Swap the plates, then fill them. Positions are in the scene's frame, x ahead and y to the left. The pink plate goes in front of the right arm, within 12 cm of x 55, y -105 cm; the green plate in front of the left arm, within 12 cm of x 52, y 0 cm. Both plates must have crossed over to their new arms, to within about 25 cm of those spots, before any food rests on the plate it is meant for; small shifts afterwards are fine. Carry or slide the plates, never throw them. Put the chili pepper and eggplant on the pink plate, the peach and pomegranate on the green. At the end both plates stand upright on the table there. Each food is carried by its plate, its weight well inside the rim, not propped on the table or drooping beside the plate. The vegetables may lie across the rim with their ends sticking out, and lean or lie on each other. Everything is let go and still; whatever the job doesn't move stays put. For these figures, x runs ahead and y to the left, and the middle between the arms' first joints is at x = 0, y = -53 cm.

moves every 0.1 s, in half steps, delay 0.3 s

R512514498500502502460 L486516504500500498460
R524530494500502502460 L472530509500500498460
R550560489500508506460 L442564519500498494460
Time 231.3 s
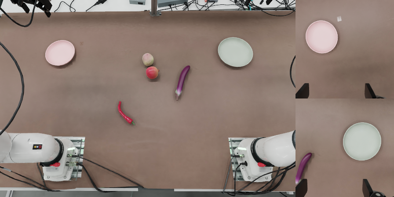C571 R614648402496600501600503506089e634593284 L384645391493600500598507480089e378590274

R574584483500512508462 L417590528498498490463
R595606472500516516478 L397618534498496484478
R603618462502520522485 L389632538498494478488
R605624456503526526500 L387638542499492474500
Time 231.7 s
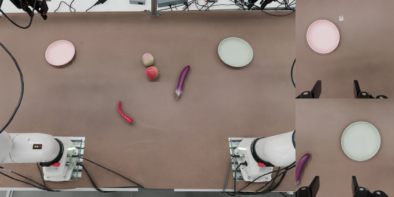C571 R617653402497600501600503503052e634593284 L379650392494600500598506482051e377590275

R603626452505530528500 L389638542499492470500
R597626452505532530500 L393638544499492470500
R593626456507532530500 L395636546499490470500
R589626460509532530500 L399638548501490470500
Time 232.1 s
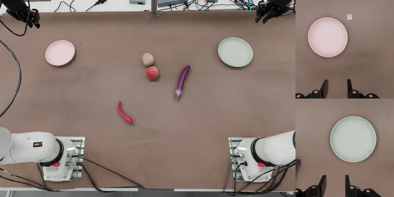C571 R634673401489599501599511491034e638592282 L361670397503600498599497486034e373592281

R589626466509534528500 L399636552501490470500
R587630472509534526500 L399636556503490470500
R588634480510532524500 L399636560503492470500
R586642488510530522500 L401640562503492474500
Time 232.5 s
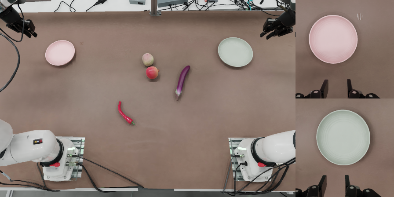C571 R650694395476597506594524475034e642592281 L343693401518598496598482492034e366598293

R586650492510528518500 L403644564504494476500
R570646499508522514500 L421642562504494480500
R554640505508516510500 L437638559504496484500
R522610514506510506500 L473610549504498488500
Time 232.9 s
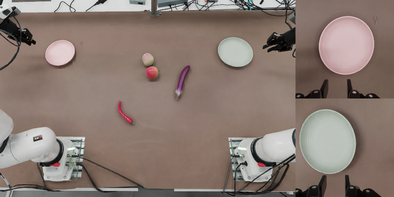C571 R664715391466593515584537461034e645594286 L327715406532595497595468498034e356610307

R500582524504506504500 L501584540506500492500
R489542528 L513540532506500494500
R491510530506502502500 L513508526508500496500
R501494526508500502500 L508486520508500496500
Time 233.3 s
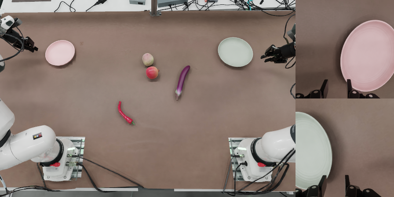C571 R671737389463591519578542454034e647600298 L318737410538592497592462501034e347624318

R506488520508502502500 L502482516506500498500
R506490516506502502500 L502484512506500498500
R506492514506502502500 L504486510
R506492510 L504488506
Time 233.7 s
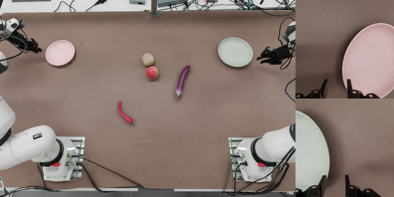C571 R669741390463591519578542454034e647602302 L319742413539592497592461500034e346628320

R504496506 L502492504
L502494500
L502494498
R496500502 L500496498
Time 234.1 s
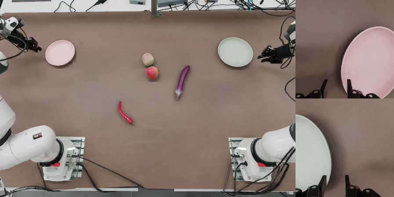C571 R670740392462590521577543454034e648602302 L319741414540592499592460500034e346628320

L502498496
L502500496
L502500496
L502502496
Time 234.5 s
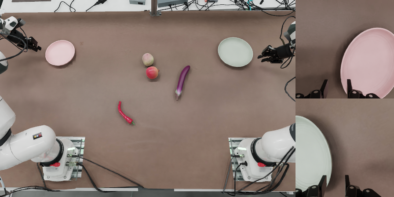C571 R670740392462590522577544454034e648602302 L319740415540592500592460499034e346628320

L502500496
L502500496
hold
hold
hold
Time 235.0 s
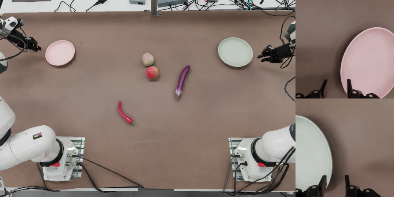C571 R670740392462590522577544454034e648602302 L319740414540592499592460499034e346628320

hold
hold
hold
R492500518 L508512512
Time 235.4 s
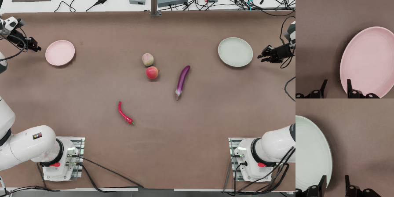C571 R670740393462590522577544454034e648602302 L320740414540592500592460499034e346628319

R485502538 L514524522
R475526544 L522542522
R465552541 L526562521
R467568531 L522570516
R474574523 L520568512
R480562514 L516556506
R484546508 L514546502
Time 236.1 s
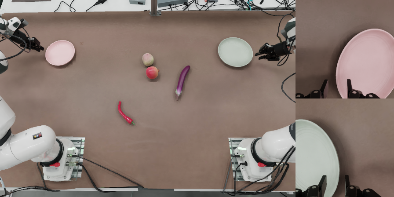C571 R667742397461589523577545455034e647604305 L323743415541591500591459498034e347628320

R492526504 L508530502
R496512504 L504522504
R498502504 L500514508
R498500504 L500512508
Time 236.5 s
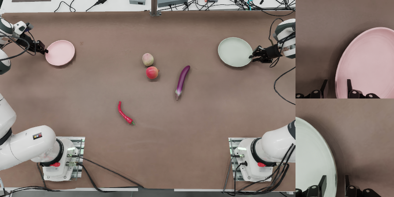C571 R663751399461590521576544453034e647609310 L326750415541591500591459499034e347631322

R498500504 L500512508
L500512508
R498502502502498498466 L500512508498500502466
R496500500500498498466 L498510508498500502466
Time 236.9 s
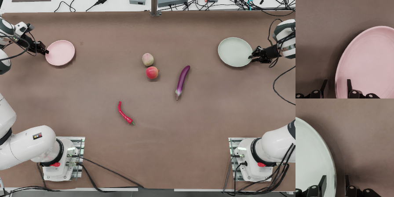C571 R663752399461590522576544453034e647609311 L326751415541591500591459499034e347631322

R498502498500498500467 L496508508498500502468
R500502498500498500483 L494506508500500500484
R502502498500500500495 L494502506500500500495
R502502496498500500495 L494502504500500500495
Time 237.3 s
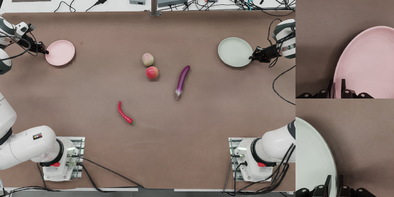C571 R663751400462590522577544454011e647609311 L327752415541591499591459499011e347631322

R502502496498500500495 L496502502500500500495
hold
R502488496 L498486498
R502474496 L498472498
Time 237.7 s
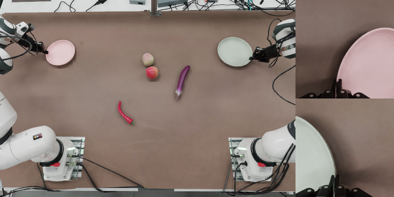C571 R663751400462590522578544455005e647609311 L326752416540592500592460499005e348632323

R502442496 L500442498
R502414496 L504414494
R498402496 L508404490
R492398494 L510402484
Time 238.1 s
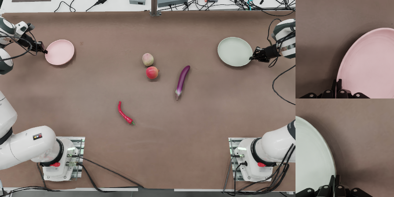C571 R663751400462590522578544455005e646609311 L325751417540592500592460499005e347632323

R488422488 L512426480
R488450482 L512450476
R488472478 L511472474
R488484476494500502496 L511482472494500500495
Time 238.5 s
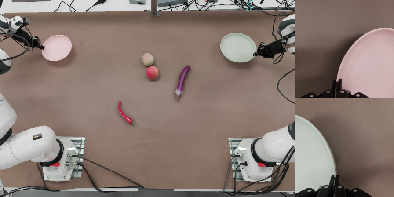C571 R664741402463590523578544455004e646606307 L325742419540592501592460498005e348630321

R488484476494500502496 L511484472494500500495
R490482480 L511484474494500500495
R490480484 L508484476
R492482488 L506484480
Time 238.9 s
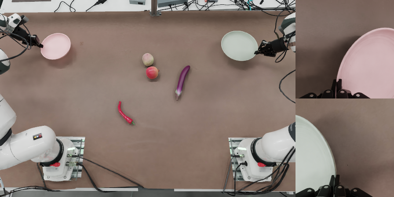C571 R664739402462590523578544455004e646604305 L325739419541591501591459498005e348628321

R494486492 L502486484
R498494496 L502492490
L500498496
R500504502
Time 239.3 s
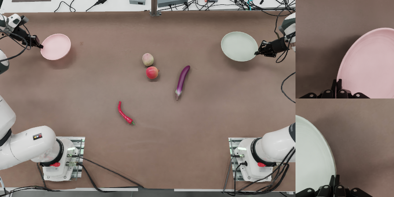C571 R663737400462590521577544454004e646603303 L326737417541591500591459499005e349627320

R502506504 L500506504
R502506504 L500506506
R502506504 L500504508
R502506504 L498504508
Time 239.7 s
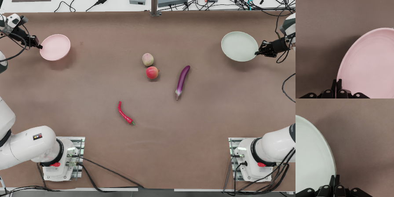C571 R663736399461590521577544454004e646602302 L326736415540591499591460499005e349625319

R502506504 L496504506
R502506504 L496504506
R502506504 L496504506
R502506504 L496504506
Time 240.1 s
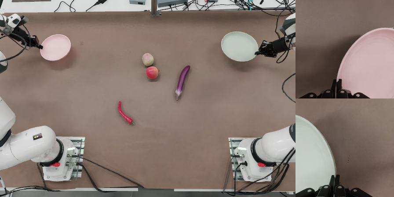C571 R662736399461590521577544454004e646602302 L326736415541591499591459499005e349625319

R504504504 L496504506
R504502506 L496504506
R504500506 L496504506
R504500506 L496504506
R504500506 L496502506
R504500506 L498502504
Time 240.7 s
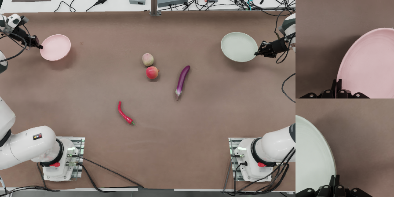C571 R662736399461590521577544454004e646602302 L326736415540591499591460499005e349625319

R504500504
hold
hold
hold
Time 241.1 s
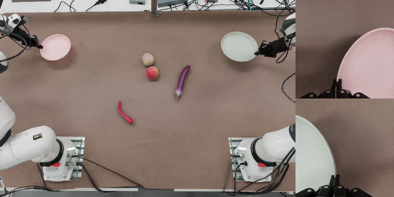C571 R663736399462590521577544454004e646602302 L326737416540592499592460499005e349625319

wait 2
R482488504 L516486496
R466476507 L532474493
R426462515 L576466485
R390452520 L615456474
R352444523 L655456459
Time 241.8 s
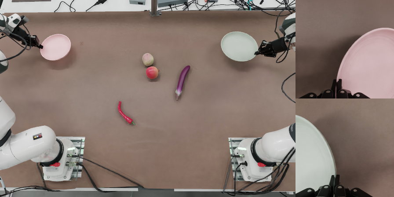C571 R662736400461590521577544455004e645603303 L327737416541591499591459499005e349625319

R328442523 L681460448
R320448521 L693466438
R322454515 L693474432
R328462513 L687482432
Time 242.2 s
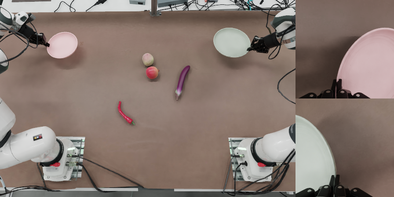C571 R647732405461590521577544455004e642602301 L342734417541591499591459498005e354620317

R332466517 L683488434
R334470523 L679496435502494498495
R333474529 L679502437502494498495
R333482533 L677512439502494498495
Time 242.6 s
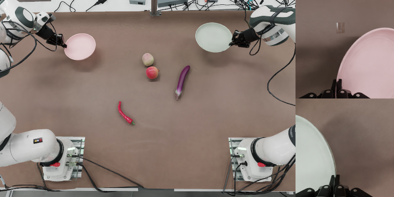C571 R618726410461590521577544455004e634600299 L372731412539592498592461497005e365611312

R331494539 L673518443502494498495
R329504545 L659534451502494498495
R329510549 L643546461500494498495
R327518551 L601556470500494498495
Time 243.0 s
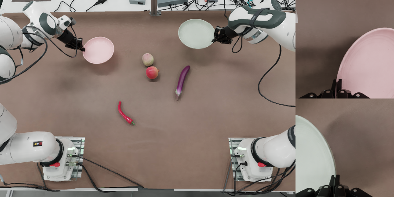C571 R591721413460589521577545455004e627601300 L400734407539592498592461497005e374607308

R327522553 L566568479500494498495
R325528553 L530570489500494496495
R325534555 L508566492500494496495
R327550555 L498552490
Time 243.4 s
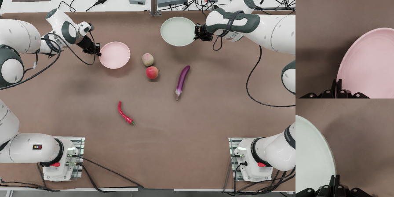C571 R564721418461590520577544455004e618607305 L423740401539592498592461497005e381608309

R329562555 L496538488
R347582553 L498520490
R365598553 L498508492
R405598544 L500502492
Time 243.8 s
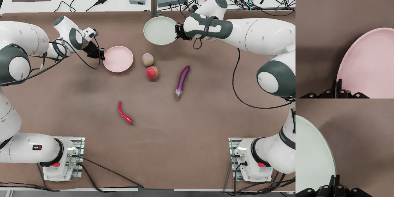C571 R538726423461590520577544454004e607619312 L425750400539592499592461499005e382612313

R439594535 L500500492
R468572525 L498500492
R482552518 L496500492
R488532508 L496498492500500500535
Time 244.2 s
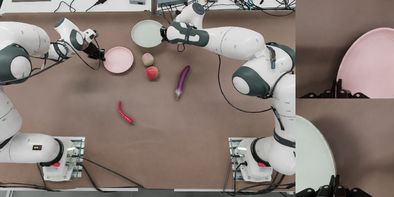C571 R519741428460590521577544454004e597636318 L425751400540592499592460499005e382613314

R494520502 L496496496500500502535
R494508500 L496494498500500502535
R494506498 L496494498500500502522
R494506498 L496494498500500502510
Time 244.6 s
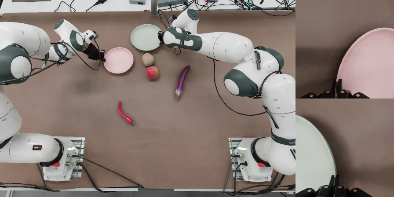C571 R517750429461590520577544454004e595645321 L425752399541591499591459499012e382613314

R494506498 L498496496
R494506498 L492480496
R494506498 L486466496
R494506498 L470430495
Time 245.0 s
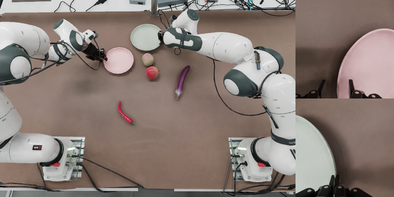C571 R517750430461590520577544454004e595645321 L425752400541591500591459499040e382612314

R496504496 L456398493
R498502496500500498536 L442366491496500500540
R500500498500500498536 L432348489496500502540
R500500498500500498536 L436370485496500502540
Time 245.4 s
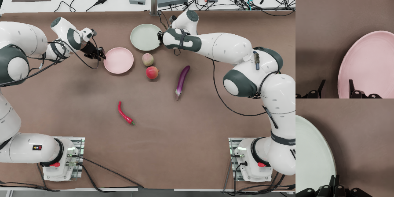C571 R517751430461590521577544454004e594646321 L423746401541591501591460499040e381610311

R502498498500500498523 L444400483496500504534
R504498500500502500510 L464450483494500506522
R504496502 L478488488494500506510
R510482498 L488510492494500506500
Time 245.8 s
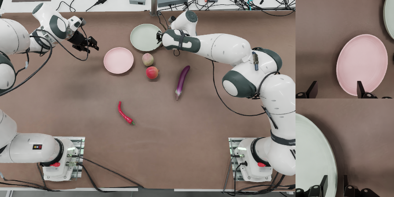C571 R516751429462590522578544455035e594646321 L415725401543590502590457498073e379601300

R516468492 L490518494494500506500
R520434476 L490514498494500506500
R527404461 L490512502494500506500
R502386420496500500494 L494508504496500504500
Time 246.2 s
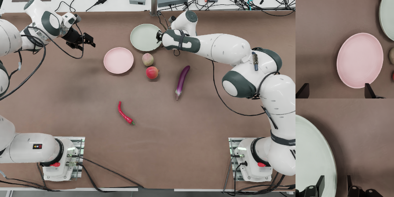C571 R517751430462590522578544455040e594645320 L413719399543590502591457499089e378598296

R476380384496500498494 L498506506
R439400351494498496494 L500506506
R415422332494498494500 L502504508
R399452332494498492500 L502504508
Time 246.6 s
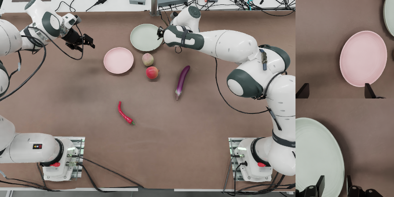C571 R517740428461589523577545454037e594637317 L411720398540592501592460499089e378599296

R395474342496500492500 L502504508
R391498360498500492500 L502502504
R386512374500500494500
R396534404
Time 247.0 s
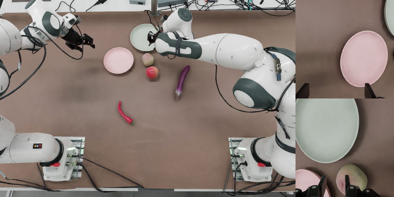C571 R500728406462590521577543454034e590625305 L411721399540592500592460499089e378599296

R403554432502500496500
R430566477
R450572511
R471552527
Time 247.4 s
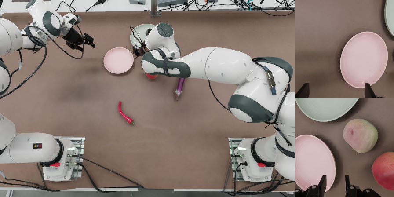C571 R481729384464591519578540453034e583625296 L411721400540591500591460499089e378599297

R483528530
R490508522
R492494514
R494492510
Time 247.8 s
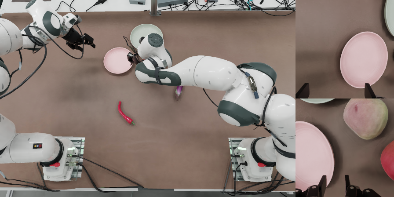C571 R475739381466592519579539453034e577632296 L411721400540591500591460499089e378599297

R496496508
R498500506
hold
R498504500
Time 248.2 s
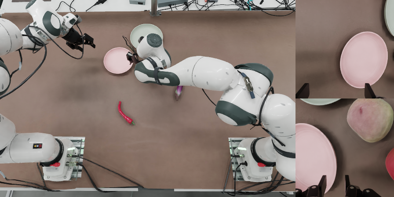C571 R474739383465592520579540453034e577634296 L411721400540591500591460499089e378599297

R498504498
R498502498
hold
hold
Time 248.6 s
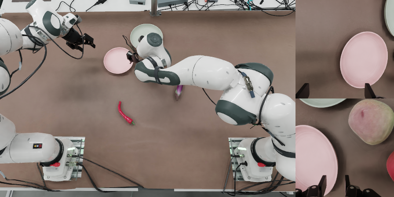C571 R474738384465592521579540453034e577634297 L411721400540591500591460499089e378599297

hold
hold
hold
hold
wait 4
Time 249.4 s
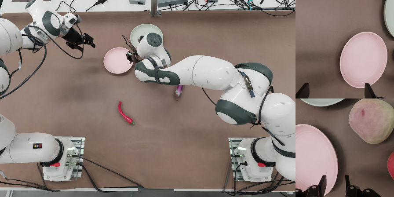C571 R473739384465592520579540453034e577635297 L411721400540591500591460499089e378599297

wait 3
R490514508
R482528518
R474550523
R467566527
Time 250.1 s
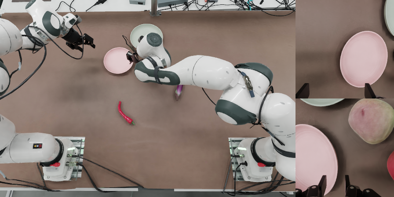C571 R473739384465592520579540453034e577635297 L411721399540592500592460499089e378599297

R468568525
R468562521
R476546514
R482532508
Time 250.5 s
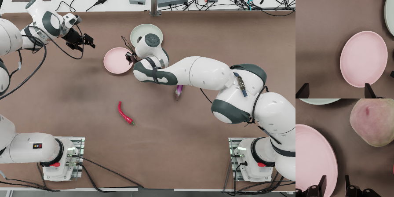C571 R471744386466592519579539453034e575641299 L411721399540592500592460499089e378599297

R488516504
R492504502
R494498502
R494498502
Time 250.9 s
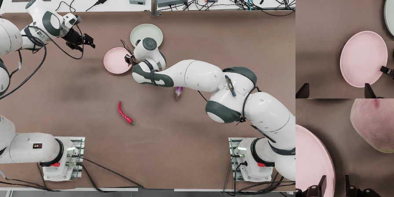C571 R469752387466592520579539453034e573649301 L411721399540592500592460499089e378599297

R494498502
R496500500
R496500500
hold
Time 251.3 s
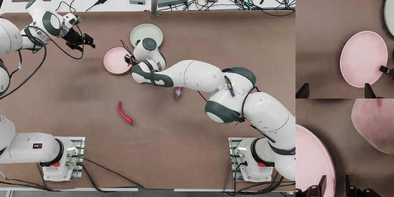C571 R469753388466592520579539453034e573650301 L411721399540592500592460499089e378599297

R498500502500500500466
R498500502500500500466
R498500502500500500466 L512492510500500500460
R500502502500500500483 L524484520500498500460
R500502500500500500495 L555484545500494500460
R500502500500500500495 L585486568498490498463
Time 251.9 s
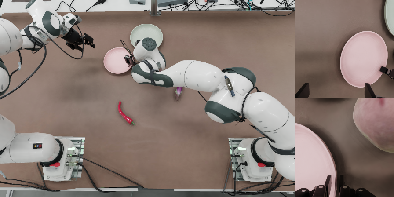C571 R468752388466592520579540453011e573650301 L411721399540592500592460499088e378599297

R500500500500500500495 L618502592498486498478
L636524613498482496488
R500484500 L646548625498480496500
R502468500 L645566633498478496500
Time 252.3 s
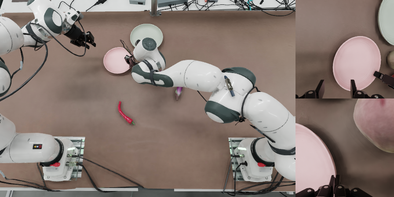C571 R468752388465592520579540453005e573650301 L418716403541591502591459502040e379600298

R516432500 L643580633498476496500
R532400497 L641586633498476496500
R578376492 L628596616498480498500
R624366482 L612602602498484498500
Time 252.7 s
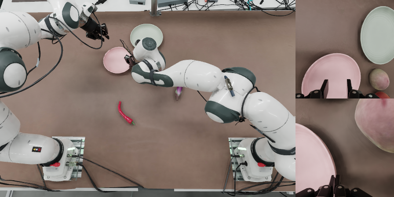C571 R468751388465591520579540453005e573649301 L438718417542590507590457512034e385608308

R671380471496498494495 L581598576500490500500
R699398462496496494495 L555590557500494500500
R715420454498494496495 L527566541
R717434450 L509544528
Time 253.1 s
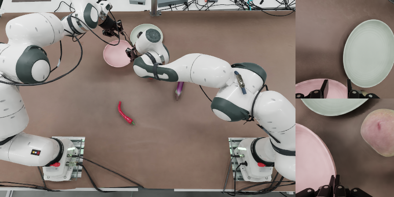C571 R473737392464591522577542452005e578638300 L457728430544589510587455521034e393622320

R717448444 L502528522
R713458440496496502495 L502518518
R709464440496496504495 L504518514
R705468442498496504495 L504520512
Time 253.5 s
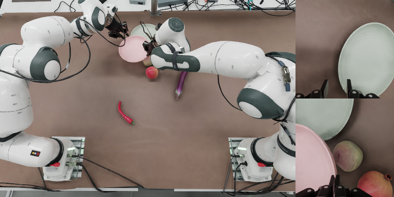C571 R501725393467592522579539453005e591617297 L461736434544589510586455522034e396630325

R703472444500496504495 L506522510
R701476444 L506520508
R699480444500496506495 L504514504
R697482444500498506495 L502506502
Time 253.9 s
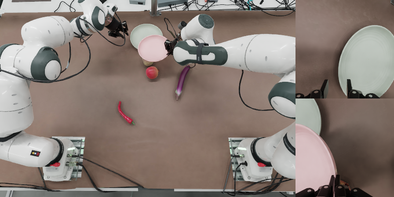C571 R530722391468593520579538452005e606604292 L461736435544589511587455522034e396631325

R697488446502498506495
R695490448 L498494500
R693496446 L498494498
R689498446 L498496496
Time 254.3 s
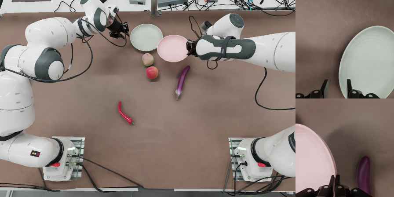C571 R559720389468593519579538452005e619597287 L462739436543590511587455523034e397634326

R685504444500496506495 L498496494
R681506444500496506495 L498498494
R675510445500496508495 L498498494
R671514447500498508495 L498498494
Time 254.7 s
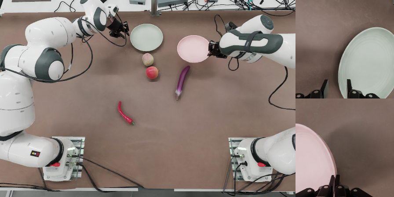C571 R589721388469593520580537452005e629593282 L462739437543589511587455522034e397634326

R665522449500498510495 L498498494
R661530451502498510495 L498496494
R643542455502498510495 L498496494
R631556461502498508495 L498496496
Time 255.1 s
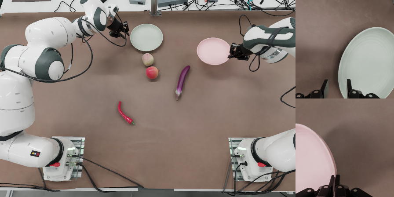C571 R619725386470593519580536452005e636592281 L462739437543590511587455522034e397634326

R591566468500498506495 L498496496
R556572477 L498496496
R520552486 L498498496
R500532492 L498498496
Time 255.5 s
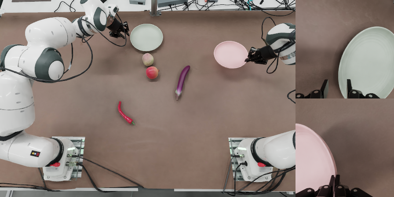C571 R644730382468592520579538452005e640593283 L462739437543590511587455522034e397634326

R490514492502498506495 L498500496
R488500492504498506495
R486496490506498508495
R490496488504498506495
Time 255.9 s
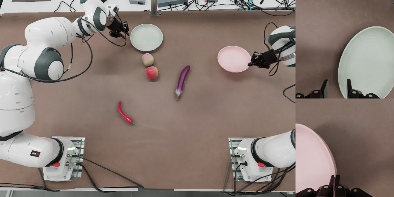C571 R650738381468593518580536452005e639595290 L462738436543590511587456522034e397633326

R492496486
R496498486
R498496486
R498496490
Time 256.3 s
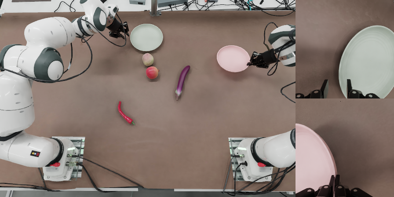C571 R649738382466592519579539453005e639595290 L462738436543590510587456523034e397633326

R498494494
R496492496
R498494500
R498496500
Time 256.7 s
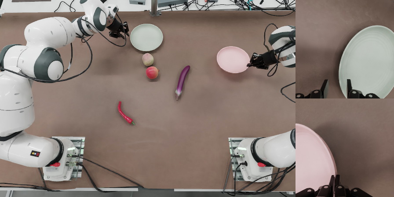C571 R649738380466592519579539453005e639595290 L462738436543590510587456523034e397633326

hold
hold
hold
hold
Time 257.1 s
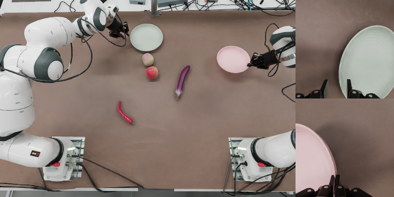C571 R648737380465592520579540454005e639595289 L462738436543590510587456523034e397633326

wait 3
R502504500
R502504500
R502504500
R502502502
R504518506 L510516506
R504532510 L520530510
R504552510 L530552513
R504570510 L540572515
R506574512 L544576519
R508570516 L542572523
R508556516 L532558521
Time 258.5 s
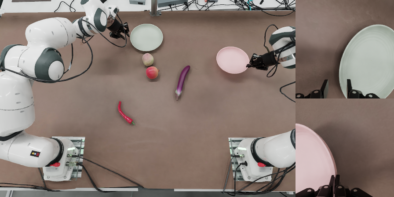C571 R648740379464591520578541453005e639596291 L463740435543590510587456523034e397634326

R508544514 L524544516
R510530514 L516528514
R510518514 L512518514
R508512514 L512512514
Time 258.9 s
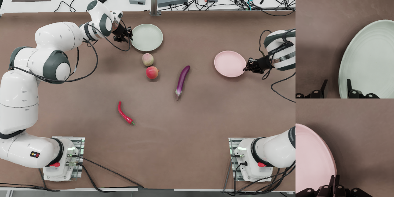C571 R647748378465592519579540453005e636599297 L467749435543590510587456523034e400640328

R508512514 L512510514
R508510514502502500535 L512512512
R508510514502502500535 L512514512
R508510514502500500535 L510514510
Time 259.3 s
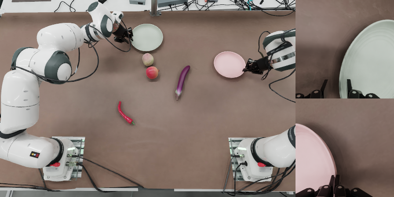C571 R647750378465592519579539454005e636600299 L467751436543590510587456523034e400642329

R506508510500500498523 L510512508
R502508506500500498510 L506506504500500500466
R500504502 L504500502500500500466
R504486496 L500494500500500500469
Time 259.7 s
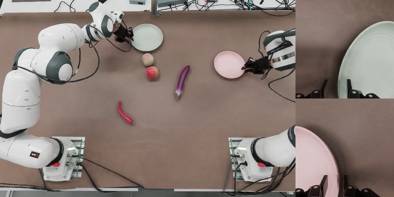C571 R648750379465592520579540453035e636600299 L468752437543590511587456523034e401643329

R510468490 L498494498500500500484
R510442482 L498494496500500500495
R507418470498498500500 L496496494500500500495
R461404451498496500500 L496496494
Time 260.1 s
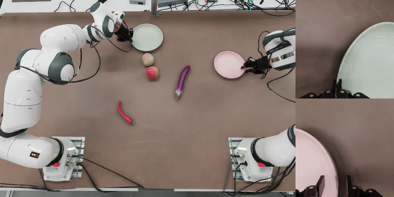C571 R649751380466592520579539453040e636601300 L469753438543590511587456522005e401645330

R411400430496494502500 L496496494
R358412409496490502519 L496480494
R328424399496486498519 L496464494
R316440396496484496518 L488430490
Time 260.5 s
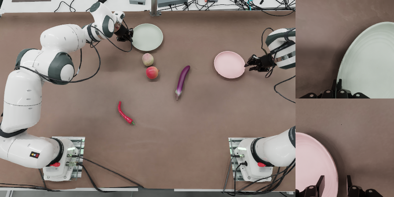C571 R650744380468593519581537455040e638598295 L469752438543590511587456522005e401645330

R318450396496482494505 L478398484
R326460401496480492500 L443374461
R334466405496480490500 L407362438
R338470409496478488500 L370378413494502502496
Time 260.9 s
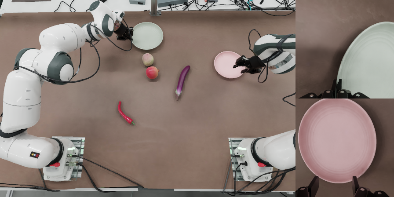C571 R626735371467593514585536461058e638592279 L469748439543589513586455522005e400643329

R340472413498478488500 L348398393494502502496
R340476417498476488500 L338426379494504500496
R342478419498476488500 L338446371496504498496
R343480423500474486500 L342462371496504496496
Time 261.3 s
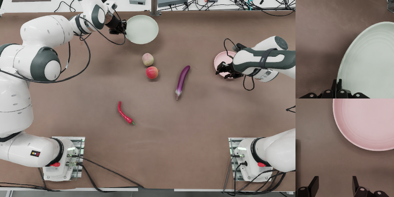C571 R598732359470595508591531471058e636590271 L458731436542590514587456523005e395628323

R343480431500474486500 L344472375498504494496
R341486435498474484500 L348480381500502494496
R339494439496474484500 L350484385500502494496
R337502443496474482500 L352490389502502494496
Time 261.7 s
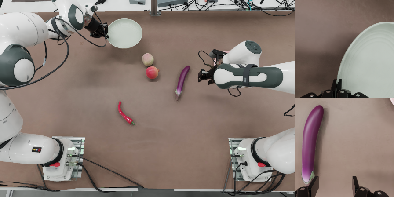C571 R572729348475597504595526484058e631590269 L432724422540591511588458523005e384611312

R337508447496474482500 L352492391502502494496
R335510449498474480500 L354498393502500494496
R335512449498474480500 L354502397502500492496
R335512451500476482500 L358508399502500492496
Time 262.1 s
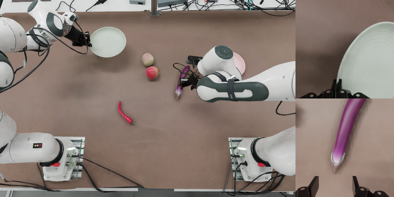C571 R546727338480598500598520499058e624591271 L407725408540591510588459523005e377602301

R333512453502478482500 L362514403504500492496
R333514455504478482500 L376522414504500492496
R333516457504480482500 L387528422504500492496
R331518459504482482500 L423528442504502492496
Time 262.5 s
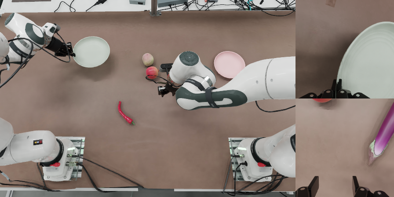C571 R520727328487599497598514514058e612596278 L382729393540591509588459524005e371598294

R331520461506484484500 L453528461506502492496
R329526463508486484500 L484514484506500492496
R329532465510488486500 L502506500506500492496
R347540471510490488500 L506500508506500494496
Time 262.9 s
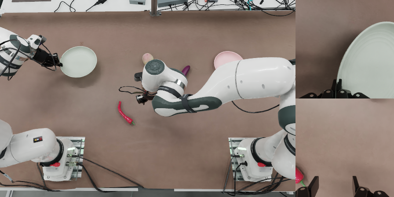C571 R495729319493600495596508527058e597605284 L363736381540591509588460524005e367597292

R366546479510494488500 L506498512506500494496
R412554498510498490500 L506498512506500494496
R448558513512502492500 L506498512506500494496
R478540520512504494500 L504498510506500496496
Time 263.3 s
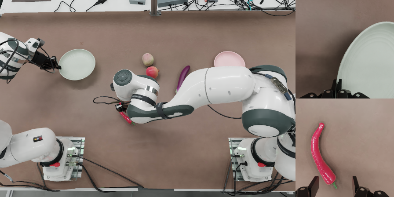C571 R471733310497600494593505535058e581621287 L361738379541591508588459524005e366597291

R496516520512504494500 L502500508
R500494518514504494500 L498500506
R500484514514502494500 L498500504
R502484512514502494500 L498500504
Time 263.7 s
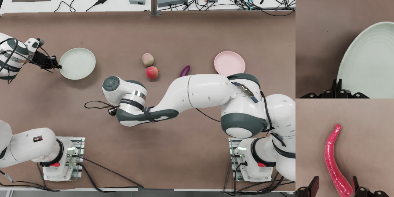C571 R462743308498600493593504537058e572633287 L362737380542590510587456523005e366597292

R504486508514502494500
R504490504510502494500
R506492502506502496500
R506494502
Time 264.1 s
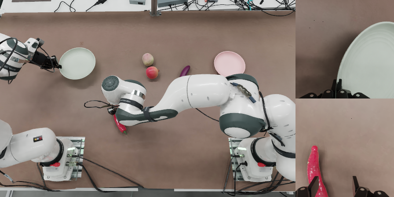C571 R461743310499600495593503537058e572634287 L362737380543590511587456522005e366597292

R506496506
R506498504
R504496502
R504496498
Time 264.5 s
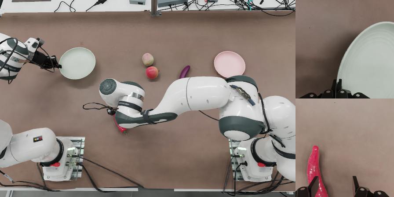C571 R461742310500600499593500536058e571634286 L362737380543590511587456522005e366597292

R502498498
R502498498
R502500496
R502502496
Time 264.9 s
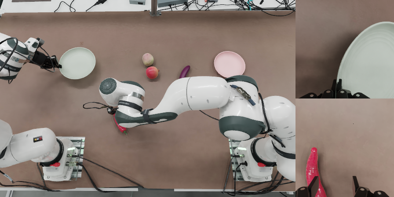C571 R462742311501600499593500536058e571634286 L362737380543590511587456522005e366597292

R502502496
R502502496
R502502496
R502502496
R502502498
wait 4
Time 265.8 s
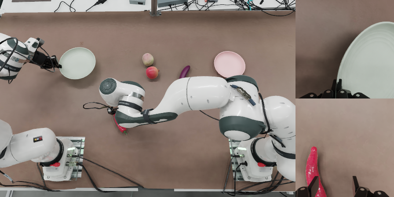C571 R462742310501600499593500536058e571634286 L362737380543590511587456522005e366597292

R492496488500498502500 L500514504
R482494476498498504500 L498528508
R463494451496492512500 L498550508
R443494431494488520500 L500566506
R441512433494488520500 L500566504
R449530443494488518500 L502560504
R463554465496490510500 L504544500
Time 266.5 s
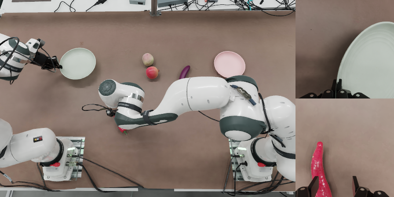C571 R459741306498600498593503537058e571634285 L362741381542590512587456523005e365599294

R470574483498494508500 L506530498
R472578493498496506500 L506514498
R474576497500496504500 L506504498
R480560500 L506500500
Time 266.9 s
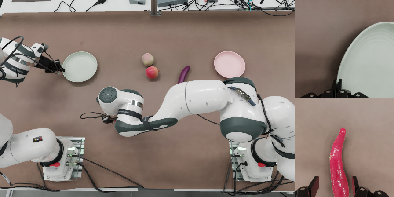C571 R454743298491600495591510541058e570635284 L361750380542590511587457524005e364602300

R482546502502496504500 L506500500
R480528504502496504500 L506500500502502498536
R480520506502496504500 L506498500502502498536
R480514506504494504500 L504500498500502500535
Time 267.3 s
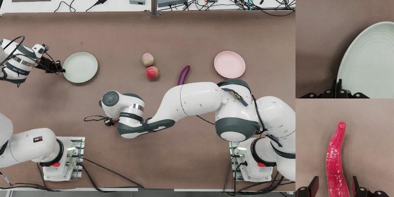C571 R454753296491599493591511540058e569639285 L362751380542590511587456524005e364603301

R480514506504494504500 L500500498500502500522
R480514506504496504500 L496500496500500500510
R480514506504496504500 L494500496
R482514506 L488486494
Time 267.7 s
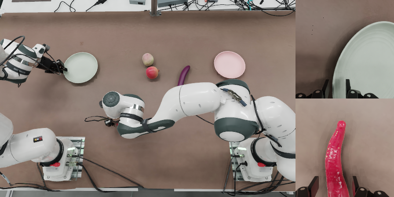C571 R454754296491599493591511540058e568640285 L363751381543590511587456523035e364603301

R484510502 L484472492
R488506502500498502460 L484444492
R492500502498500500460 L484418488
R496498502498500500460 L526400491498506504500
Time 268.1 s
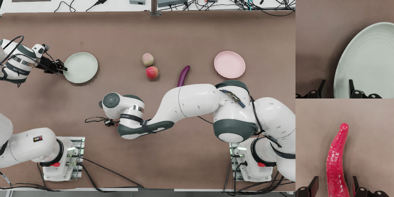C571 R453755297490599495590511542058e568640284 L362751381543590512587456523040e363603301

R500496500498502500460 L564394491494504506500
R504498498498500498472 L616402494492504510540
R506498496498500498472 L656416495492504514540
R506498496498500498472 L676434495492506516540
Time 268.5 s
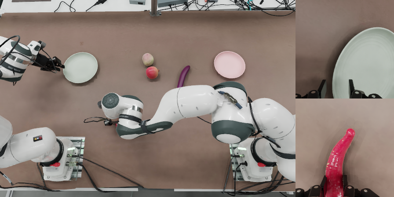C571 R451756297489599495590512543028e567642284 L361743383543590513587455522040e364600297

R506498498 L676446497492506520534
R506480498 L668458501494506522522
R506464500 L662464505496504524510
R528438513 L658468513496504524500
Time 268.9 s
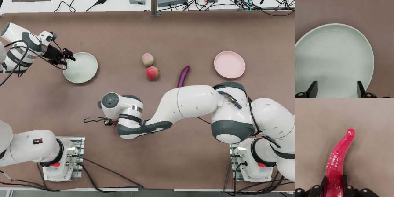C571 R451756297489599495590512543028e567642284 L384732386539591509589460520073e372596290

R552418523 L660470521496504524500
R599410544500502498490 L660476527496504524500
R645412561 L661484533496504524500
R681426570 L665496535494506524500
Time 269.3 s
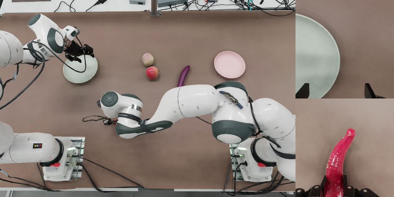C571 R451752298489599494590513542028e568640284 L411727387530595505594469517089e380595289

R699438572500502500490 L665504537492506524500
R705452568500504500490 L667510541494504524500
R705460562 L667514545494504524500
R703466558 L667516547496504524500
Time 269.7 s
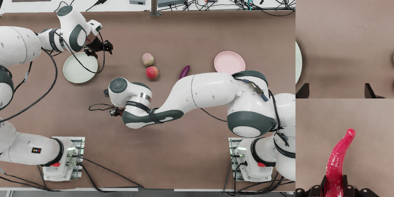C571 R464741309490599494590512541028e577626288 L438722390520598504597479513089e387598292

R697470558502504502490 L667518549496502524500
R693474558 L663526551498502522500
R691476560 L661532553498500522500
R689478560504504502490 L635544553500500520500
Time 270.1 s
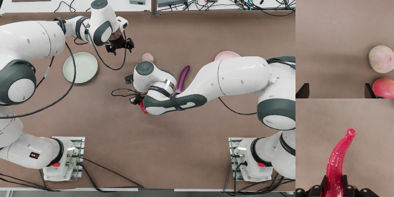C571 R491736323490599493591512540028e593611290 L465722393512599501599488509089e397606302

R689480562504504502490 L613554550502498518500
R687482564504506502490 L567564543504496516500
R687484566506506500490 L531568535504496514500
R685488566506506500490 L503548528506496514500
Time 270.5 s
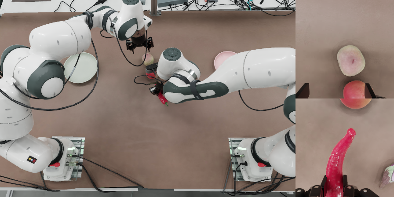C571 R516733335490599492592512538028e607602288 L490726396507600498600493506089e410621312

R683490566506504500490 L490522522506496514500
R681492564506504500490 L486502516506496512500
R679494563506504500490 L488490512506496512500
R677496563506504500490 L488490508506496512500
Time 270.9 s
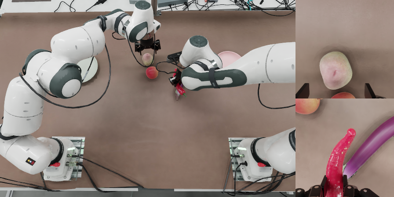C571 R542732348489599492593513536028e617597285 L498736399506600497600494506089e417634316

R675498561504504500490 L486494506506496514500
R675500561504504500490 L490498504504496512500
R673502559 L496500500504498508500
R671506559502504500490
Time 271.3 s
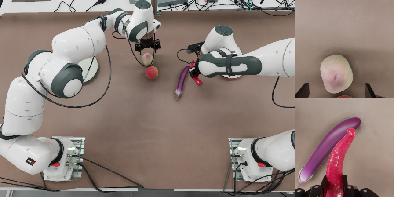C571 R567731361489599493593513534028e624595285 L497735401504600498600496507089e418635317

R667512557 L498504502
R653520555 L496504502
R641528557498504500490 L496504502
R603540546
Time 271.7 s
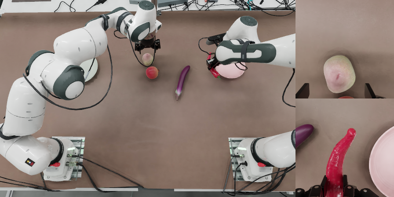C571 R593732374489599496594512533028e629595287 L497735401500600500600500508089e419635316

R575548535
R538540519
R514526508
R504514502
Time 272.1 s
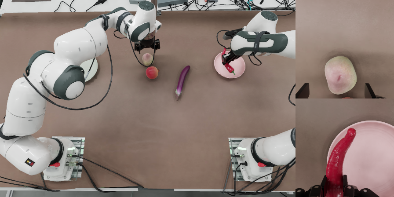C571 R615735383488599496594512531028e633596291 L496735401499600500600501508089e419635316

R502504500
R502502496
R502502496
R502504494
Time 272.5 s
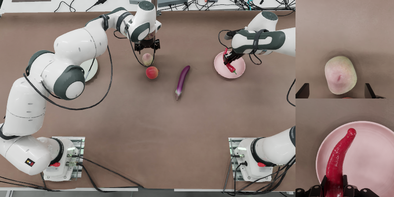C571 R618738385488599495594513531028e633598296 L496735401499600500600501508089e419635316

R502504494
R504504496
R504504496
R504502496
R504502496
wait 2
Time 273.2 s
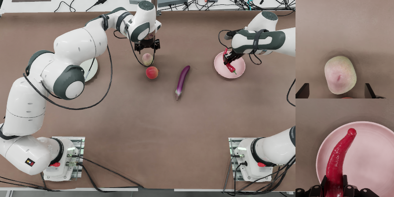C571 R618739385488599495594513531028e633598296 L496735401500600500600500508089e419635316

hold
hold
hold
hold
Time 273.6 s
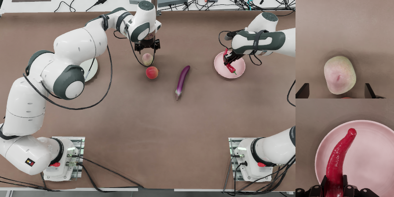C571 R618739384488599495594513531028e633598296 L496735401500600500600500508089e419635316

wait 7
R498512502 L506518502
R498526504 L512536506500498500500
R498548502 L512564506
R498568500 L514588506500496500500
R498574502 L512590506
R496574504 L512580508
R496562502 L508558506
R498550500 L504540504
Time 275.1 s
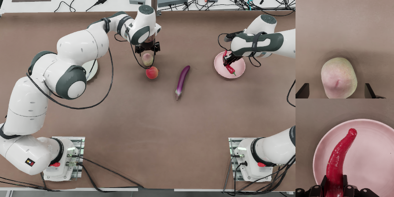C571 R618743384489599496594512531028e633599297 L497743401500600499600500508089e420638317

R498536502 L504520506
R498524502 L502508506
R496518504 L502504506
R496516504 L502504506
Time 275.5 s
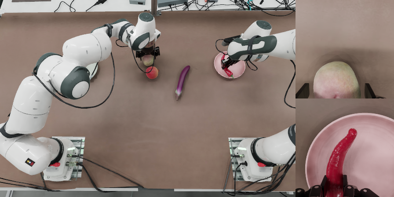C571 R618750383489599495594512531028e633602301 L497752400501600499600499508089e421643319

R496514504500500500519 L502504506
R496514504500500500519 L502504506
R496514504500500500519 L502504504
R496512504500500500514 L502504504
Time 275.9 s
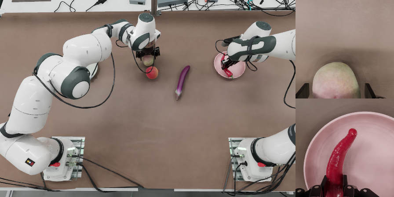C571 R619750383489599495594512531028e632602302 L497753400501600499600499508089e421643319

R498508504 L502502504502498500460
R498504504 L502498504500500500460
R498482504 L502498504500500500460
R498462506 L502498504500500500460
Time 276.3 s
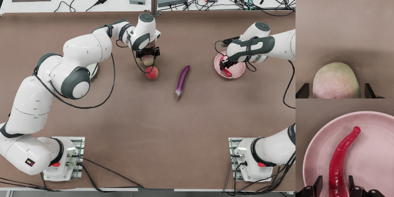C571 R618752383489599496594512531046e632603303 L497753400500600499600500509088e421643319

R488424502500504500500 L500500500500500500460
R478388494500510500500 L500500500500500500460
R431368473498524496523 L500500500498500500460
R389362454498536494523
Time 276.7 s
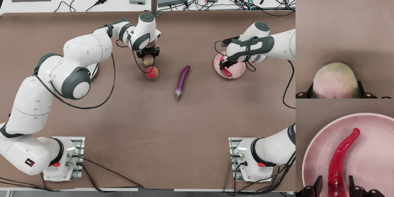C571 R618752384489599496594512531046e632602302 L497752401500600500600500510066e421643318

R349386437498548488523 L500488500
R331416425498556486510 L500474500
R330452419498560484500 L482444498
R338474421498564482500 L462420493
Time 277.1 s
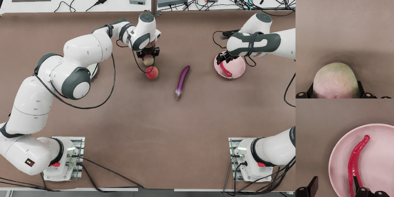C571 R607736384488599498597513520065e631598294 L497752401501600500600499510065e421643318

R345498429496562482500 L412402488
R347510439496560482500 L366392481
R367536457496550484500 L324404473494502502490
R382560474498540486500 L303418464494502500490
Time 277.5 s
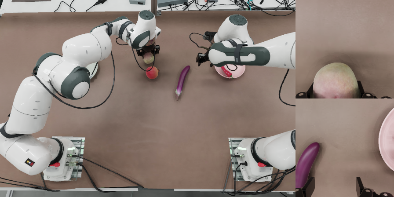C571 R576729373492600500599508490070e625595287 L497747403501600502599499510065e420640318

R432576495498526488500 L299436456494504498490
R470582511500518490500 L303452450494504496490
R496556522502510492500 L309464446494504496490
R508528522504508492500 L315470446494502496490
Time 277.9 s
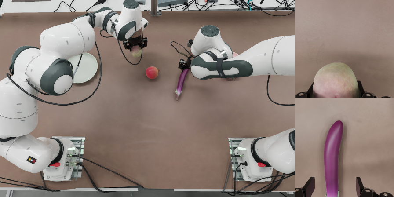C571 R554733363496600499594503467070e618598288 L475735407499600502599501511065e410626315

R508504520504506492500 L319476448496502494490
R508490516506504494500 L323480451496502494490
R508488514506504494500 L325484453498504492490
R510490510506504492500 L327488455498504492490
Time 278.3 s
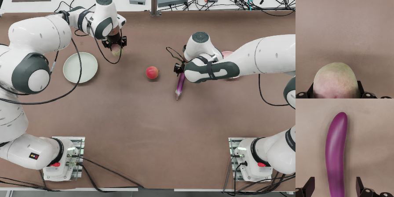C571 R551743363497600497593501463070e613602295 L446731406497600501599503511065e397613310

R510492508504504494500 L329496455498504492490
R506494502 L331500457498502492490
R504494498 L349510459498502492490
R504496496 L363518461498502492490
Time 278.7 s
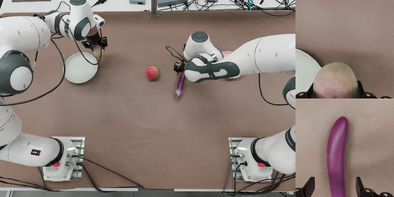C571 R551742365498600499592501462070e612603295 L417731405497600501599503511065e388606305

R504496494 L405524464500502492490
R502496496 L441528467500502492490
R502496498 L479518472500504492490
R502496498 L503508474500504492490
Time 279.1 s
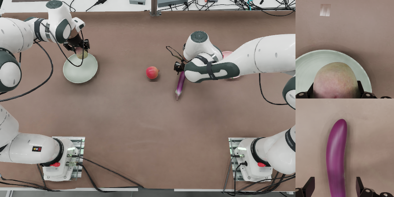C571 R551742365500600500592500461070e612603295 L391734403497600500599503511065e381604304

L510500480500504492490
L512498482500502494490
L512498482500502494490
L512498482500502494490
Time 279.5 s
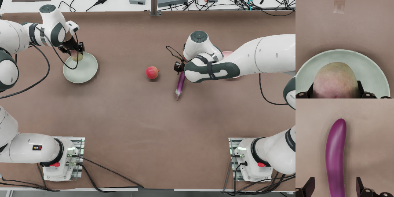C571 R551742365500600500592500461070e612602295 L385737401497600500599503511065e379604304

L510496482500502494490
L506494484
L502490488
L500488492
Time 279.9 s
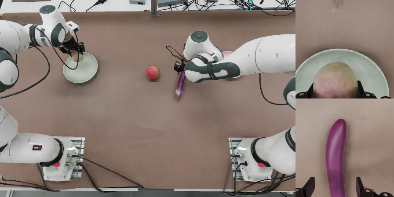C571 R551741365500600500592500461070e612602294 L386738401499600500599501510065e379604304

L500490496
L498494498
hold
L498504500
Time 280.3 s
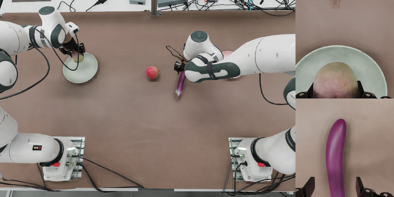C571 R551741365500600500592500461070e612602294 L387737399500600500600500510065e379603303

L498504502
L500504502
L500504504
L500504504
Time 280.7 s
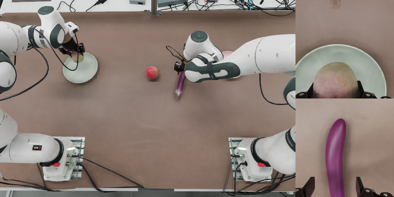C571 R552742365500600499592500461070e612602294 L386736399500600500600500510065e379602302

L500504504
L500504504
L500504504
L500504504
L500504504
L500504504
L500504504
R490514506500494500500 L500518508
R480530510500488500500 L500532512
R478552510500484500500 L500550512
R478574512500482502500 L500564512
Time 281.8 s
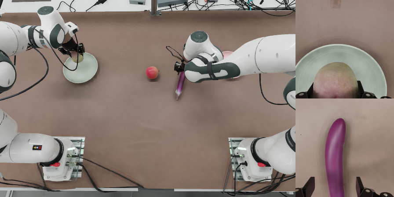C571 R552742365500600499592500461070e612602295 L386737399500600500600500510065e378602302

R480580514500486502500 L500564510
R482578514500490502500 L498558510
R486564512500492500500 L498542506
R490550510500492500500 L496530500
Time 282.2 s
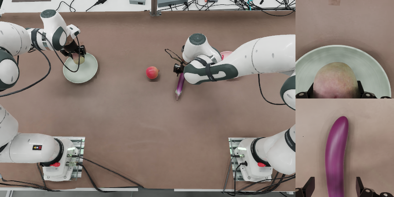C571 R551746364500600500594499465070e611604296 L386743399501600499599499510065e379605305

R490532512500494502500 L496514500
R488522514 L496504502
R488516516 L496502502
R490514516 L496502502
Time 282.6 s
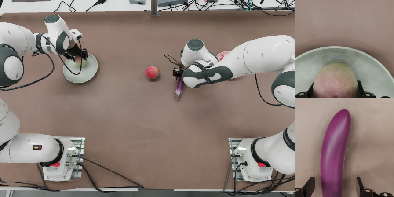C571 R551754363501600499594499467070e609607300 L387750398501600499599499510065e379608309

R490514514 L496502502502500502525
R490514514 L496500502502500502525
R490514514500496500460 L496500502502500502525
R492512512500498500460 L496502500502500502517
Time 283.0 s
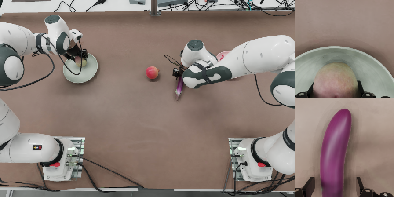C571 R551754363500600499595499467070e608608300 L387750398501600499599499510065e379608309

R494508508500500500460 L496502498500502502505
R498504504500500500460 L496502496
R500500500500500500463 L496484498
R502500498500500500465 L496466498
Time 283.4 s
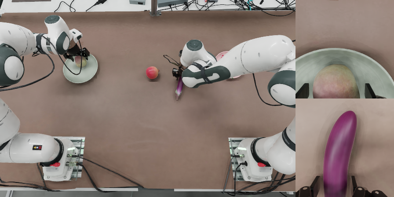C571 R550756365500600499595500469045e608609301 L387750399501600500599499510089e379608309

R502500498500500500465 L504428496
R500500498500500500465 L512392494500504502500
R502484498 L554366483498510502500
R502468500 L597354470498516502500
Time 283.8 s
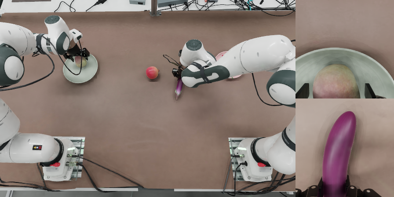C571 R549756365500600500595500469035e607609302 L387750399501600500599499510089e379608309

R520434502498494500490 L641370459498522502500
R538402505498490500490 L665392451498526502500
R586380512496482500490 L675422447498526502500
R626368514492478502490 L673442447496526504500
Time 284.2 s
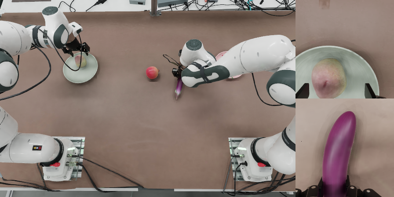C571 R549755366500600500595500470035e608609301 L394735399501600501600499505089e380603302

R662384513490472502490 L669458451496528504500
R682402508490466504490 L667464457498528506500
R686428504488462504490 L667470463498530506500
R684444502488460504490 L671478467498530506500
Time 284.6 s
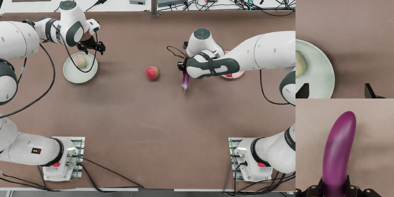C571 R559743372500600499598500481035e614604298 L422724393503600501599497489089e386599295

R678458501488460502490 L675490471498530504500
R672466503488460502490 L677500475498528504500
R670478505488460502490 L679512475496528504500
R668484509490462502490 L678518477496526506500
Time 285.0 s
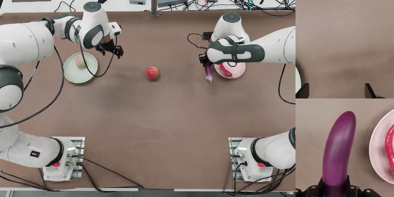C571 R589733379501600495600499502035e625598293 L449720385502600501596498472089e392600294

R658496511490468502490 L678526479498522506500
R646506513492474502490 L678532479498520504500
R606520510492482500490 L656546485498514504500
R570534507494488500490 L632554489498510504500
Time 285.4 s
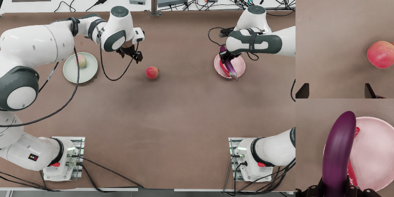C571 R616732383502600491597500524035e632597293 L476721380502600501590498456089e401605299

R530528505494492498490 L584560500498504504500
R508516504 L544562507
R498504504 L516540512
R498494502 L506516516
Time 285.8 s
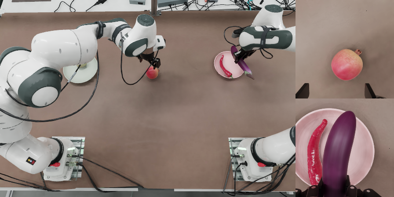C571 R634735385503599488595501533035e635598296 L499729375502600500585498447089e412615305

R498490500 L506496514
R498490500 L506486512
R498492498 L504486510
R500492496 L502488508
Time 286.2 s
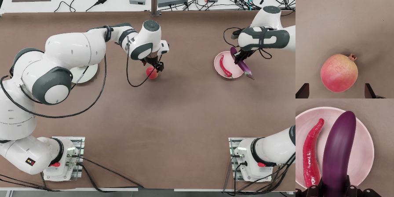C571 R635738386503599487594501534035e635600298 L502737375502600498585498447089e416621308

R500494494 L502492504
R502494494 L500494498
R502494494 L500498496
R502494494 L500500494
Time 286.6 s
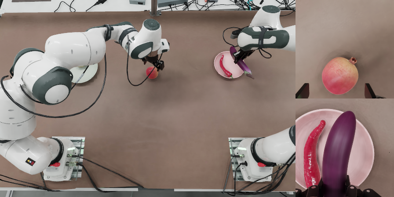C571 R634737386504599488594501535034e635600298 L503735377502600500585498447089e416622308

R502494494
R500496496
R500496496
hold
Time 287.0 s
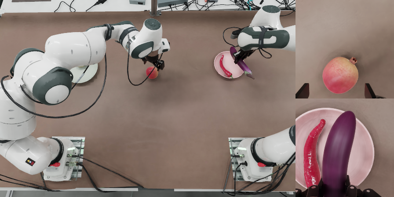C571 R634737386504599487594501535034e635600298 L503735376501600500585499448089e416622308

hold
hold
hold
R500502498
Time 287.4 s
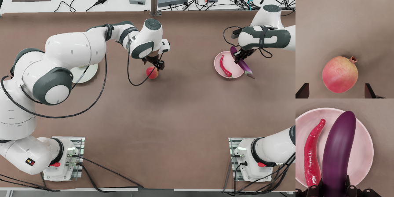C571 R634736386504599487594501535034e636599298 L503735376501600500585499448089e416622308

hold
hold
hold
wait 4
R500514506 L506518502500504500500
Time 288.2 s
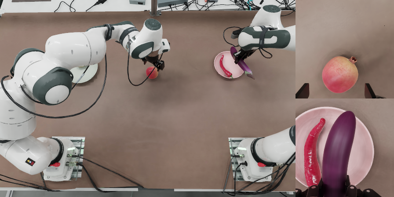C571 R634736385504599487594501534034e635599298 L503735376500600500585499448089e416622308

R500530510 L512538502
R500550510 L514564502500506500500
R500570512 L516584502500508500500
R500576512 L516584502500506498500
R500574514 L514574504
R500562510 L508554504
R500550506 L502536504
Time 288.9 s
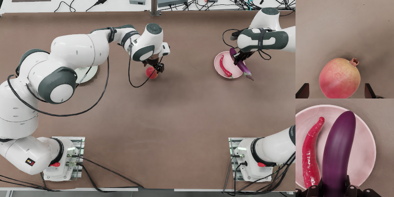C571 R634740385504599487594501534034e635600299 L503743375499600499584500446089e418626310

R500534506 L500516504504504498500
R500524508 L500504506504502498500
R500518510 L502498506506502498500
R500516512 L502496506506502498500
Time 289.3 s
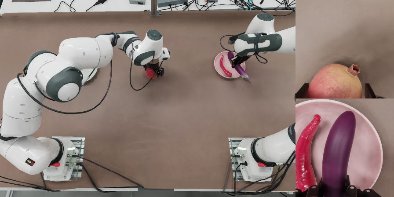C571 R635748384504599486594501534034e635603304 L503753375499600497584499446089e420631313

R500514512504502502519 L500498504
R500514512504502502519
R500514508502502502519 L498496500504502498460
R498512504500502502514 L496492498502502500460
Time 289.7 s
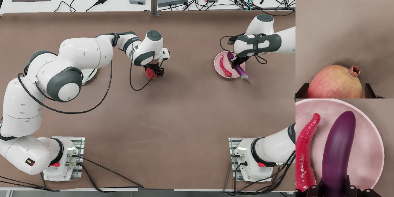C571 R635748384504599487594501534034e635603304 L504753375500600498584499446089e420631313

R498508504 L494490496500502500460
R496504504 L492490496500502500460
R496482506 L492490496500502500460
R496464506 L492490496500502500460
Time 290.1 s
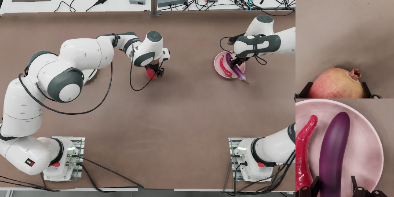C571 R635750385504599488594501534053e635604305 L504754376500600500584499445080e420631313

R496422504 L492476496
R496384498 L492462496
R498344492498500502535 L470432495
R498320488498500502535 L448408495
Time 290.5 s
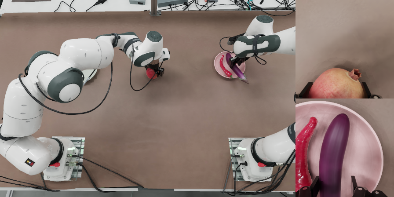C571 R635749386504599488594500534054e635603304 L504753376500600500584500445080e420631312

R498338484498500502535 L396400492
R498370482498500502522 L352398487
R498422482498500500509 L318414478492500502490
R498462484 L307428472492498500490
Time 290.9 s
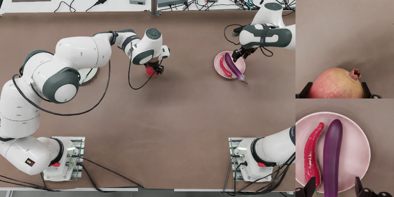C571 R635731387504599489594500533073e636599296 L502746378501600502583501445080e417626310

R498486484 L307446466492498496490
R498494484 L313458464494500494490
R498494486 L319468464494500494490
R498494486 L323472469496500494490
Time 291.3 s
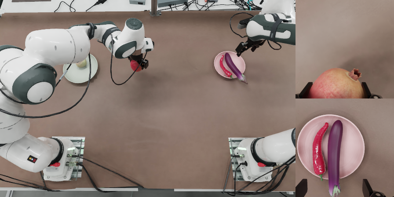C571 R635719387503599490594500533089e637595288 L477734380498600502583503445080e405611304

R498494488 L324476473496500494490
R496492492 L326480477
R496492496 L326484481
R498492498 L326488483
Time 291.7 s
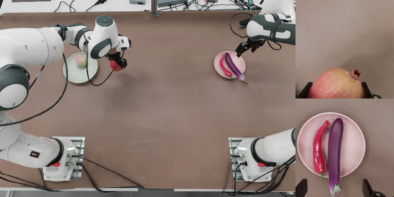C571 R635719386504599488594501533089e636595288 L448731378498600500583502445080e393601296

R498492500 L330496483
R498494500 L332500485
R500496500 L346510487
L358518489
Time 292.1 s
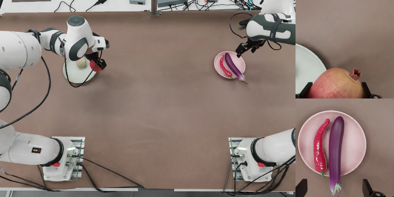C571 R635719385504599488594501533089e636595288 L419730378498600499583501445080e385595288

L400526492
L436530495
L478520498
L502512502
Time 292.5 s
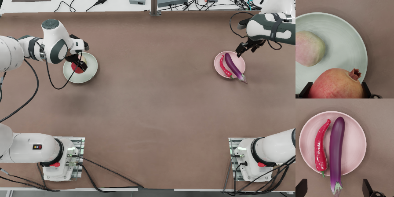C571 R634718385504599488594501534089e636594288 L392734376498600499583501445080e379594285

L512506506
L514504508
L512504508
L510504506
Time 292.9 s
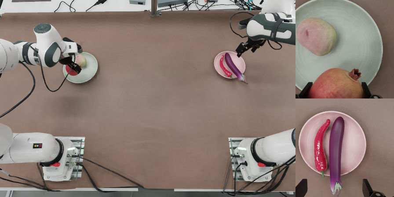C571 R634718385504599488594501533089e636594288 L385736375498600499584501445080e378594285

L506504506
L502502506
L500502506
L498500504
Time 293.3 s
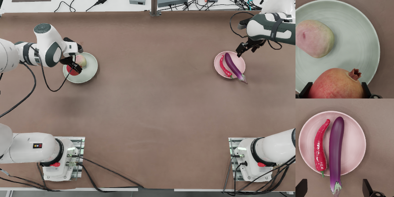C571 R635718385504599488594501533089e636594288 L387736375500600499583499445080e378594286

hold
hold
hold
hold
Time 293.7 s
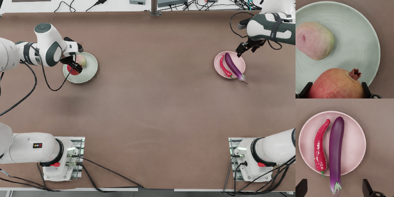C571 R635718385504599488594501533089e636594288 L387737376501600499583499445080e378594287

L504512498
L506526496
L508546492
L508564490
L504566490
L502562490
L498548488
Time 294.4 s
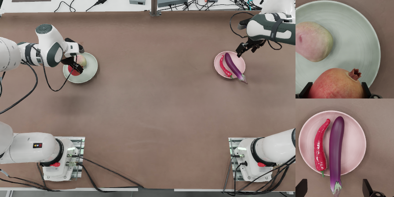C571 R635718385504599488594501533089e636594288 L387740376501600499583498445080e378595289

L496534486
L494518488504498506490
L492506490504498506490
L492500492504500506490
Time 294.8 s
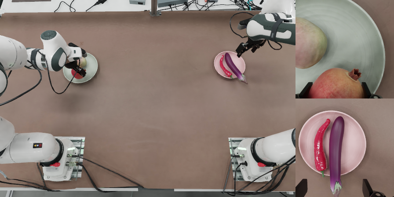C571 R635718385504599488594501533089e636594288 L389749375503600498583496445080e377598295

L492498492502500508490
L492498492502500508514
L492498492502500506509
L494498492502498506509
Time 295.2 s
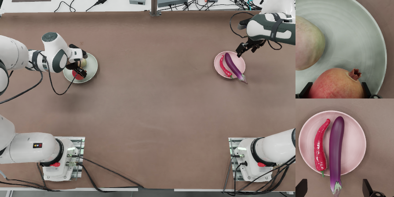C571 R635718385504599488594501533089e636594288 L389751374503600498583496445080e377599296

L494496492502500504505
L496494494
L498492496
L498474498
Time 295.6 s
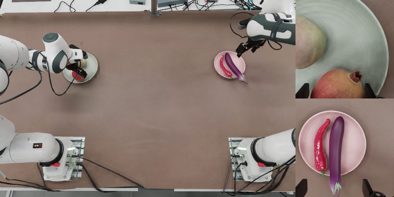C571 R635718385504599488594501533089e636594288 L388751374501600499583499445089e377599296

L498458498
L498418496
L498386492
L500352490
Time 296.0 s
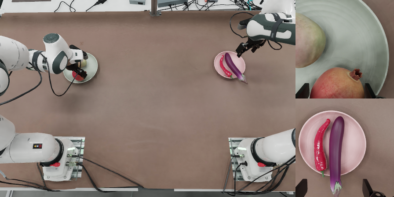C571 R635718385504599488594501533089e636594288 L388750374500600500583500445089e378598295

L506332488
L512352488
L514380490498502494500
L516432492496502492500
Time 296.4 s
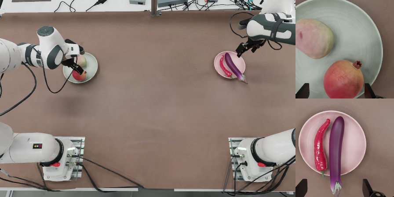C571 R635718385504599488594501533089e636594288 L386736375498600501584502445089e378594285

L518472494494504492500
L518496496492504492500
L518506496492504492500
L520506498494504492500
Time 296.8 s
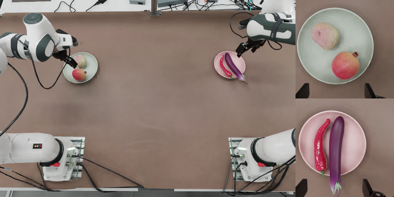C571 R635718385504599488594501533089e636594288 L385718374497600503584504446089e379590271

L520504500494504492500
L516504502494504494500
L508504504496502496500
L502502508
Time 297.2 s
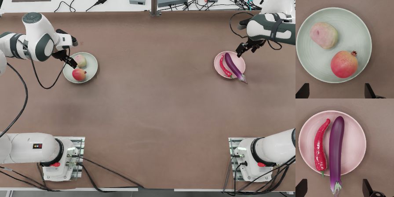C571 R635718385504599488594501533089e636594288 L386717373498600502584503446089e379590270

L498504510
L496504508
L498502504
hold
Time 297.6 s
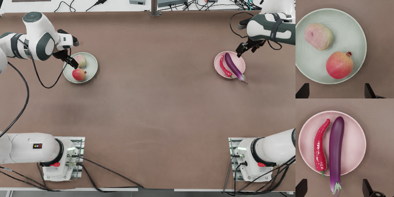C571 R635718385504599488594501533089e636594288 L388718373500600500583500445089e379590271

hold
hold
hold
hold
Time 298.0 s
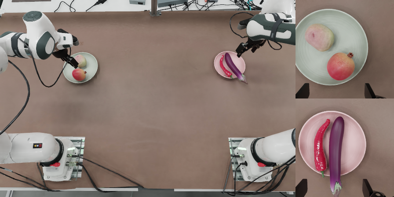C571 R635718385504599488594501533089e636594288 L388718374500600499583500445089e379590272

hold
hold
hold
hold
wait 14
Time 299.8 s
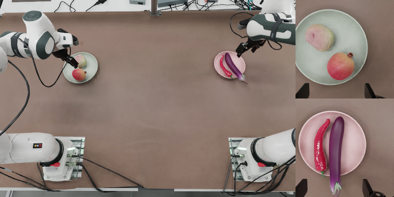C571 R635718385504599488594501533089e636594288 L388718374500600500583500445089e379590272

done
